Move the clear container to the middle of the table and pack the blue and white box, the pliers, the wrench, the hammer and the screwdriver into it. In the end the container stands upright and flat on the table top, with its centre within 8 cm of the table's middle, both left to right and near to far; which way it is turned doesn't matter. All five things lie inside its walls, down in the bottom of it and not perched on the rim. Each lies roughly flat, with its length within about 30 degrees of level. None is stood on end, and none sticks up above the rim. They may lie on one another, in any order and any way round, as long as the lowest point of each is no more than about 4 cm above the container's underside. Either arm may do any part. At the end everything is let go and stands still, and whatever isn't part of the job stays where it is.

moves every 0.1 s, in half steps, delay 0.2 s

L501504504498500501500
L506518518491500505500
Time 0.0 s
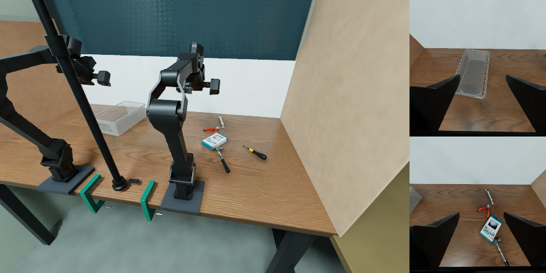C533 R494565440512565575599500485087 L369560457510564576599501487087

L516536536483502508500
L521554549476502511500
L528570557470504514500
L531582562468506518500
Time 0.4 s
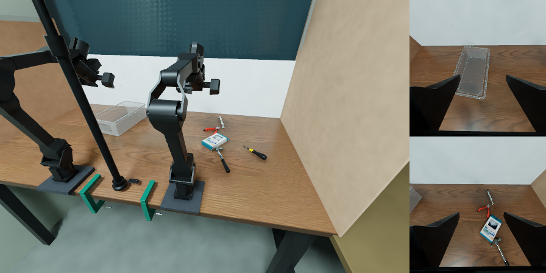C533 R494565440512565575599500484087 L371565462508570571599503485087

L536592561466506519500
L535598554468506520500
L535598544469506519500
L529588533475506517500
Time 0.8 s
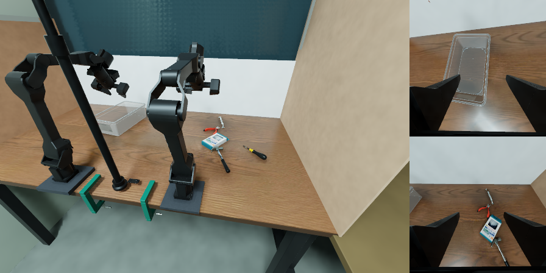C533 R494565440512565575599500484087 L378582474501585553597511480087

L523570523482506512500
L514542514489504509500
L505516506495500504500
hold
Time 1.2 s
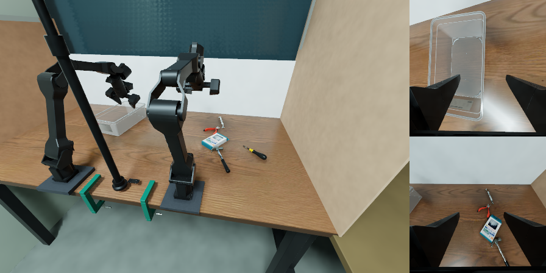C533 R494565440512565575599500485087 L383599480494592539595517473087

hold
hold
hold
L499512506500500500460
L499524508500502500460
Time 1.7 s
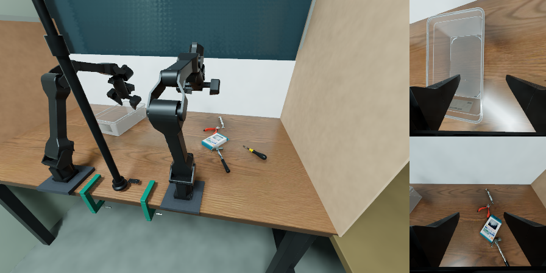C533 R494565440512565575599500485087 L384600480493592538594518472087

L500530510500502500474
L499530511500500500495
L499528511500500500509
L500528510
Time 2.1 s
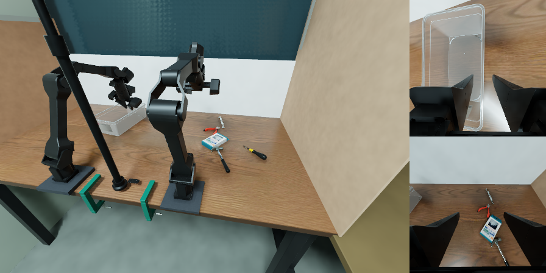C533 R494565440512565575599500485087 L384604482494592538594518472042

L500528510
L500530510
L499520508
L499522506498502501500
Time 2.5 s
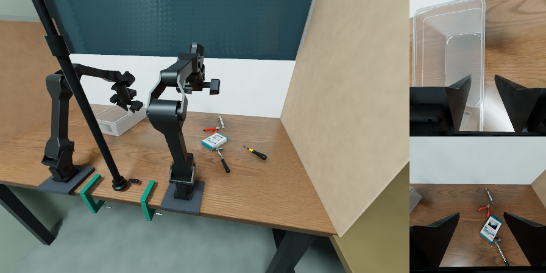C533 R494565440512565575599500485087 L384610484494592538594518472043

L501522507
L499526508
L499524508
L499522508
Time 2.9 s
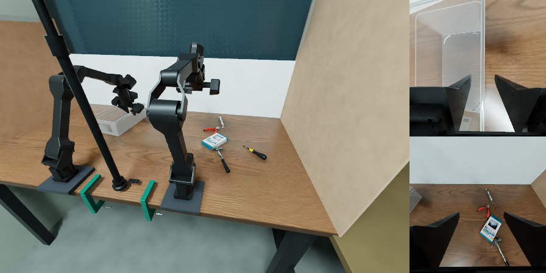C533 R494565440512565575599500485087 L383614485493592538594518471043

L499514506
L500512503
L499510506
L501512502500502500460
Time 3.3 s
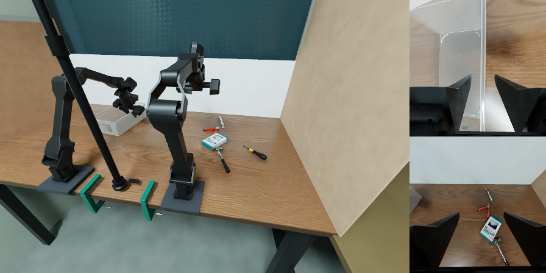C533 R494565440512565575599500485087 L383617487493592538594518471043

L502504499500502500460
L500500500500502500471
L498500501500500500493
hold
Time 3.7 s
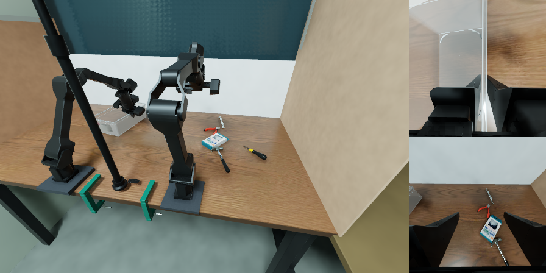C533 R494565440512565575599500485087 L383619487494592538594518471005

hold
hold
L503486500
L500478500
L498470501
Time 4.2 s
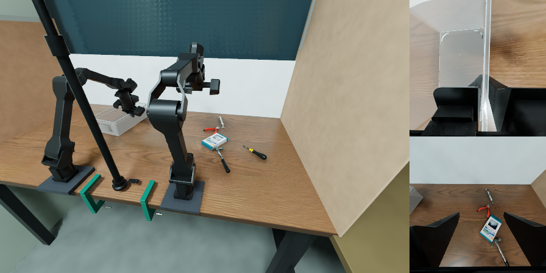C533 R494565440512565575599500485087 L383619487494592538594518470003

L500468500
L500468500
L498478501
L498492501
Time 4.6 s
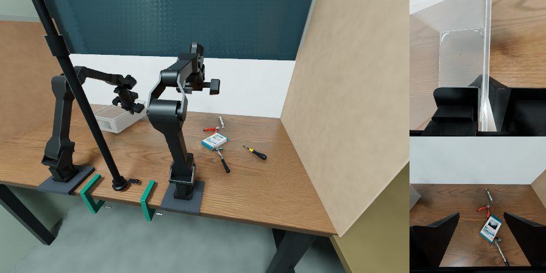C533 R494565440512565575599500485087 L383613487494593537594518470003

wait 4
L506502498
L525500496499496498497
L548500490496494498497
L573496483495490497497
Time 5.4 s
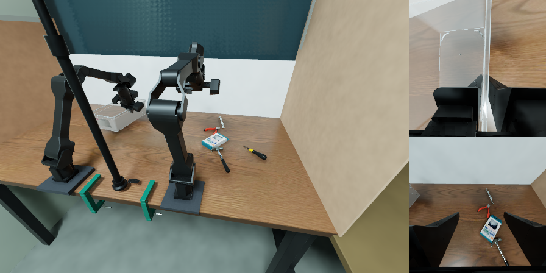C533 R494565440512565575599500485087 L384612487494593537594518471003

L590494475495486497497
L605494465496484498497
L612494455496482498497
L615494445499482498497
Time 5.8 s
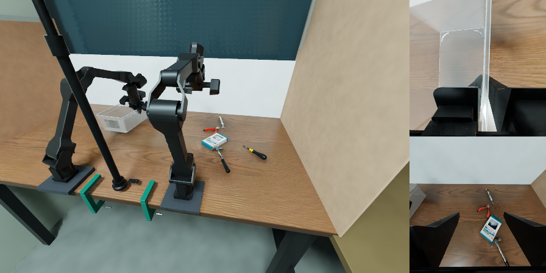C533 R494565440512565575599500485087 L399611483493594534596516478003

L614496438499480498497
L609494431501482502497
L600496426501482502497
L590492426504484502497
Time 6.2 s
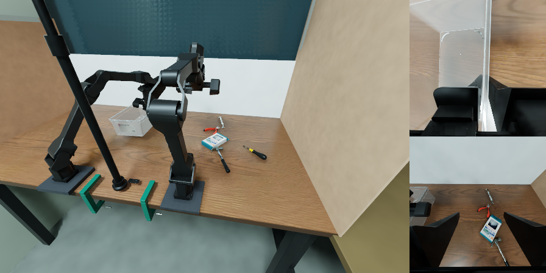C533 R494565440512565575599500485087 L422610472488594531598515490003

L575494430506486501497
L558496441506488501497
L542496456504492499497
L523498474
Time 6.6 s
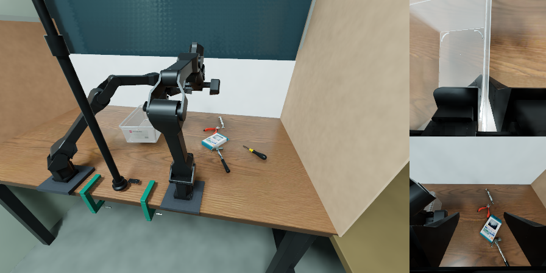C533 R494565440512565575599500485087 L439609458484593533599517501003

L510498490
hold
hold
hold
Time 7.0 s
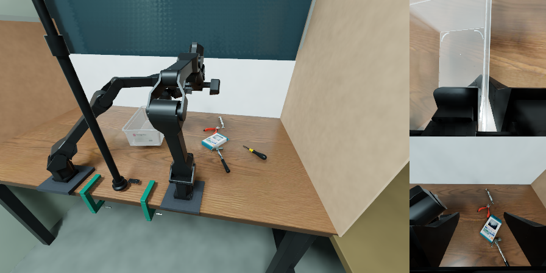C533 R494565440512565575599500485087 L444609453483593533598517504003

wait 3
L498512501
L498526501
L500532500498498501497
L502528499
L500528497
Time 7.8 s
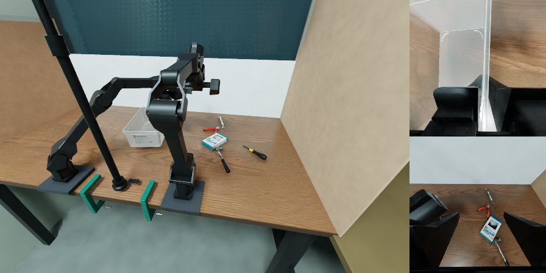C533 R494565440512565575599500485087 L443612453482593533598517504003

L500524497
L499518498
L500514500
L500510500
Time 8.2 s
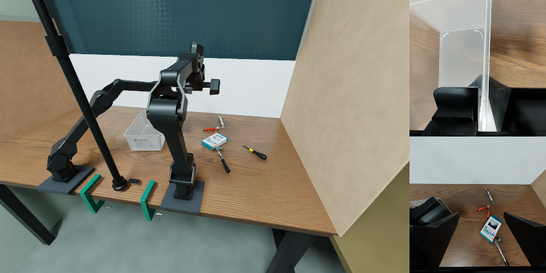C533 R494565440512565575599500485087 L443618453482593533598518504003

L500508500
L502504499498500501529
L500502497498500501529
L502500499500500500524
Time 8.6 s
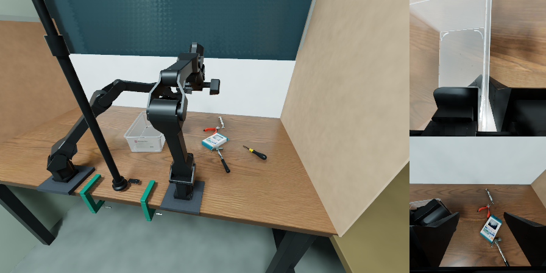C533 R494565440512565575599500485087 L443619453482593533598518504006

hold
hold
hold
hold
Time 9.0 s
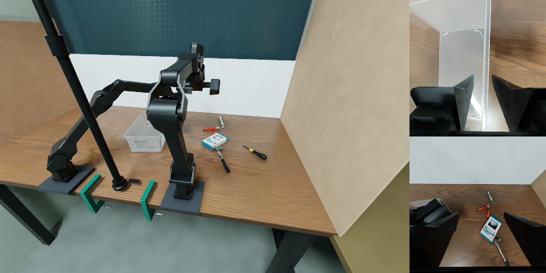C533 R494565440512565575599500485087 L443619453481593533598518504032

hold
L502490496
L504480492
L506472488
L506472488502502499500
L505470491
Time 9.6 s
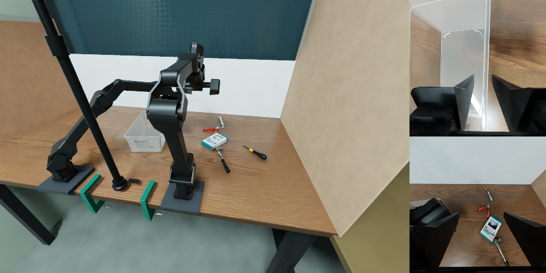C533 R494565440512565575599500485087 L444617452481593533598518505032

L505472491502500499500
L507472489
L504472486502500499500
L503478495
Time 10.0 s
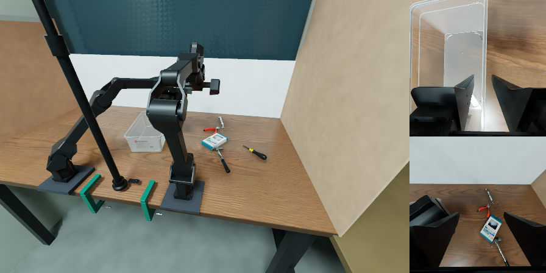C533 R494565440512565575599500485087 L445611450482592534598518504032

L503486495
L503486495
L502492496
hold
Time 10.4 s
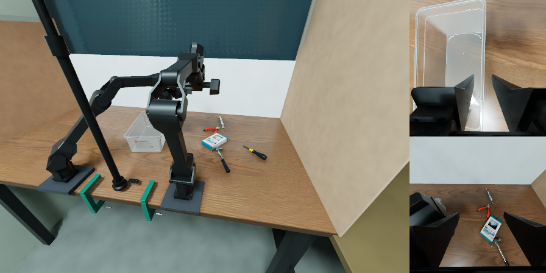C533 R494565440512565575599500485087 L446607449483592534599517504032

hold
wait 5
L492496506500498497500
L472492520499492496500
L441484539498482494500
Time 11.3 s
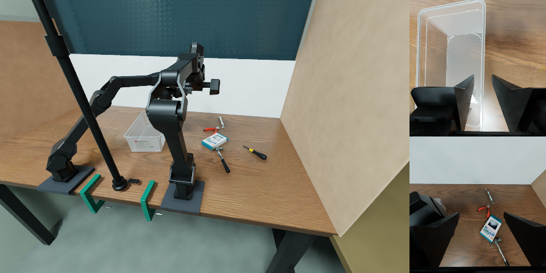C533 R494565440512565575599500485087 L446606448483592535599517504032

L409476552497474490500
L376472560496466485500
L352468558496460482500
L332468549496454482500
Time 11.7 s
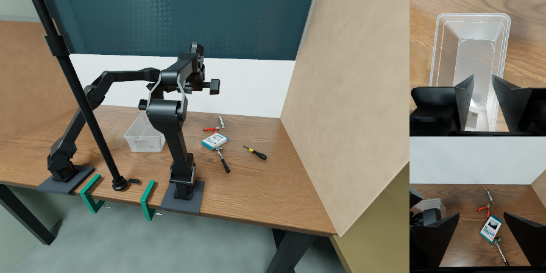C533 R494565440512565575599500485087 L432603457483594531598511518032

L320468530499452480500
L311474512502450480500
L310480492504448479500
L316486470504448479500
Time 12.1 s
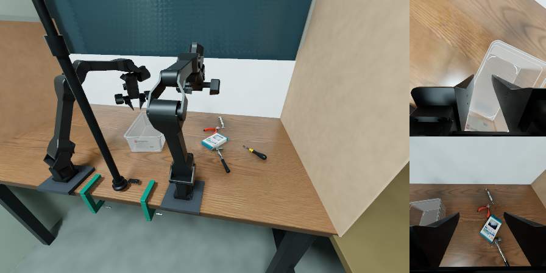C533 R494565440512565575599500485087 L397596465487596525588499548032

L332492452507448479500
L349498438508450481500
L373504433510454484500
L394508431509460485500
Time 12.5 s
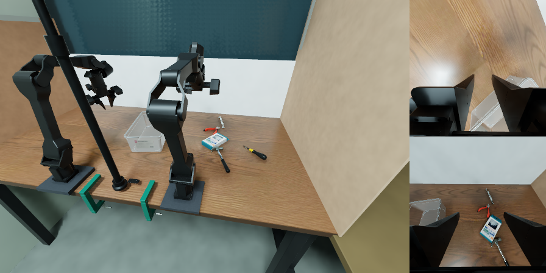C533 R494565440512565575599500485087 L361593459491596525563486576032

L415510435508466488500
L437510443508472491500
L460510455508480494500
L477506475505488496500
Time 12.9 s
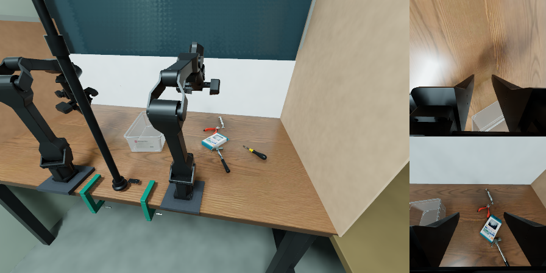C533 R494565440512565575599500485087 L341594445492595529538476589032

L493502491
hold
hold
hold
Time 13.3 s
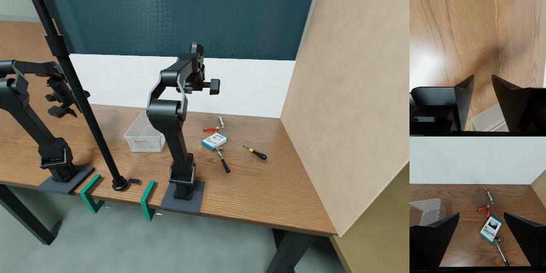C533 R494565440512565575599500485087 L337595441492595531531473591032

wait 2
R500502503498502501500
R503506513497506505500
R506512523492514512500
R507518538488520517500
R509528547483526521500
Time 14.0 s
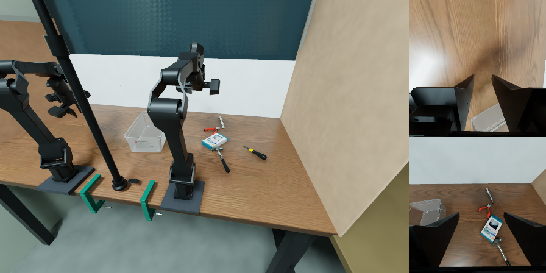C533 R494566442512567573598502482087 L337595441492595531531473591032

R509538557480532523500
R511550563479538525500
R509558567479542522500
R509570567478544520500
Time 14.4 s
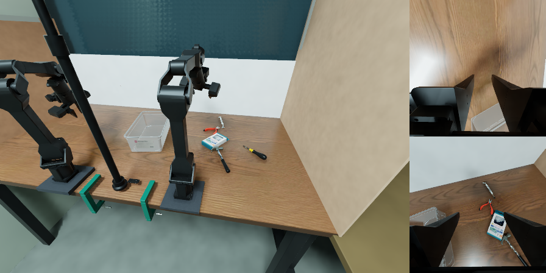C533 R496572452515577562592512462087 L337595441492595531531473591032

R508578565476546519500
R506586562477548516500
R502592554479548512500
R500594546482546506500
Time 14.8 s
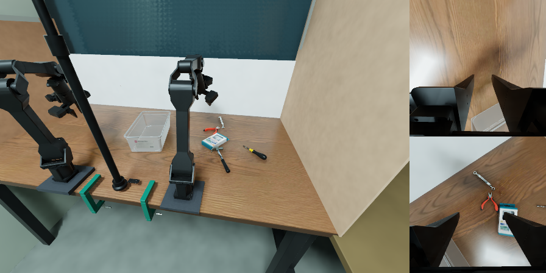C533 R498587465521588542573515434087 L337595441492595531531473591032

R500592538484542505500
R499586531486538501500
R500578523487534500500
R498566514490528497500
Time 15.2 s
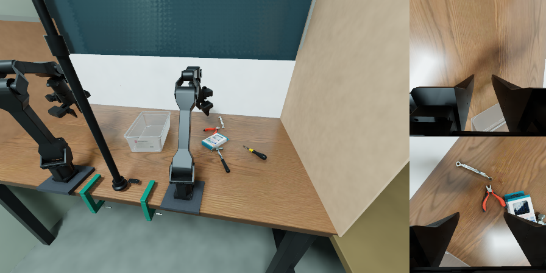C533 R498606474527594523549507413087 L337595441492595531531473591032

R499550508493520498500
R501530504496512498500
R498510501
hold
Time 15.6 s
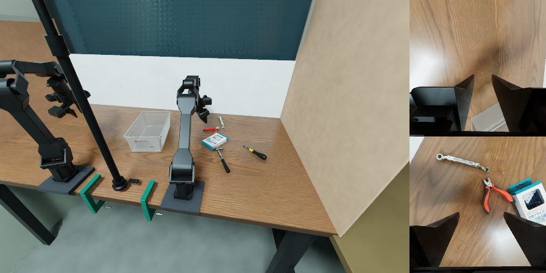C533 R498618476531594512533501406087 L337595441492595531531473591032

hold
hold
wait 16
R506512498500496503460
R515520496499492506460
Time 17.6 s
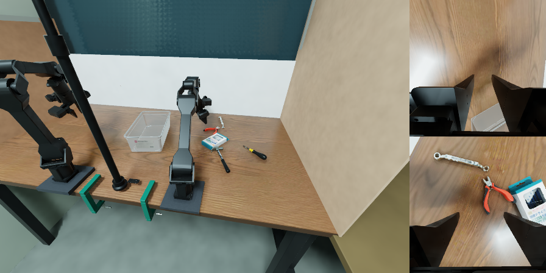C533 R498619476532594511532500405087 L337595441492595531531473591032

R518526496498490507471
R518524496498492507493
R516520495498492507509
R516524495498490507500
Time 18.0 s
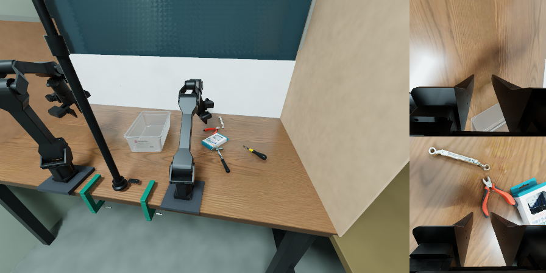C533 R500623476528595511536500407039 L337595441492595531531473591032

R515524496498490507500
R516524495498492507500
R509526498498494504500
R503530500
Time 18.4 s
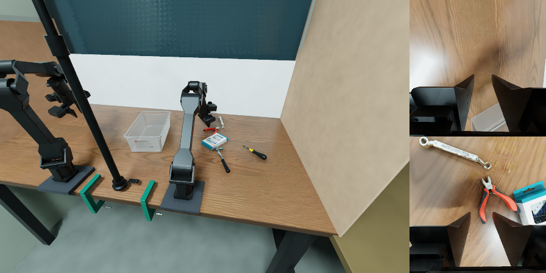C533 R504627475523597511541501409042 L337595441492595531531473591032

R503528500
R501524502
R503516500
R500508500500500500460
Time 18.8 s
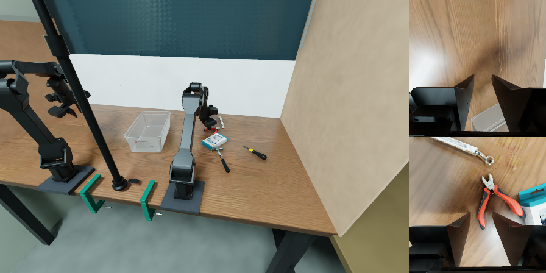C533 R504632474521597511543501410042 L337595441492595531531473591032

R500504500500500500460
R500502500500500500475
R500502500500500500490
R502502499500500500491
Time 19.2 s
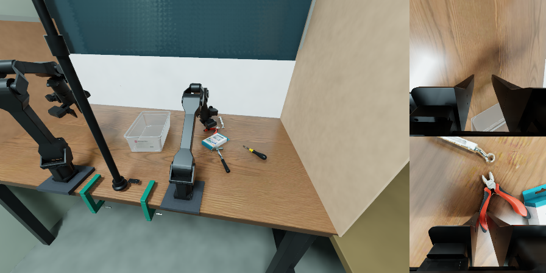C533 R504634474521597511543501410011 L337595441492595531531473591032

R502500499500500500491
R500488500
R500478500
R500470500
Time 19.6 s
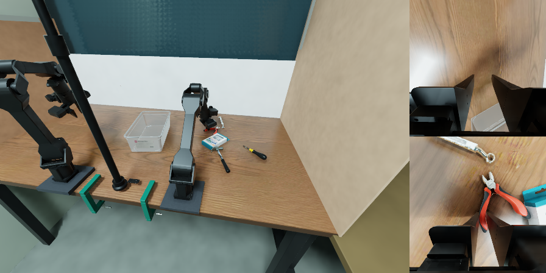C533 R504634474521597511543501410011 L337595441492595531531473591032

R500468500
R500468500
R498468501
R498468501
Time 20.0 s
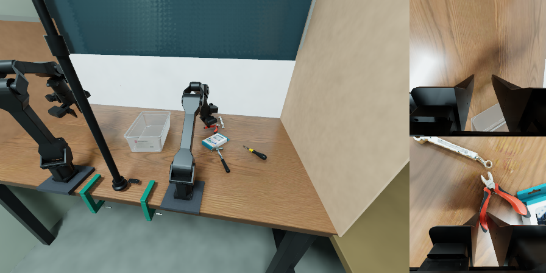C533 R505629474521597511543501410011 L337595441492595531531473591032

R500466500
R498478501
R498490501
hold
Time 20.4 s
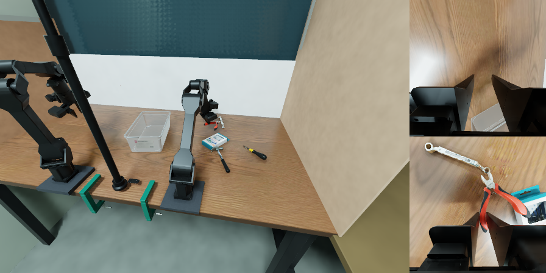C533 R505623475521597511543501410011 L337595441492595531531473591032

hold
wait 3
R486494501500498500491
R440480499500488500491
R385462494500476500491
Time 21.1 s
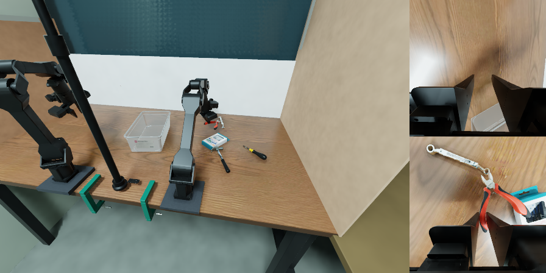C533 R504622475521597511543501410011 L337595441492595531531473591032

R335446482500464500491
R302434463500458500491
R287428437500452500491
R286426410501448502491
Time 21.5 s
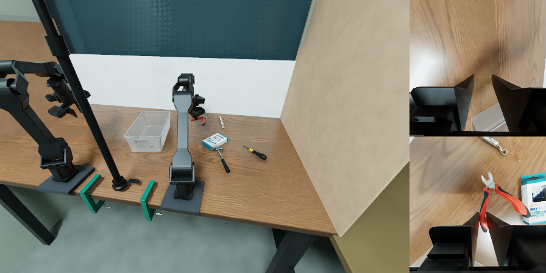C533 R480614472519597515559501419011 L337595441492595531531473591032

R300428386500448500491
R324432371500450500491
R356440369500456500491
R393454381500462500491
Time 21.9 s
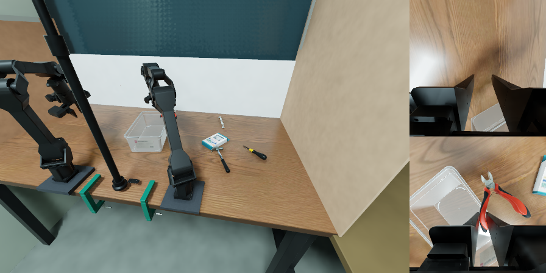C533 R438599453512597521584501445011 L337595441492595531531473591032

R425466406500472500491
R458478441499482498491
R487490477500494500491
R499496496
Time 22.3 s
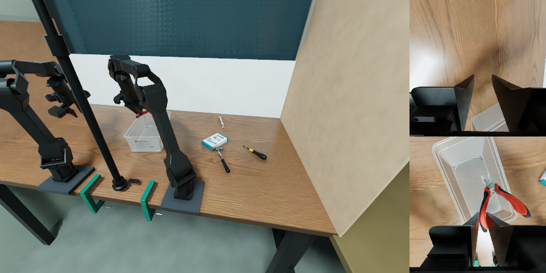C533 R417590432506597523595501467011 L337595441492595531531473591032

hold
hold
hold
R500512500496500501491
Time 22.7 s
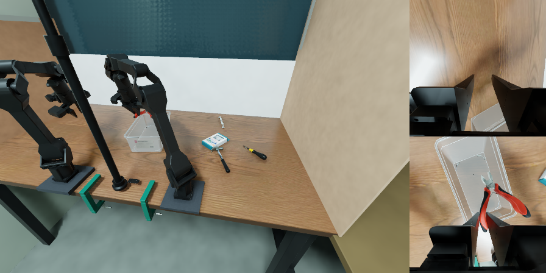C533 R417589430506597523595501469011 L337595441492595531531473591032

R500524500
R500530500494500502491
R498532501
R498528501495500504491
R498528501494500502491
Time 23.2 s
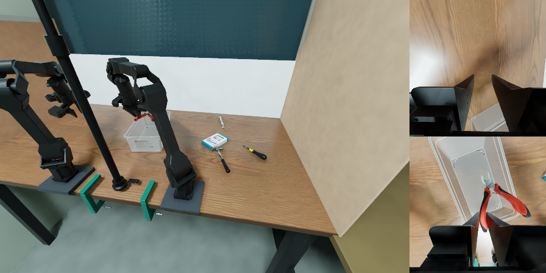C533 R417593430506598520595501468011 L337595441492595531531473591032

R497530500494500502491
R499530498494500502491
R500522500
R498520501497500502491
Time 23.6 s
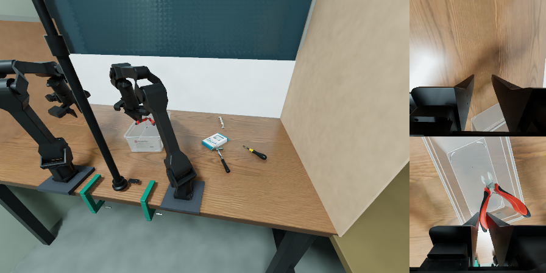C533 R417599430504598517595501468011 L337595441492595531531473591032

R498526501496500501491
R500530500494500502491
R500532500494500502491
R500530500
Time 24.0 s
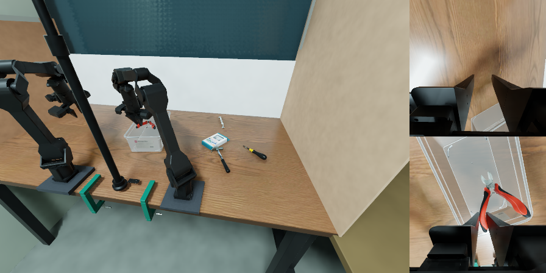C533 R417604430503599514595502468011 L337595441492595531531473591032

R498530501494500502491
R498530501494500502491
R497530500494500502491
R499522498
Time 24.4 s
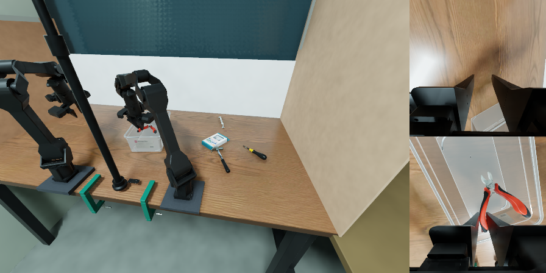C533 R417610430502599511594502467011 L337595441492595531531473591032

R499522498496500501491
R498526501496500501491
R498532501494500502491
R500530500494500502491
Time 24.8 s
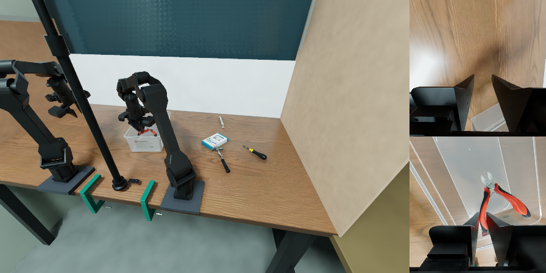C533 R417615430501600508594501467011 L337595441492595531531473591032

R500530500494500502491
R498530501
R500532500494500502491
R500526500
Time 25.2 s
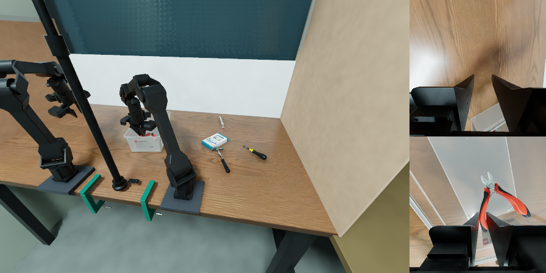C533 R416621429500600504594501467011 L337595441492595531531473591032

R498518501
R497516500497500502491
R498512501
R500508500
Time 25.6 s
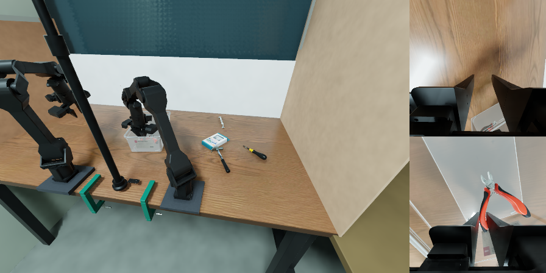C533 R416625429499600501594502467011 L337595441492595531531473591032

R500504500500500500521
R501502502500500500521
R500500500500500500518
hold
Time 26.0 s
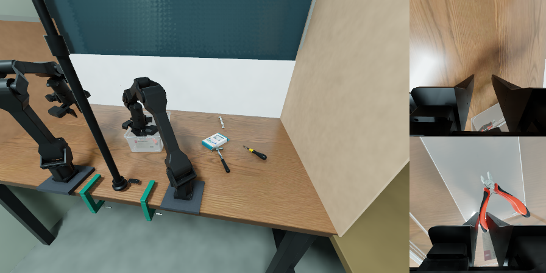C533 R416627429498600500594502467022 L337595441492595531531473591032

hold
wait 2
R500488500
R500476500
R500470500
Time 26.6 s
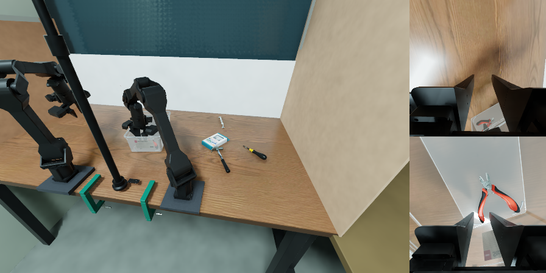C533 R416626429498600500594502467030 L337595441492595531531473591032

R500470500
R498468501501500502500
R498470501
R500470500
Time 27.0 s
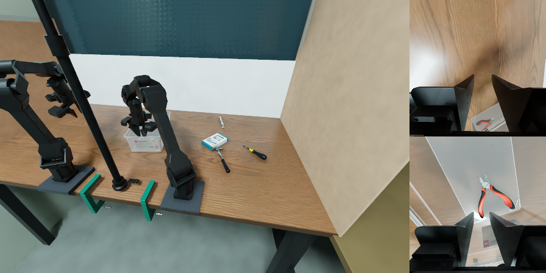C533 R416621429498600500594502467030 L337595441492595531531473591032

R497468500501500502500
R497478500
R500480500
R500476500501500502500
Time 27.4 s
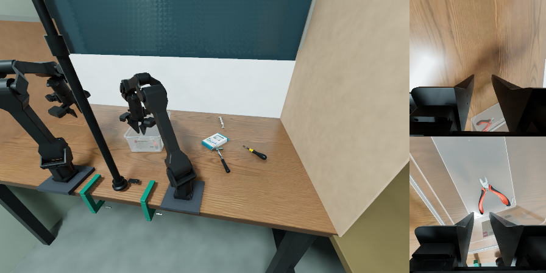C533 R416615430497600501594503467030 L337595441492595531531473591032

R500470500
R500472497
R498468501
R500468500
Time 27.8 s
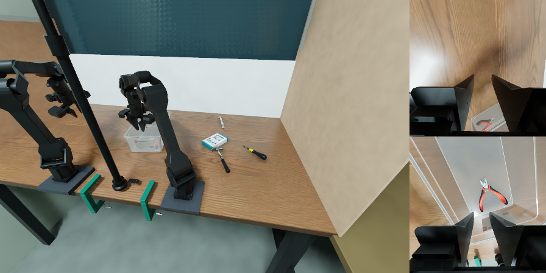C533 R416610430497600502594504467030 L337595441492595531531473591032

R500468500503498500500
R500472500
R498482501
R500480500501500502521
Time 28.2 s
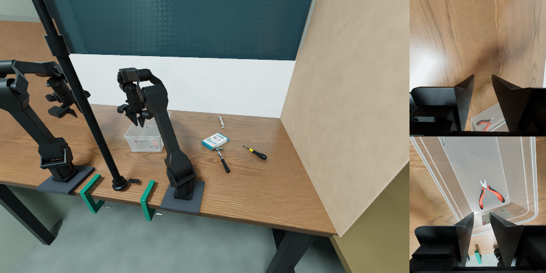C533 R416604430497600502594504467030 L337595441492595531531473591032

R499478498501500502521
R500470500501500502509
R500468500
R500468500
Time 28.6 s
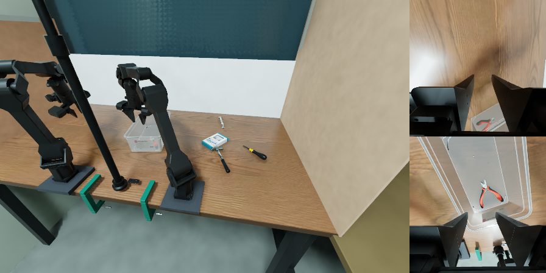C533 R416599430496600504594505467051 L337595441492595531531473591032

R500482500
R500494500
hold
hold
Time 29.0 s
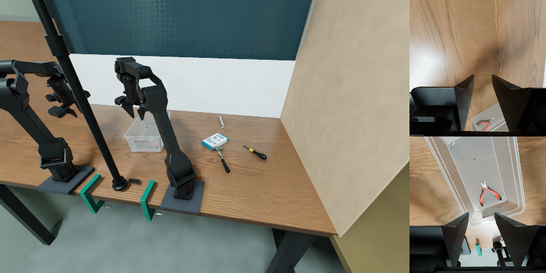C533 R416594430496600504594505467050 L337595441492595531531473591032

hold
R501502504
R508506519501498502500
R519510541504496505500
R531514562505494506500
R545520579508492507500
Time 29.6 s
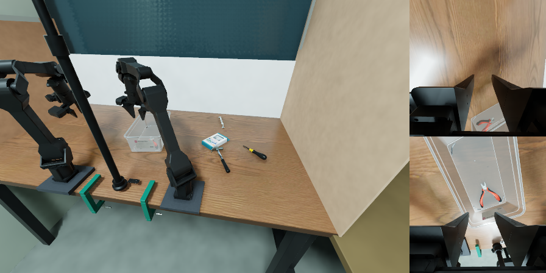C533 R417595433495600504594506468050 L337595441492595531531473591032

R558524592511492507500
R574526602513490507500
R593526608516488508500
R609526612519486505500
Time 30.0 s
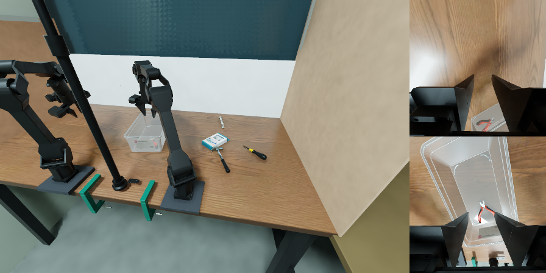C533 R427600449489599510596513473050 L337595441492595531531473591032

R627528611521486501500
R642530605523486500500
R657530595525488496500
R667530585525488493500
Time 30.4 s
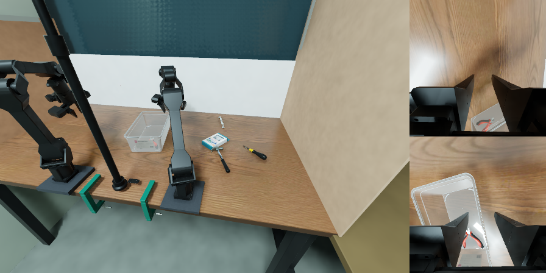C533 R450606471484597521597519484050 L337595441492595531531473591032

R673528570525488490500
R673526554523486487500
R672522540522488485500
R664520526520492484500
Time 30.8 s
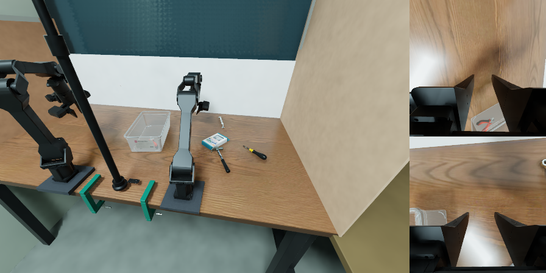C533 R484612487486592536598517496050 L337595441492595531531473591032

R649518514518492484500
R627516506513492484500
R604514499510494487500
R577510498508496488500
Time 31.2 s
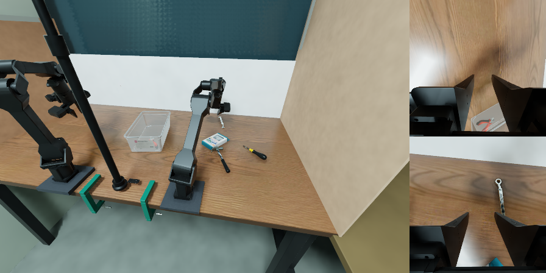C533 R516617492492588547600507504050 L337595441492595531531473591032

R544506498505498493500
R514502499
hold
hold
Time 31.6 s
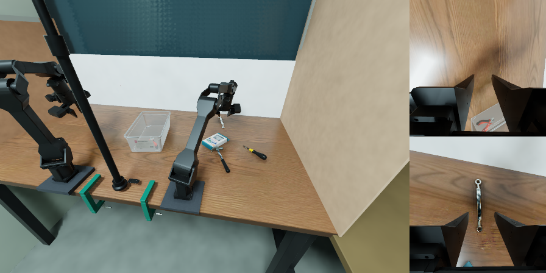C533 R529619492497586551600500506050 L337595441492595531531473591032

hold
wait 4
R502510506500500500491
R500520510500500500491
R498526514
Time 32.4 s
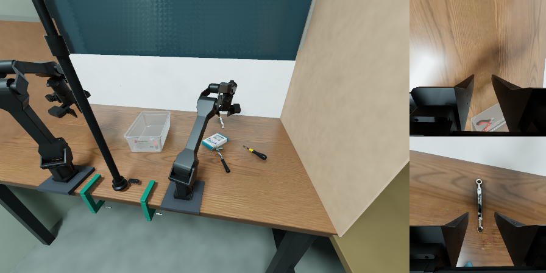C533 R529619492496586551600500507046 L337595441492595531531473591032

R496530514
R497528515
R498526514502498499500
R497526512
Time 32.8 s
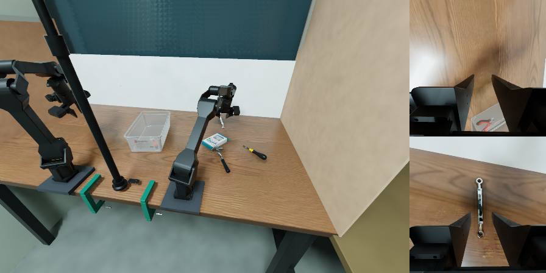C533 R528624494496586551600501507040 L337595441492595531531473591032

R499526508
R498528507
R497528505
R498518504
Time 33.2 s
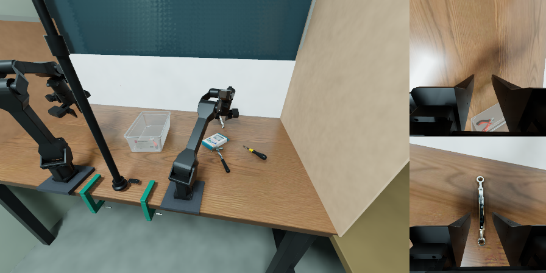C533 R528629496496585552600500507040 L337595441492595531531473591032

R498514501
R501512502
R501508502500500500461
R500506500498500501460
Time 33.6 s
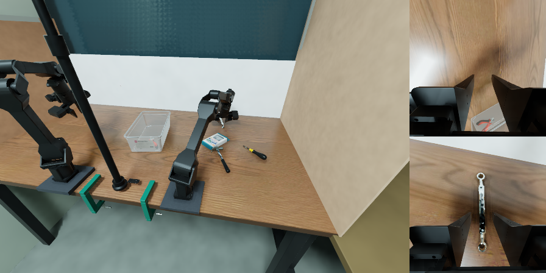C533 R528632497496585552600500508040 L337595441492595531531473591032

R500502500500500500476
R500502500500500500493
R499504498497500500493
R500502500500500500493
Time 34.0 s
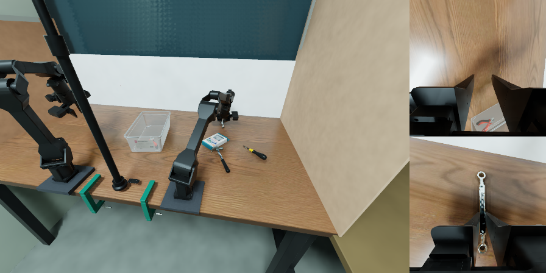C533 R528633497496585552600500508008 L337595441492595531531473591032

R499490498
R500480500
R500470500502500499493
R501464502
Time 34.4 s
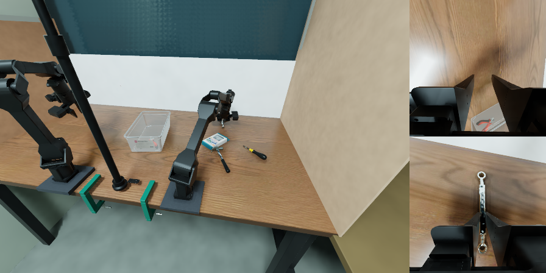C533 R528633497496586552600501508008 L337595441492595531531473591032

R498466501504500499493
R498466501
R498472501
R501486502
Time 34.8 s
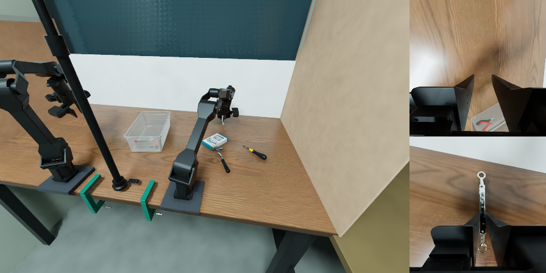C533 R528626497496585553600500508008 L337595441492595531531473591032

R501494502
R500496500
hold
hold
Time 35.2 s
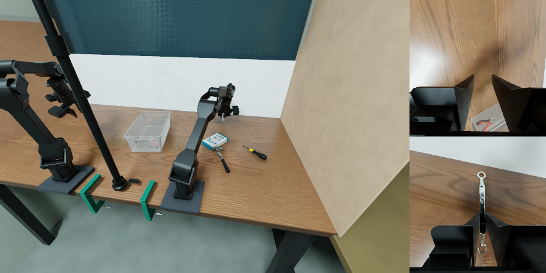C533 R528624497496585553600499508008 L337595441492595531531473591032

R500496503
R501496502
hold
hold
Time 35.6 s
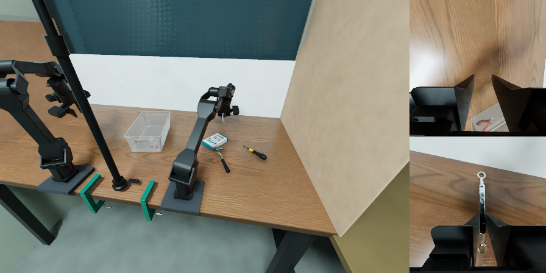C533 R528624497496584554600499508008 L337595441492595531531473591032

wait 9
R484496502
R450486504498500501493
R397476502494502502493
R349462497494502502493
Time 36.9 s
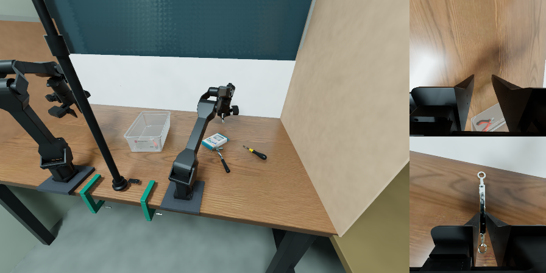C533 R526623497496585553600500507008 L337595441492595531531473591032

R314458481492502503493
R294452462494502502493
R287450437494504502493
R290450412
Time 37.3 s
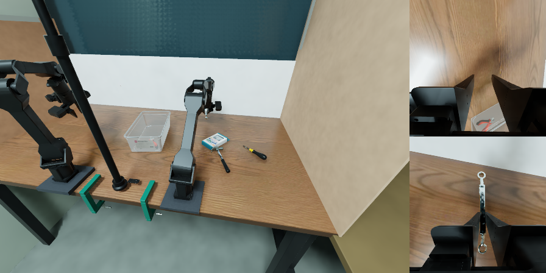C533 R495615495495587549600501507008 L337595441492595531531473591032

R305452392499504498493
R328458379500504500493
R358466375503504500493
R390472380504504502493
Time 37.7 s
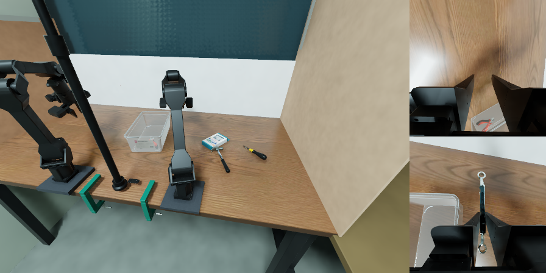C533 R454605477497588548600501505008 L337595441492595531531473591032

R418480397506504501493
R445486421
R471492451
R494498482
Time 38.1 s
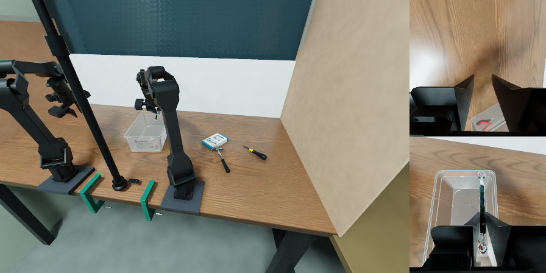C533 R432599455498586551600501503008 L337595441492595531531473591032

hold
hold
hold
hold
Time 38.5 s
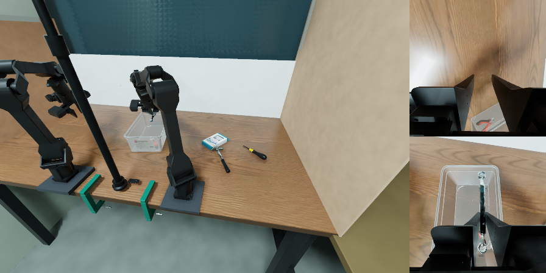C533 R430598451498586551600501502008 L337595441492595531531473591032

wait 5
R500512500496500501493
R497524500493500501493
R498532501491500502493
R499532498490500500493
R499532498490500500493
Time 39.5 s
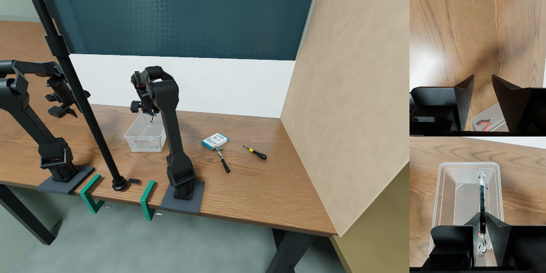C533 R430601451498587549600501502008 L337595441492595531531473591032

R498524501492500499493
R498524501493498501493
R498528501493498501493
R499532498490500500493
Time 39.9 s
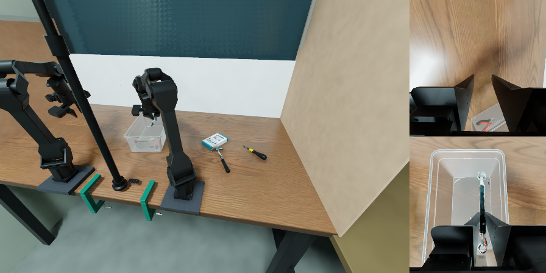C533 R430606451498590543600501502008 L337595441492595531531473591032

R497532500490500500493
R500532500490500500493
R498524501492500499493
R497524500492500499493
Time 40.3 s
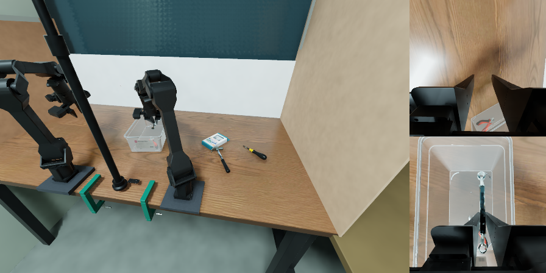C533 R430612450498593538600501502008 L337595441492595531531473591032

R498526501490500500493
R499530498490498500493
R497530500491498502493
R500530500490500500493
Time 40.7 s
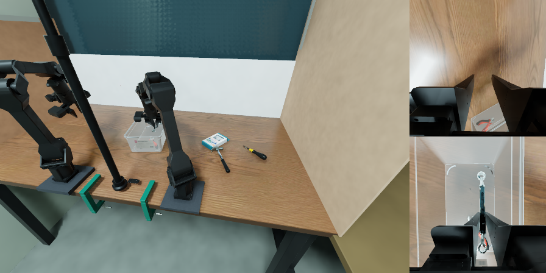C533 R430617450498595532600501502008 L337595441492595531531473591032

R500526500493500501493
R498518501494500499493
R499514498
R499514498483500501493
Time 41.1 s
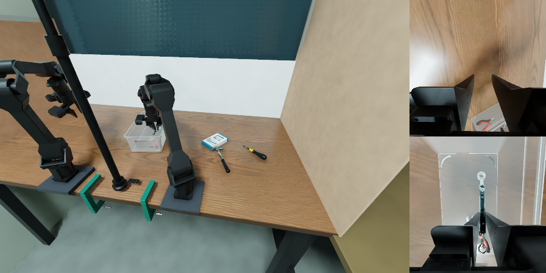C533 R430623450498596526600501502008 L337595441492595531531473591032

R499514496470500501493
R498512497464498500493
R499512496463498499493
R499508498479500499518
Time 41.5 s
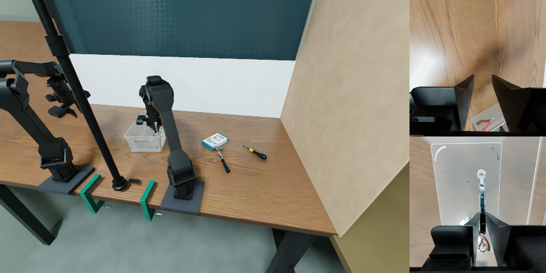C533 R430625450498599513600502501008 L337595441492595531531473591032

R500502497493500501518
R500502500500500500516
hold
hold
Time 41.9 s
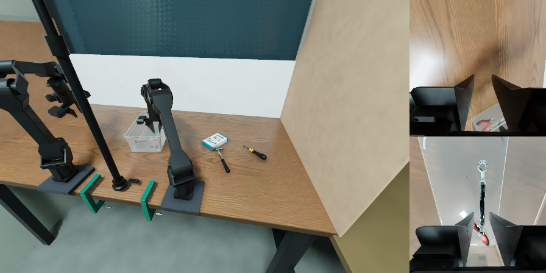C533 R430626450499600501600501502026 L337595441492595531531473591032

hold
hold
R499490498
R502478499
R500470500
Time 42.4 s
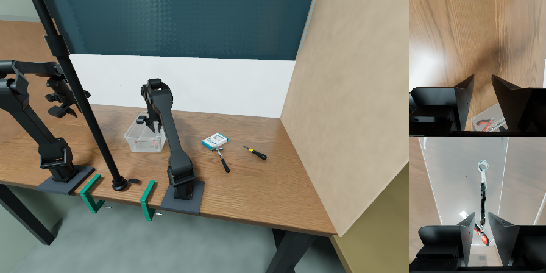C533 R430626450498600501600502502025 L337595441492595531531473591032

R498468501502500503500
R498468501
R501468502
R499468498
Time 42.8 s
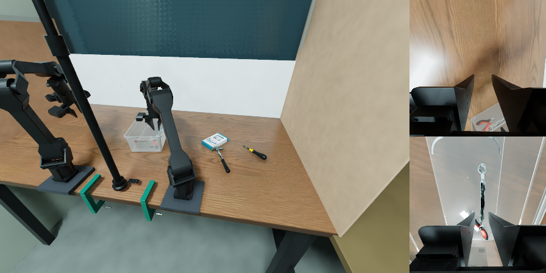C533 R430621450498600501600502502025 L337595441492595531531473591032

R500468500
R498478501
R500478500503500500525
R498472501503500500525
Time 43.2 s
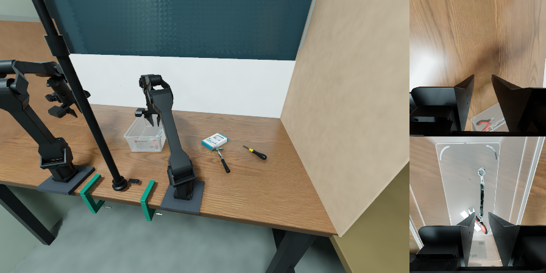C533 R430615450498600501600502501025 L337595441492595531531473591032

R500470500503500500513
R500468500
R503470500
R501468502
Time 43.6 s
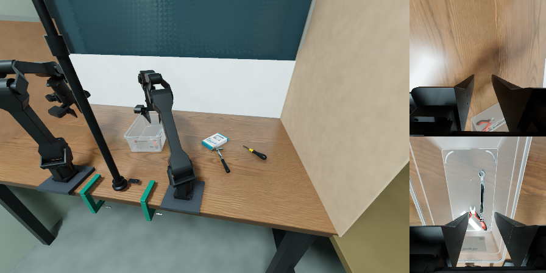C533 R430610450497600503600503502049 L337595441492595531531473591032

R498468501
R498470501
R500480500
R500494500
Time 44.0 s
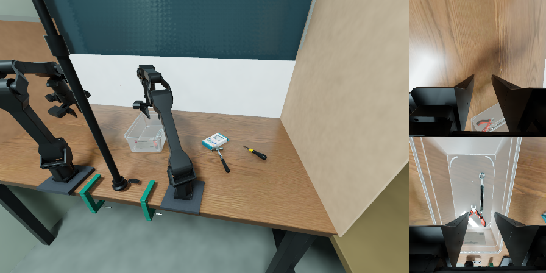C533 R430604450497600503600503502050 L337595441492595531531473591032

R500500500
hold
hold
hold
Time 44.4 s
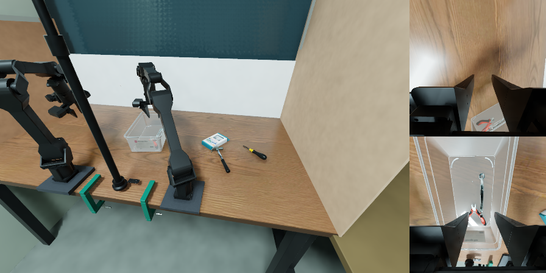C533 R430602450497600503600503502050 L337595441492595531531473591032

R504498502
R512500506501498502500
R527502512
R539504517498494501500
R553506522498492501500
R565506525498490501500
R578510525498490501500
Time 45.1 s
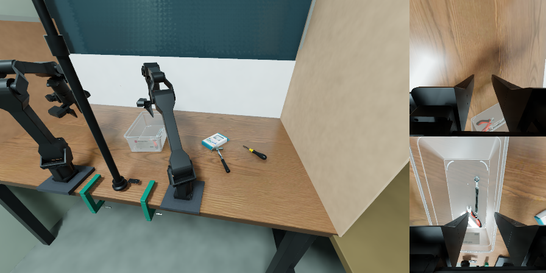C533 R436603453497600503600503504050 L337595441492595531531473591032

R590508526501490502500
R598510524500488503500
R609510521500486503500
R618512516500484503500
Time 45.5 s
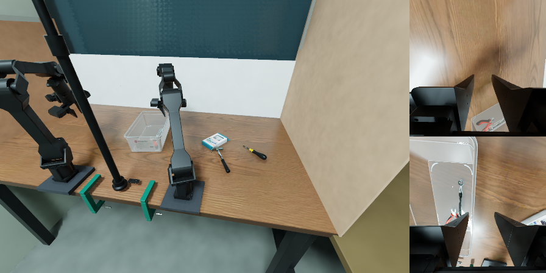C533 R452604458495600502599505511050 L337595441492595531531473591032

R626512507501484504500
R629512502502484503500
R633512494502484503500
R638510488505484503500
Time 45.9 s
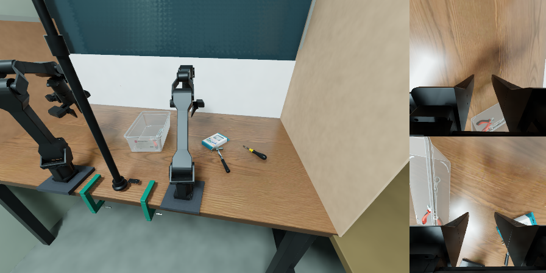C533 R476606461491600502597508521050 L337595441492595531531473591032

R638512478505484503500
R638514468505482503500
R634512460507482502500
R630512451507482502500
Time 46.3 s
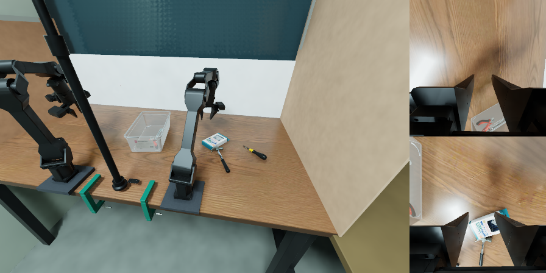C533 R504609458488599504594510532050 L337595441492595531531473591032

R626512443508484501500
R618510437510484503500
R612512432508484501500
R604510428510486500500
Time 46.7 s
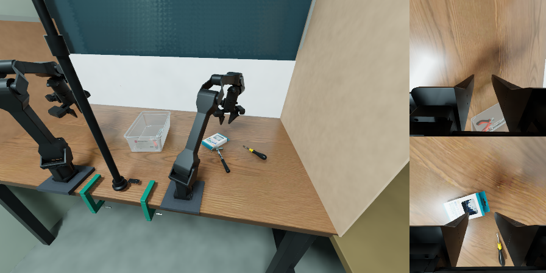C533 R530611448485599508589510544050 L337595441492595531531473591032

R592510427509486498500
R584510426509486498500
R575510428509488498500
R565510431509490498500
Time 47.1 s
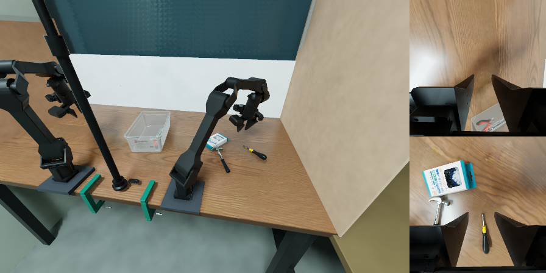C533 R550613434483598513585507553050 L337595441492595531531473591032

R554508437508490497500
R546504443508492497500
R536504451506492498500
R529504459505494496500
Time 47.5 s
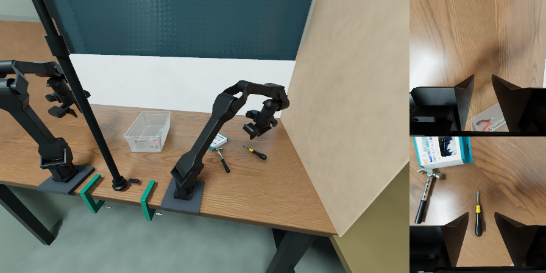C533 R563615420484597518581503559050 L337595441492595531531473591032

R520502471503496498500
R510502484
R503500495
hold
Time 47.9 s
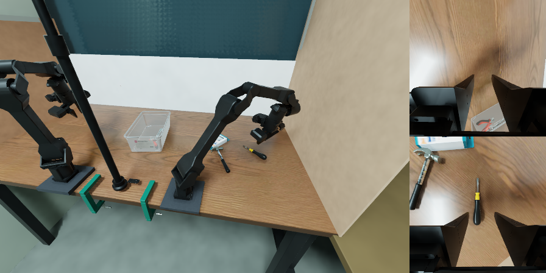C533 R569616413485597521579499562050 L337595441492595531531473591032

hold
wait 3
R500510497
R503522490
R504526489500502500500
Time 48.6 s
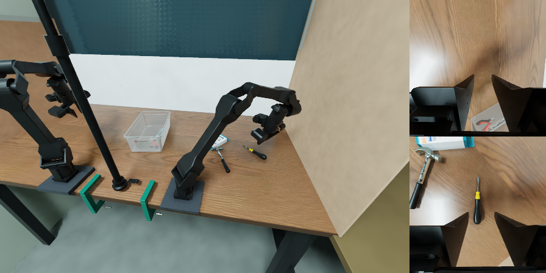C533 R569616412484597521579500562050 L337595441492595531531473591032

R504528486
R503520490
R503520490500502500500
R504522489
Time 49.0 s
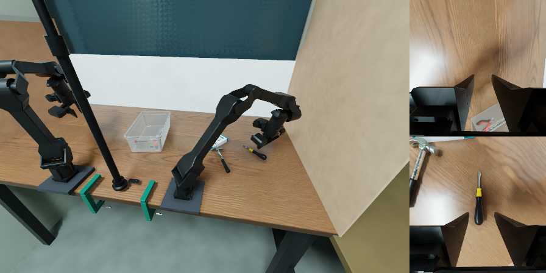C533 R569621410484597521579500561050 L337595441492595531531473591032

R506526488502504499500
R504528489
R504520492
R502520496
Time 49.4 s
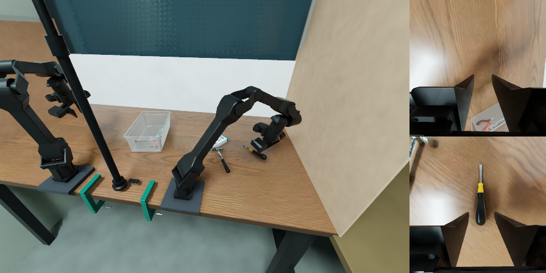C533 R570626408485597521580499560050 L337595441492595531531473591032

R500526500
R500528503
R500520500
R498514501
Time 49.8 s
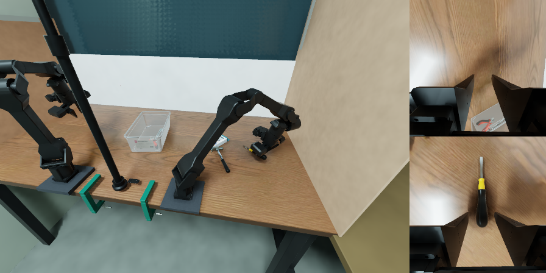C533 R570631407485596522580499559050 L337595441492595531531473591032

R500506500500500500460
R500502500500500500460
R500500500500500500466
R500500500500500500480
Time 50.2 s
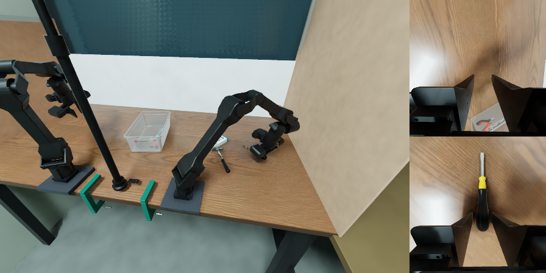C533 R569633407485596522580499560029 L337595441492595531531473591032

R502500499500500500480
R500500500500500500481
R501488502
R501476502
R499468498
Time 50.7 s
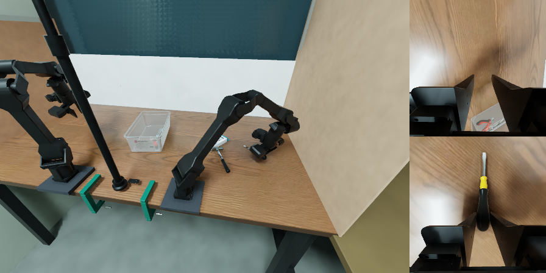C533 R570633408485596522580499560021 L337595441492595531531473591032

R500468500
R500468500
R501468502
R502468499
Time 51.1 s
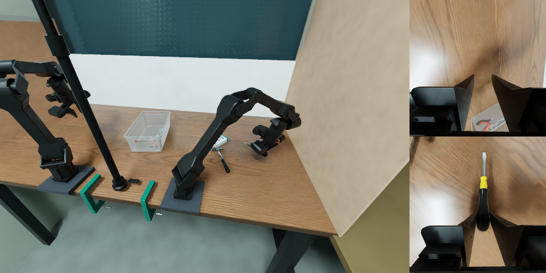C533 R570628408485596522580499560021 L337595441492595531531473591032

R500468500
R501478502
R501490502
hold
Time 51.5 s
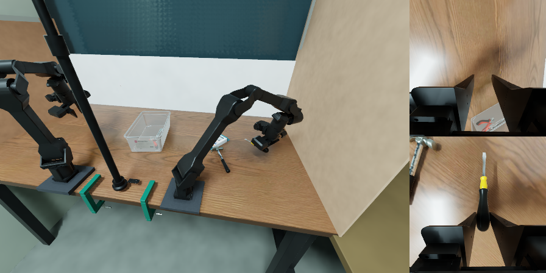C533 R570622408485596522580499560021 L337595441492595531531473591032

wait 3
R498498501
R495498509498502501490
R489498521496504501490
R479496535
R471494544496504501490
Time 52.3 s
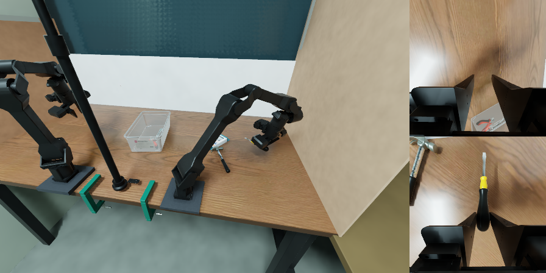C533 R569621409485597521581499559021 L337595441492595531531473591032

R465494553496506501490
R457490562494508499490
R448490567492508499490
R439488574492510499490
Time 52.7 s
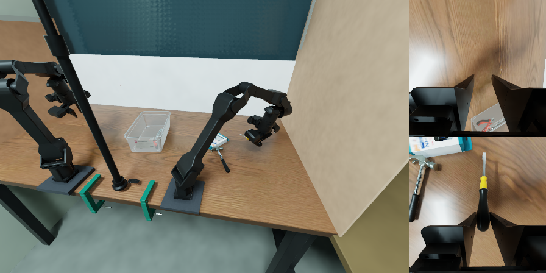C533 R563620418485597518582502557021 L337595441492595531531473591032

R430486576493510498490
R421484578493512498490
R411486578495512497490
R401484578495514497490
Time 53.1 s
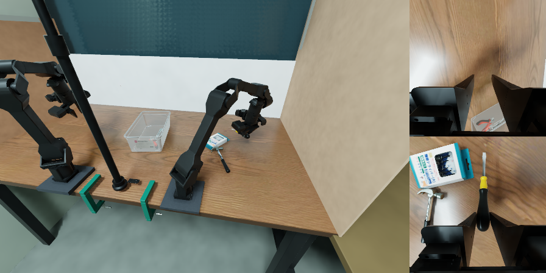C533 R550618433487598513586504551021 L337595441492595531531473591032

R392484576495514497490
R385482571498514497490
R376482563499514496490
R368480559499514496490
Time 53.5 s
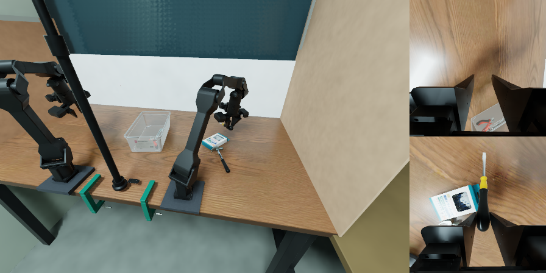C533 R530615448491599510590504543021 L337595441492595531531473591032

R365480551502516496490
R360480542502516496490
R358480531503516498490
R358478521505516496490
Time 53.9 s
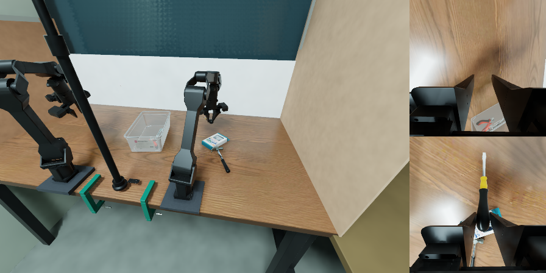C533 R503611459496599510594501534021 L337595441492595531531473591032

R356480512506514498490
R359478502507514499490
R363478494508516501490
R366478486508514501490
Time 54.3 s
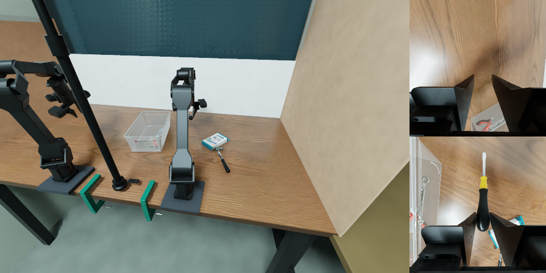C533 R474607463499599513597497524021 L337595441492595531531473591032

R374480480508514501490
R382480474508514504490
R390482470507512505490
R399484465507510505490
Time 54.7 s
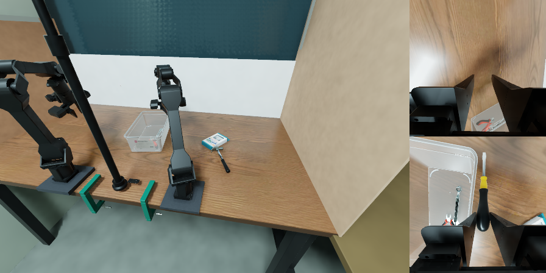C533 R448603459501598518599496514021 L337595441492595531531473591032

R409484465507510505490
R420486464507510505490
R431488468507508505490
R444490471504506505490
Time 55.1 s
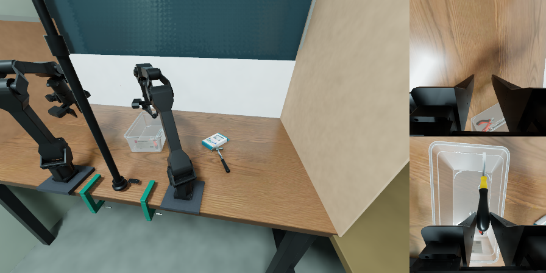C533 R428600452500597522600499507021 L337595441492595531531473591032

R456490476504504505490
R469492484
R484498490
R493498498
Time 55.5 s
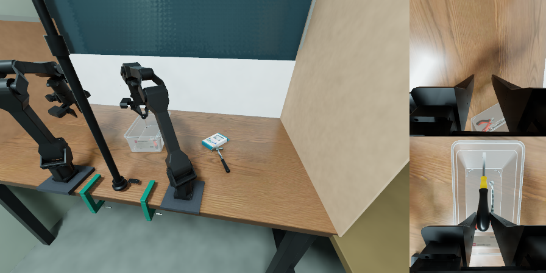C533 R417598447498597525600501503021 L337595441492595531531473591032

hold
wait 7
R502510499498502501490
R502522499496502501490
R500532497492500499490
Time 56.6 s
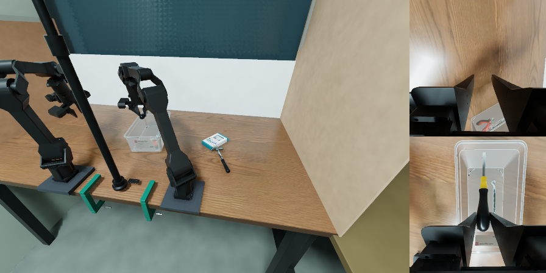C533 R416598446498597526600502502021 L337595441492595531531473591032

R499530498492500499490
R499532498492500499490
R500532497490500500490
R499532498493498501490
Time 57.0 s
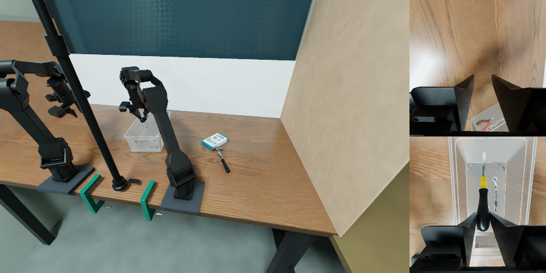C533 R416604446498598521600501501021 L337595441492595531531473591032

R500532497493498501490
R499522498494500499490
R499522498493500501490
R500526500493500501490
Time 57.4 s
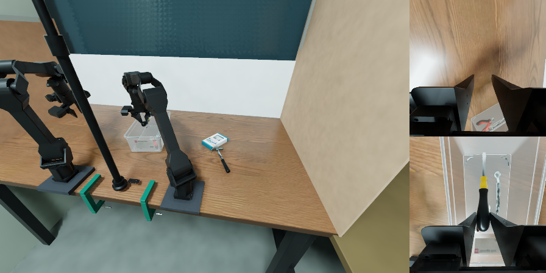C533 R416610446498599517600501501021 L337595441492595531531473591032

R502530499492500499490
R499532498492498499490
R499530498493500501490
R499530496491500502490
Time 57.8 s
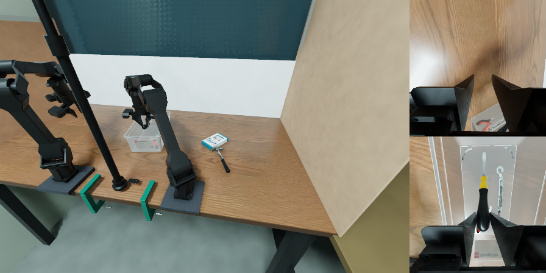C533 R416615446499599512600501501021 L337595441492595531531473591032

R499532498492500499490
R500532497492498499490
R500520500
R502518499494500499490
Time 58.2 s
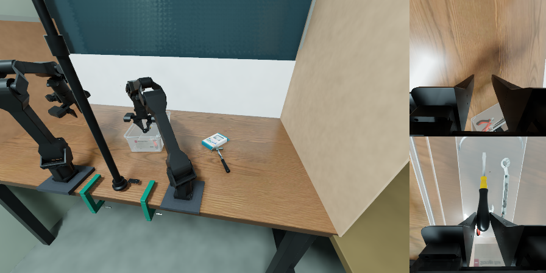C533 R416621445499600506600501501021 L337595441492595531531473591032

R499520498493500501490
R499524498493500501490
R499520498
R499512498
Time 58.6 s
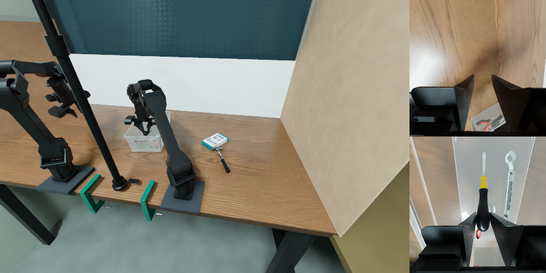C533 R416625445499600502600501501021 L337595441492595531531473591032

R499510498497500500490
R500504497497500500517
R502502499497500500517
R500502497500498500516
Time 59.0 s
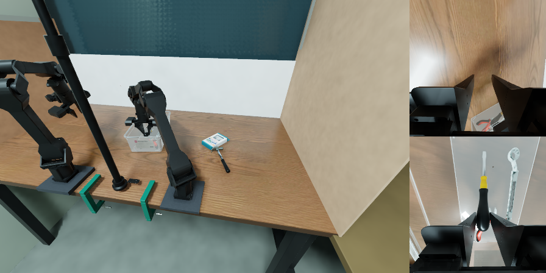C533 R416626445498600502600502500021 L337595441492595531531473591032

hold
hold
hold
hold
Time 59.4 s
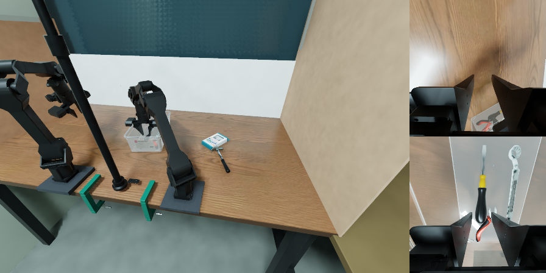C533 R417627445498600501600502501037 L337595441492595531531473591032

hold
R497488500
R500478500
R500470500
R501470502501500502500
R498468501
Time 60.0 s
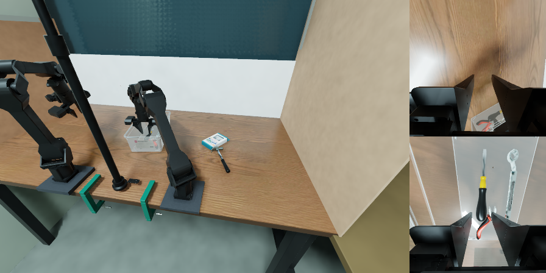C533 R416624445498600501600502501037 L337595441492595531531473591032

R500468500
R500470500501500502500
R500470500
R500480500
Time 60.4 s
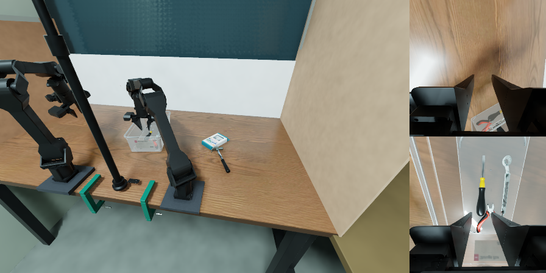C533 R416618445498600502600502501037 L337595441492595531531473591032

R500478500503500500513
R498474501503500500513
R498468501502500503505
R500470500
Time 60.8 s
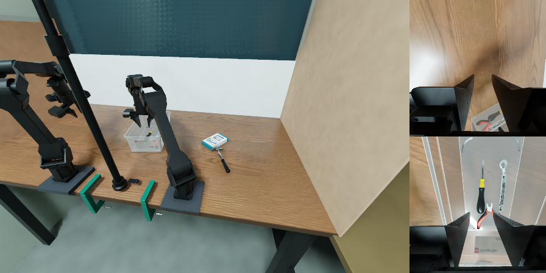C533 R416614445497600503600503501048 L337595441492595531531473591032

R502472499
R500472500503502500500
R500476500
R501488502
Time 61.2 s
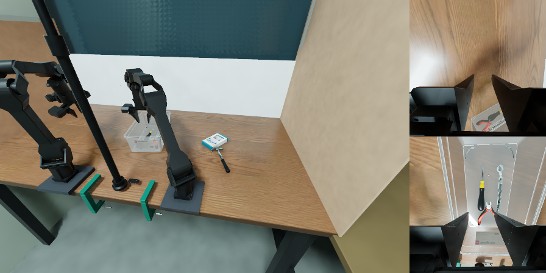C533 R416607445496600504600504501050 L337595441492595531531473591032

R500494500
hold
hold
hold
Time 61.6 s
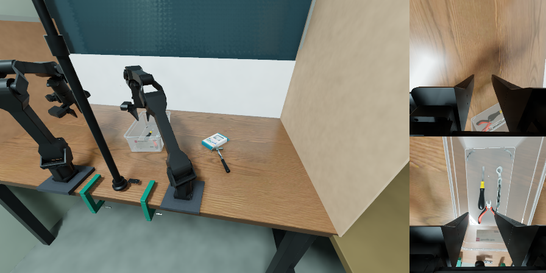C533 R416605445495600505600505501050 L337595441492595531531473591032

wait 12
R505500503
R521500507500498500500
R547498514
R570496521500496503500
R593494524
R611494521501494502500
R626494515503494500500
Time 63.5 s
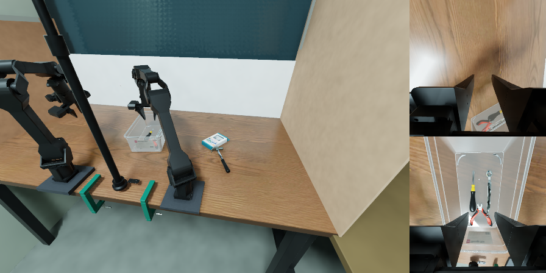C533 R427604449495600505600505502050 L337595441492595531531473591032

R640496506504494502500
R649500494504492502500
R653502481504492502500
R654506462506492501500
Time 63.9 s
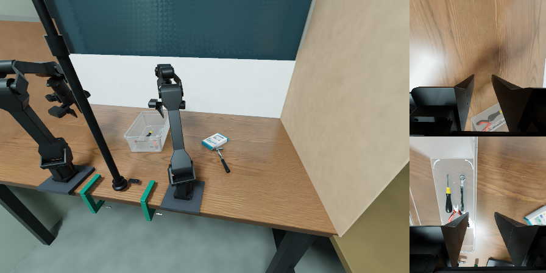C533 R453603451493600506600507506050 L337595441492595531531473591032

R651508446507492502500
R644512434508492501500
R632516421509492498500
R618522411508492497500
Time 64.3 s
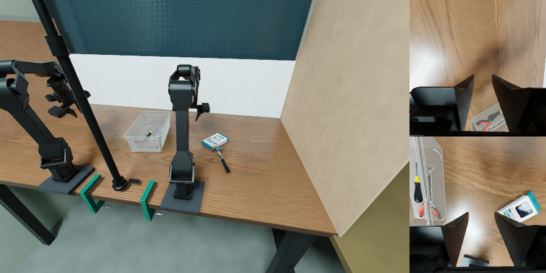C533 R484604443490599510599509511050 L337595441492595531531473591032

R602524406508492497500
R585526402509492495500
R569526404509494495500
R553528409509494495500
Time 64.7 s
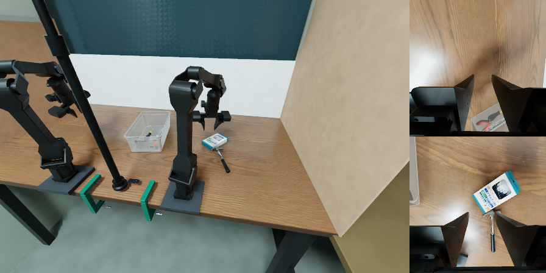C533 R507608425491598515598507517050 L337595441492595531531473591032

R540528415506494495500
R529526424506494495500
R520524435503496495500
R513520449503496495500
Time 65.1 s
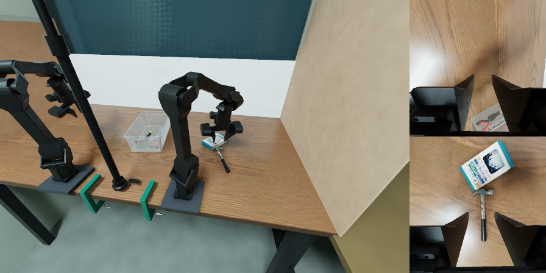C533 R517613407493598520598503521050 L337595441492595531531473591032

R507516464505496496500
R504508479
R501502492
hold
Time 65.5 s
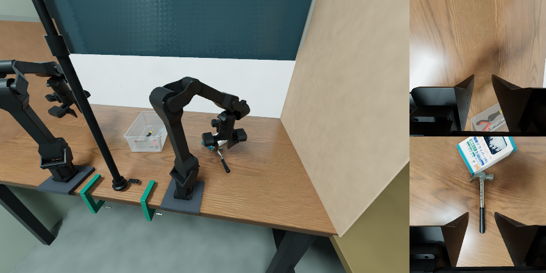C533 R520617398495597523597499523050 L337595441492595531531473591032

hold
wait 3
R503512500500500500493
R504524499500500500493
R504530499
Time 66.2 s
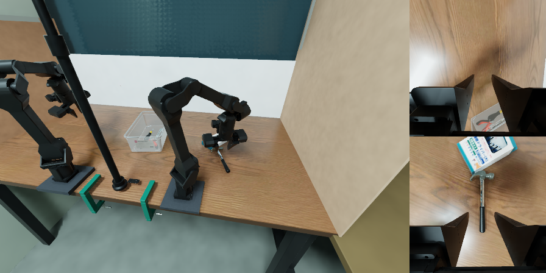C533 R520617398495597524597499523046 L337595441492595531531473591032

R504530499
R503520500
R504520499
R504524499
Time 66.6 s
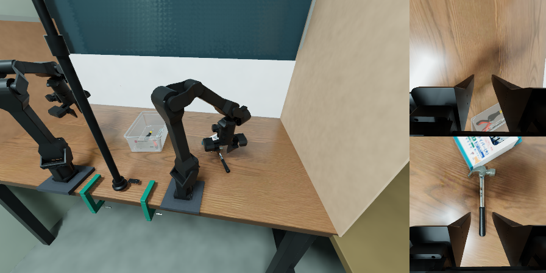C533 R520623397495597524597499523041 L337595441492595531531473591032

R505530496
R506530498
R503518500
R501518502
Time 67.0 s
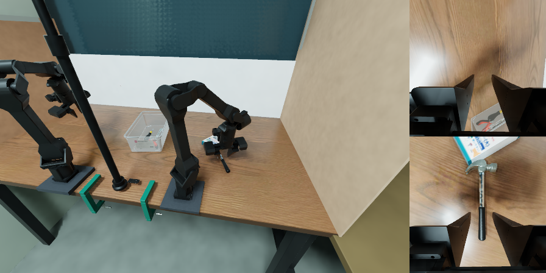C533 R521627397495597524597499523042 L337595441492595531531473591032

R500524503
R500528500
R501516502
R500512500
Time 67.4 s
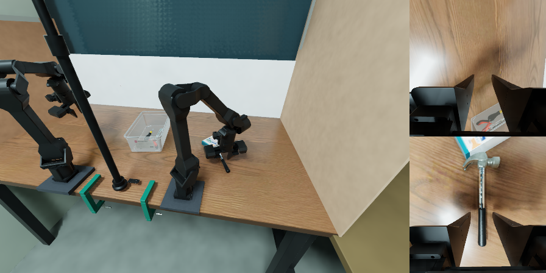C533 R521632397495597524597499524042 L337595441492595531531473591032

R501510502
R501508502500500500460
R498502501500500500460
R500500500500500500474
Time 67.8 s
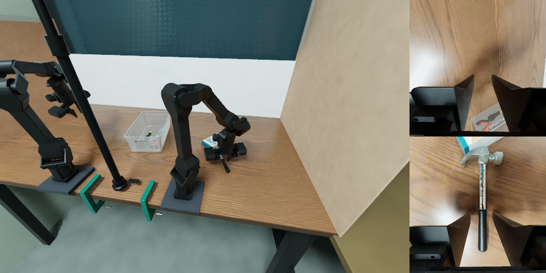C533 R521634397495597524597499524034 L337595441492595531531473591032

R500500500500500500488
R500500500500500500488
R501500502499500498488
R501488502
R500476500
R501468502
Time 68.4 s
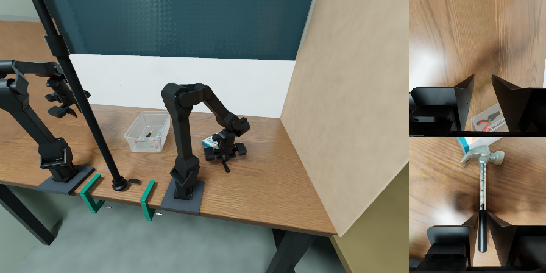C533 R521634397495597523597499524014 L337595441492595531531473591032

R500468500
R501470502
R501470502
R503474500
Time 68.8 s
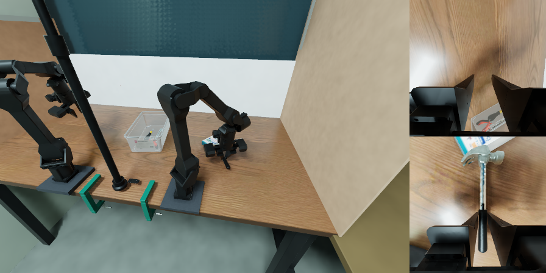C533 R521629397495597523597499524014 L337595441492595531531473591032

R502488499
hold
hold
hold
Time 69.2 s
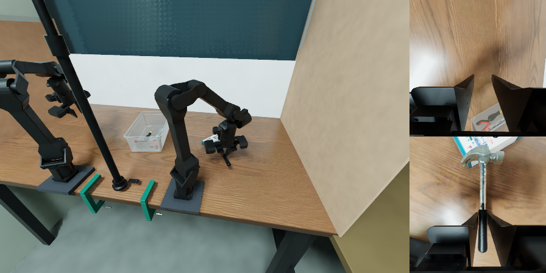C533 R521625397495597523597499524014 L337595441492595531531473591032

hold
R501498504
R498494514
R497488528498502501490
R495482545
R490476559497504502490
R485472571496506501490
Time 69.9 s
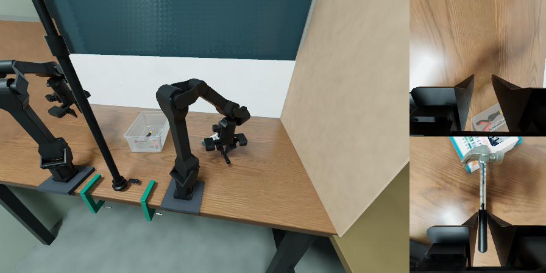C533 R521623401495597522597499523014 L337595441492595531531473591032

R475468581496506501490
R461466592496506501490
R447466598496508501490
R433464602497508500490
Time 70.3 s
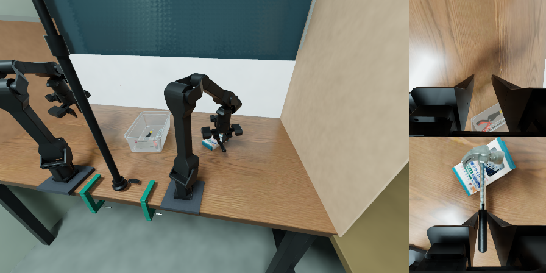C533 R517618416495598519598501520014 L337595441492595531531473591032

R415466603497508500490
R399466601499508498490
R384468595500510500490
R371468585502510499490
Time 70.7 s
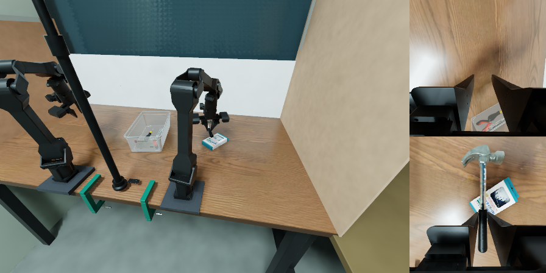C533 R502612436496599517599501516014 L337595441492595531531473591032

R361470572503508500490
R352474558503508500490
R350478542504508502490
R350480527504508502490
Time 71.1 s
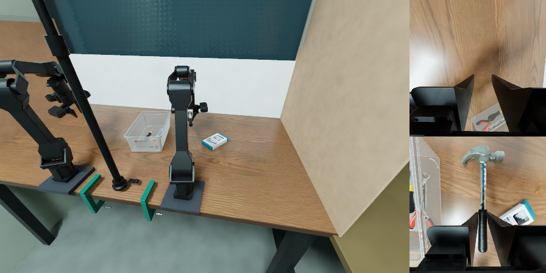C533 R475606452498598517600500510014 L337595441492595531531473591032

R358484513504508502490
R368486505504508502490
R381488495504506502490
R396488491504504502490
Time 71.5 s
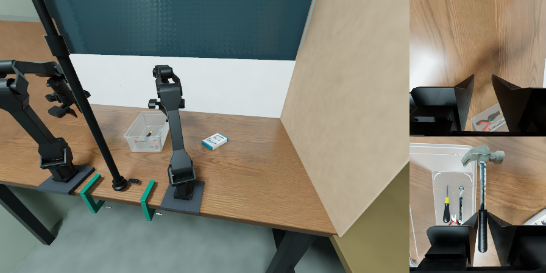C533 R445603457498598520600501505014 L337595441492595531531473591032

R419492488504504502490
R442494488
R465498492
R486498498
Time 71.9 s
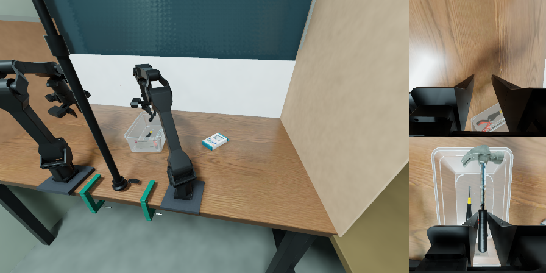C533 R426602455498598522600501502014 L337595441492595531531473591032

R498498501
hold
hold
hold
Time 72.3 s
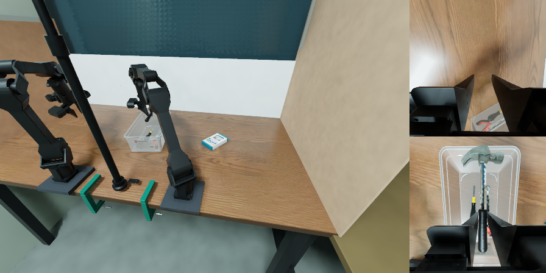C533 R423601454499598522600501502014 L337595441492595531531473591032

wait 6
R501512502498500501490
R500524500496500501490
R500532500493500501490
R500530500492500499490
R498530501493500501490
R497532500493500501490
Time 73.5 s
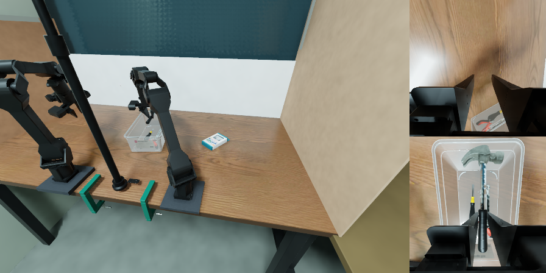C533 R423606454499598519600501501014 L337595441492595531531473591032

R499532498491500502490
R499532498490498500490
R499522498494498499490
R499522498494500499490
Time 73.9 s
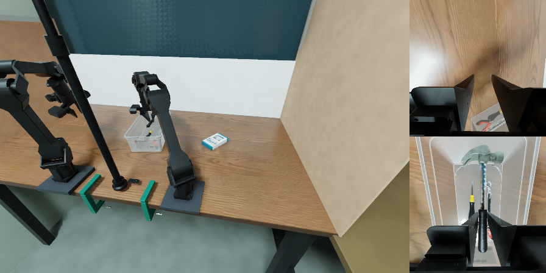C533 R423612454498599514600502501014 L337595441492595531531473591032

R499528498493500501490
R500532500493500501490
R499532498493498501490
R499532498492498499490
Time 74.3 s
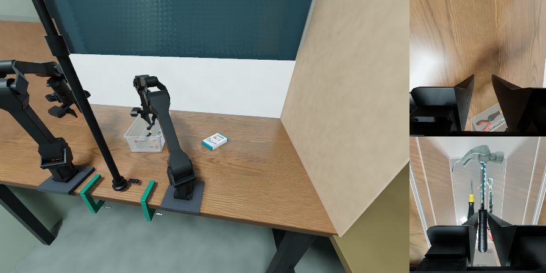C533 R423616454499600510600501501014 L337595441492595531531473591032

R498532501490500500490
R500530500491500502490
R500522500
R499520498494498499490
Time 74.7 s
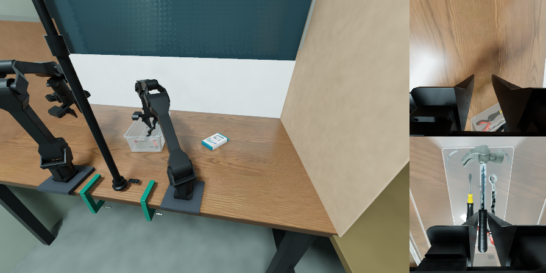C533 R424622454499600504600501500014 L337595441492595531531473591032

R499516498
R499512498
R499510498
R500504500498500501516
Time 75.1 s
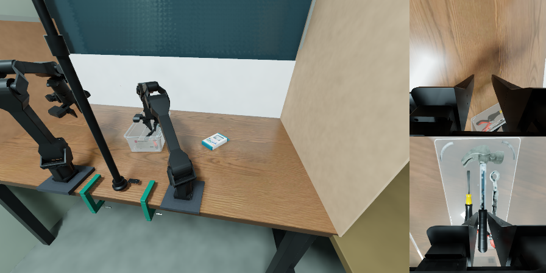C533 R424626454499600501600501501014 L337595441492595531531473591032

R499502498497500500516
R499502498497500500515
hold
R499504498
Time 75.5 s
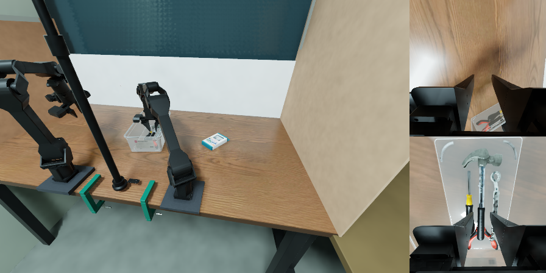C533 R423626454498600501600502501029 L337595441492595531531473591032

hold
hold
hold
R502488499503500500500
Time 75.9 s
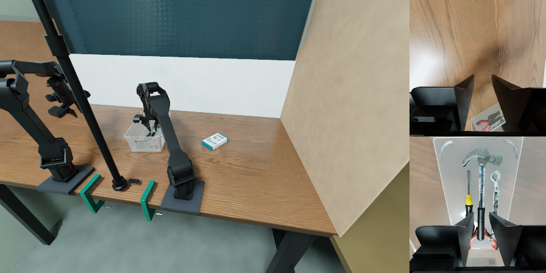C533 R423627454498600500600502501029 L337595441492595531531473591032

R500474500
R501468502504500502500
R498470501505500503500
R500470500
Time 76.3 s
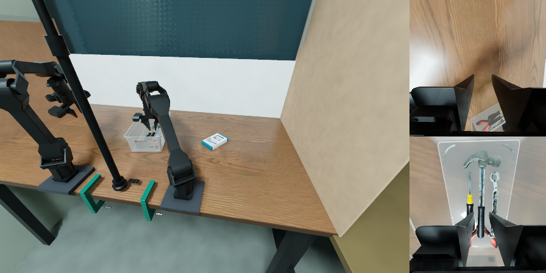C533 R423624454498600502600502501029 L337595441492595531531473591032

R500476500504500502500
R500476500
R499474498504500502500
R501468502505500503500
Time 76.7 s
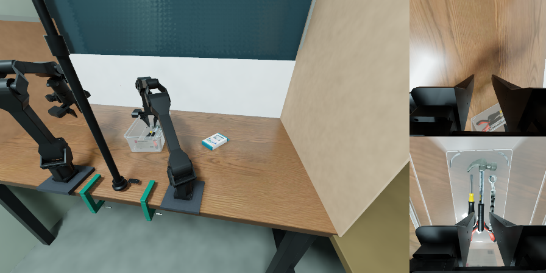C533 R423618454496600504600504501029 L337595441492595531531473591032

R502470499504500502500
R501468502505500503500
R500476500
R500476500504500502540
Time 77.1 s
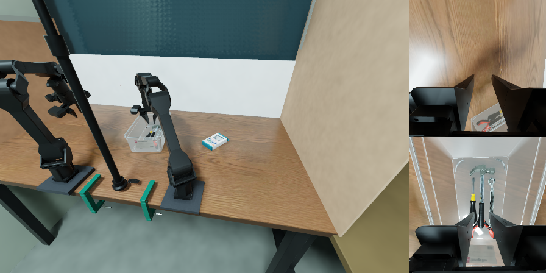C533 R423613454495600507600505501029 L337595441492595531531473591032

R500472500504500502540
R500468500504500502540
R501470502504500502522
R498468501505498503508
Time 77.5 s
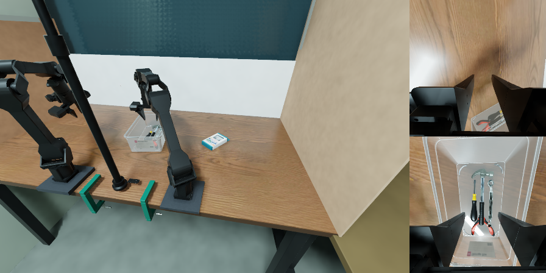C533 R423607455493599510600507501072 L337595441492595531531473591032

R501476502
R500488500
hold
hold
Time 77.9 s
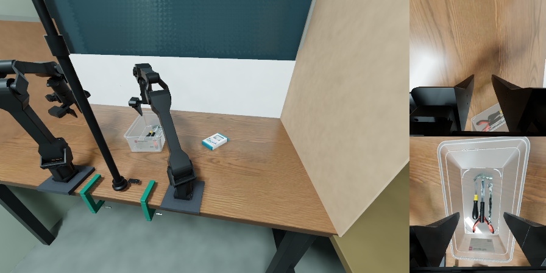C533 R423602455492599513600508501086 L337595441492595531531473591032

hold
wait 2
R512500506500504500500
R551504519499514498500
R600512530499524498500
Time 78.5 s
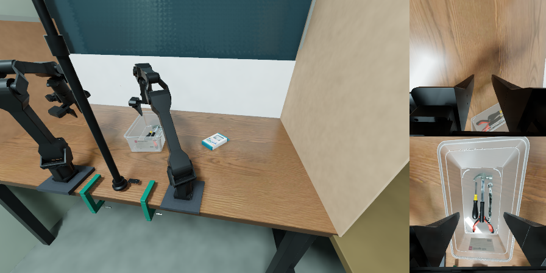C533 R423602455492599512600508501086 L337595441492595531531473591032

R647520534498534497500
R683522528498544497500
R707526510498550497500
R717530487496552495500
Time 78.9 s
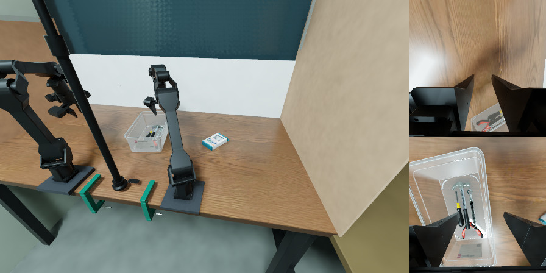C533 R445605460495599512598507483086 L337595441492595531531473591032

R714532464496554495500
R697532443496552495500
R671532429496546498500
R637528428497540500500
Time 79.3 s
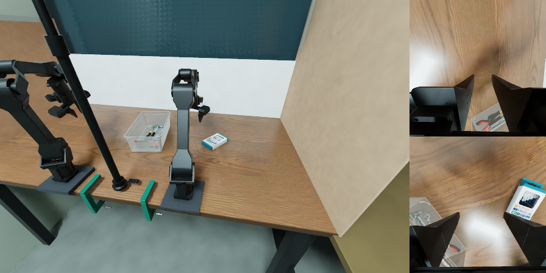C533 R488610457502599511586504448086 L337595441492595531531473591032

R600522439497530500500
R556514461499518498500
R520504484500506500500
R502502496
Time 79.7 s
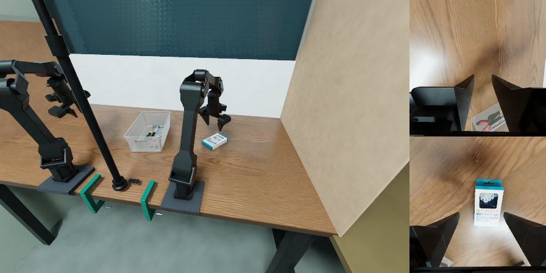C533 R513615444505600508570502428086 L337595441492595531531473591032

hold
hold
hold
hold
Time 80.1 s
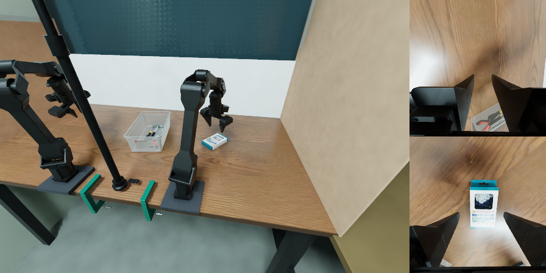C533 R514615443506600508569502428086 L337595441492595531531473591032

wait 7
R500510497
R499522496500502500500
R498530494
R497530492
R499520496500502500500
R501520494
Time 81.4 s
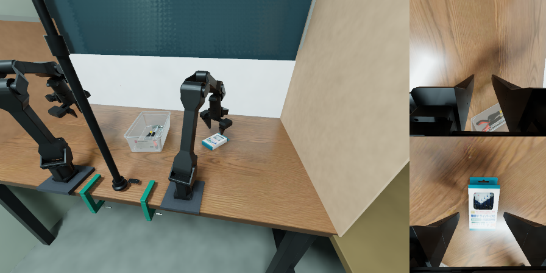C533 R514619442506600508569502427086 L337595441492595531531473591032

R498524494500502500500
R497530492
R499528493500504500500
R499520496
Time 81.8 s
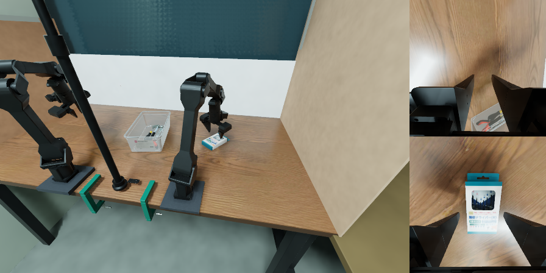C533 R513624440505600507568502427086 L337595441492595531531473591032

R499522498
R501528502
R503532500
R501522502
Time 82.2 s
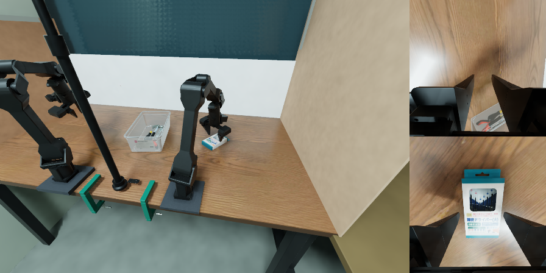C533 R513628440506600508567502426086 L337595441492595531531473591032

R500514500
R503506500502500499478
R502506499500500500478
R500502500500500500489
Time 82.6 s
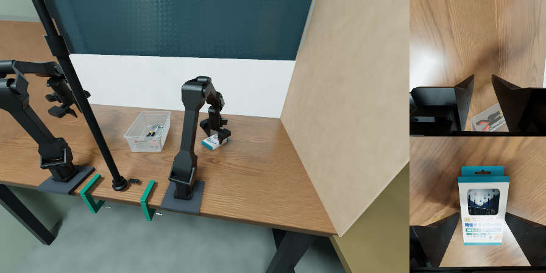C533 R513632440506600508567502426081 L337595441492595531531473591032

R500502500500500500493
R500502500500500500494
R500502500499500498494
R500488500500500500504
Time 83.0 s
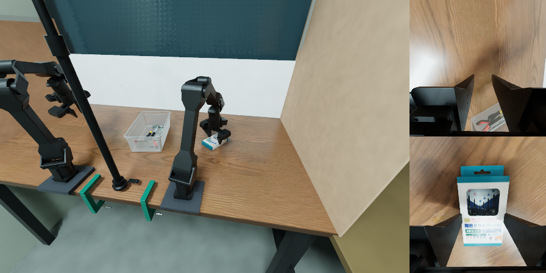C533 R513633440506599508567502426071 L337595441492595531531473591032

R500476500
R501468502
R501466502
R500470500
R498468501
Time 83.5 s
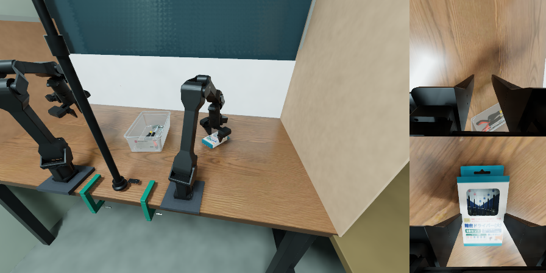C533 R514629440506600507567502426071 L337595441492595531531473591032

R500468503
R500468503
R498478501
R500490500
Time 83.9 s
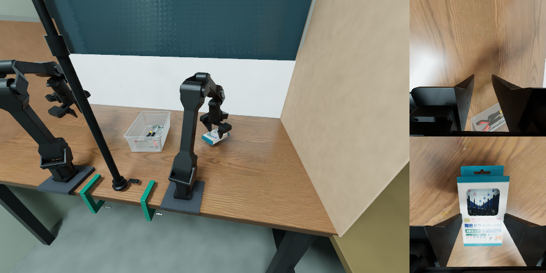C533 R514623440506600507567502426071 L337595441492595531531473591032

R501496502
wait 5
R490496510502498499500
R468484533503488498500
R431468567508474497500
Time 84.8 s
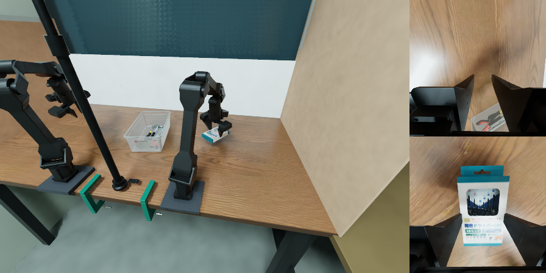C533 R514621440506600508567502426071 L337595441492595531531473591032

R393452590512464498500
R355442597514456499500
R320434592516448498500
R292430576517444499500
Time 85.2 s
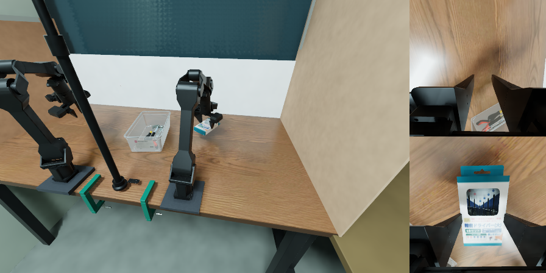C533 R498614454505599515580505440071 L337595441492595531531473591032

R279428550518446501500
R280432521518448504500
R294440497515452506500
R324448481512458506500
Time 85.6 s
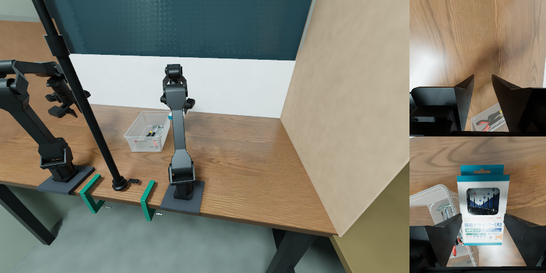C533 R456600467497596527596510475071 L337595441492595531531473591032

R368462475508468504500
R421478481506480501500
R468492492503492500500
R494500499
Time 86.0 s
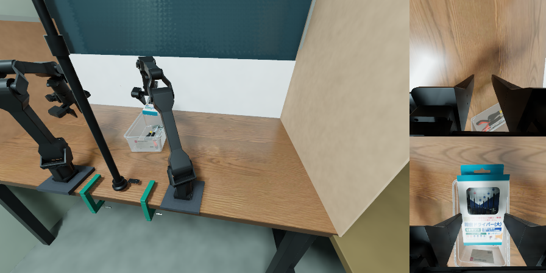C533 R423591464486594532599514502071 L337595441492595531531473591032

hold
hold
hold
hold
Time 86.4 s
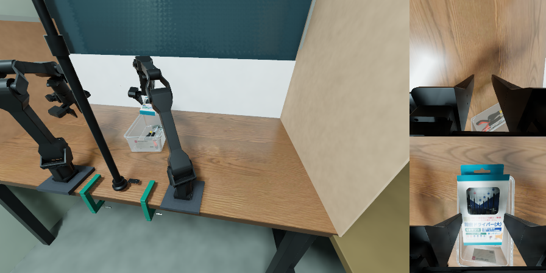C533 R422591463485593533599514504071 L337595441492595531531473591032

hold
R500512500497502500500
R500526500495502497500
R501532502495500497500
R500532500495500497500
R499530498493500498500
R499530498493500498500
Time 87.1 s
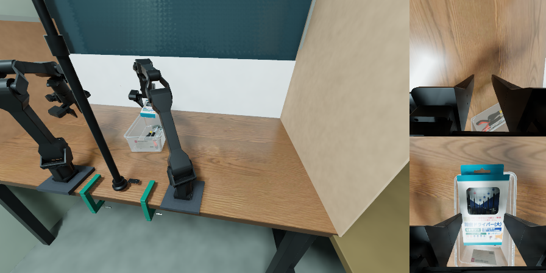C533 R422595463487594530599513503071 L337595441492595531531473591032

R500532500495500497500
R502532499493500495500
R500520500
R499520498496500498500
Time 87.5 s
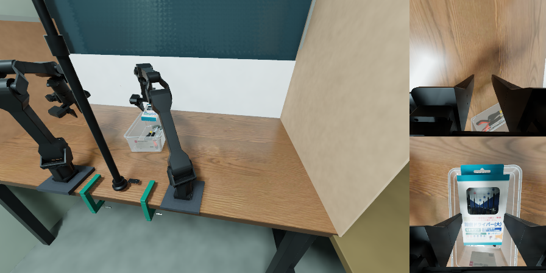C533 R422601463489596526599511503071 L337595441492595531531473591032

R500524500496500498500
R500534500495500497500
R499534498493500498500
R500530500495500497500
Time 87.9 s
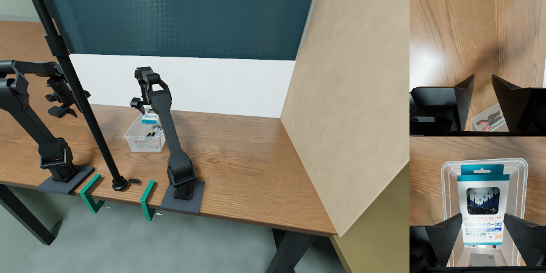C533 R422606463491597523600509502071 L337595441492595531531473591032

R500530500495500497500
R499530498495500497500
R499530498492500496500
R499522498
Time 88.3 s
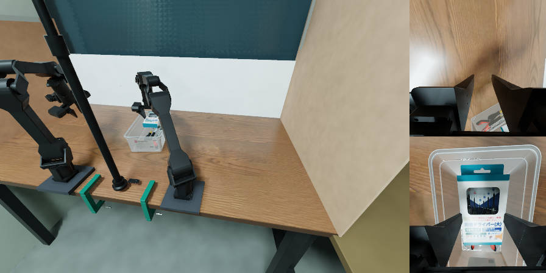C533 R422612463493598520600507502071 L337595441492595531531473591032

R500522500496500498500
R500524500496502498500
R500528500495502497500
R499532498495500497500
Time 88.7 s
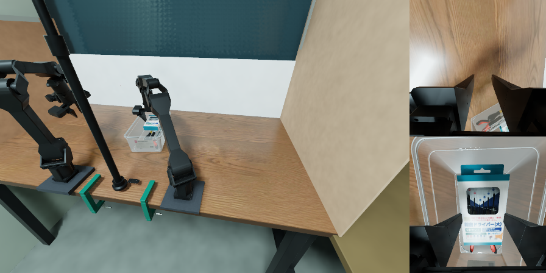C533 R422617462495599516600505502071 L337595441492595531531473591032

R500532500495500497500
R499522498
R500512500496500498500
R500512500
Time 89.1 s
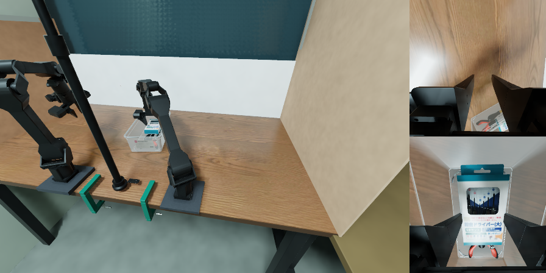C533 R422623462497599513600502501071 L337595441492595531531473591032

R500510500
R499510498
R500506500499500498517
R500500500500500500517
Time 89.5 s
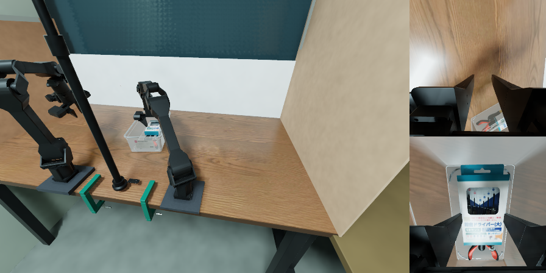C533 R422625462498599511600502501071 L337595441492595531531473591032

R500500500500500500510
hold
hold
hold
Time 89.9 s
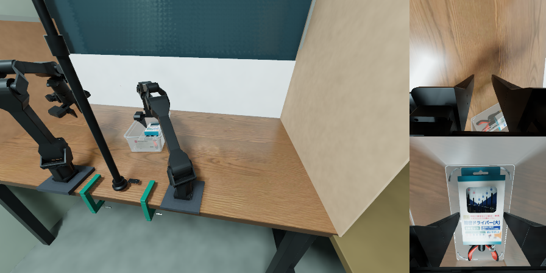C533 R422625462498599511600501501086 L337595441492595531531473591032

hold
R500488500
R502476496501500502500
R503470495504500502500
R503472495
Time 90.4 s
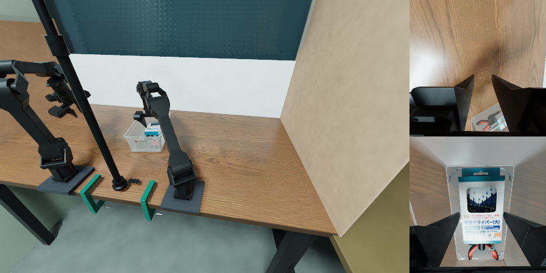C533 R423623462498599511600501501086 L337595441492595531531473591032

R503470495504500502500
R503476498
R502476496
R503474495501500502500
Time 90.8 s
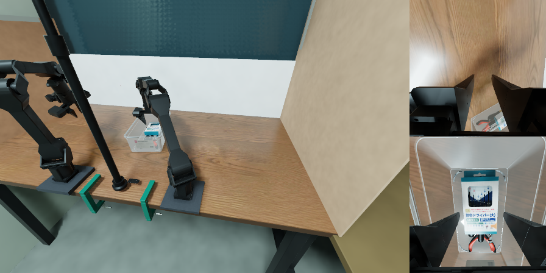C533 R423618461497599514600503501086 L337595441492595531531473591032

R503472495
R503472495504500502500
R502470493
R503476495
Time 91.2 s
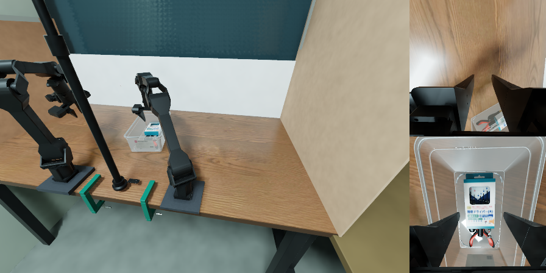C533 R423612460496599515600503502086 L337595441492595531531473591032

R502476496501500502500
R503472495504500502500
R503470495
R503470495504500502500
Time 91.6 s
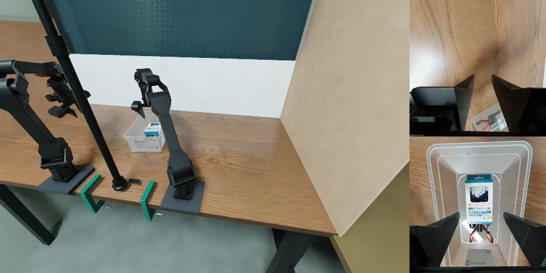C533 R424607459495599517600504502086 L337595441492595531531473591032

R503470495
R502476496
R502488499
hold
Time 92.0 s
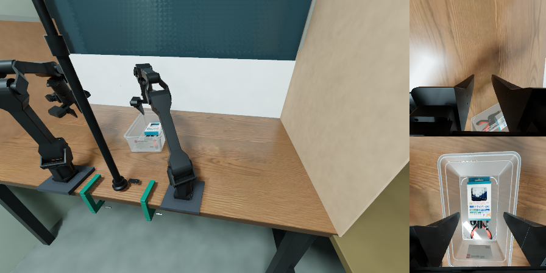C533 R424601459494598519600506502086 L337595441492595531531473591032

hold
hold
hold
hold
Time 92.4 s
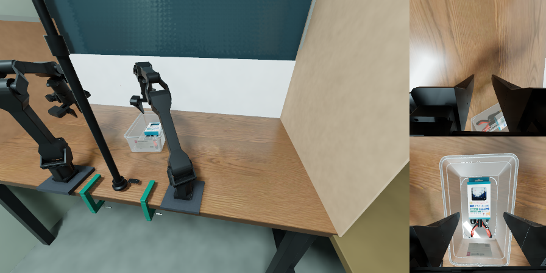C533 R424600459494598519600506502086 L337595441492595531531473591032

hold
hold
hold
hold
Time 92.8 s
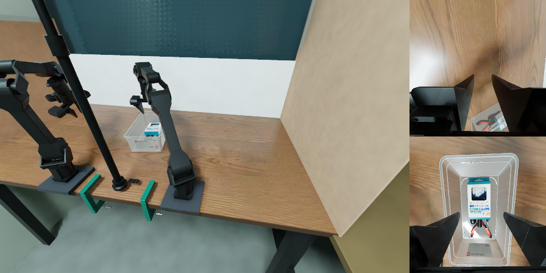C533 R424600459494598519600506502086 L337595441492595531531473591032

hold
hold
hold
hold
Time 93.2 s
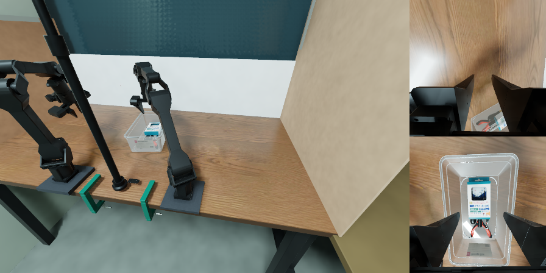C533 R424600458494598519600506502086 L337595441492595531531473591032

hold
hold
hold
hold
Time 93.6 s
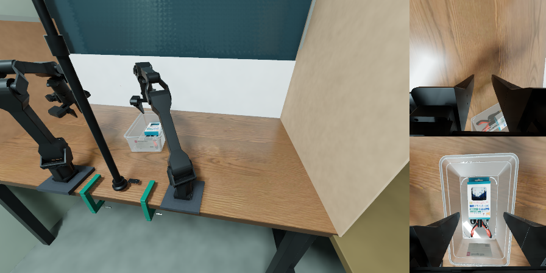C533 R424600458494598519600506502086 L337595441492595531531473591032

done
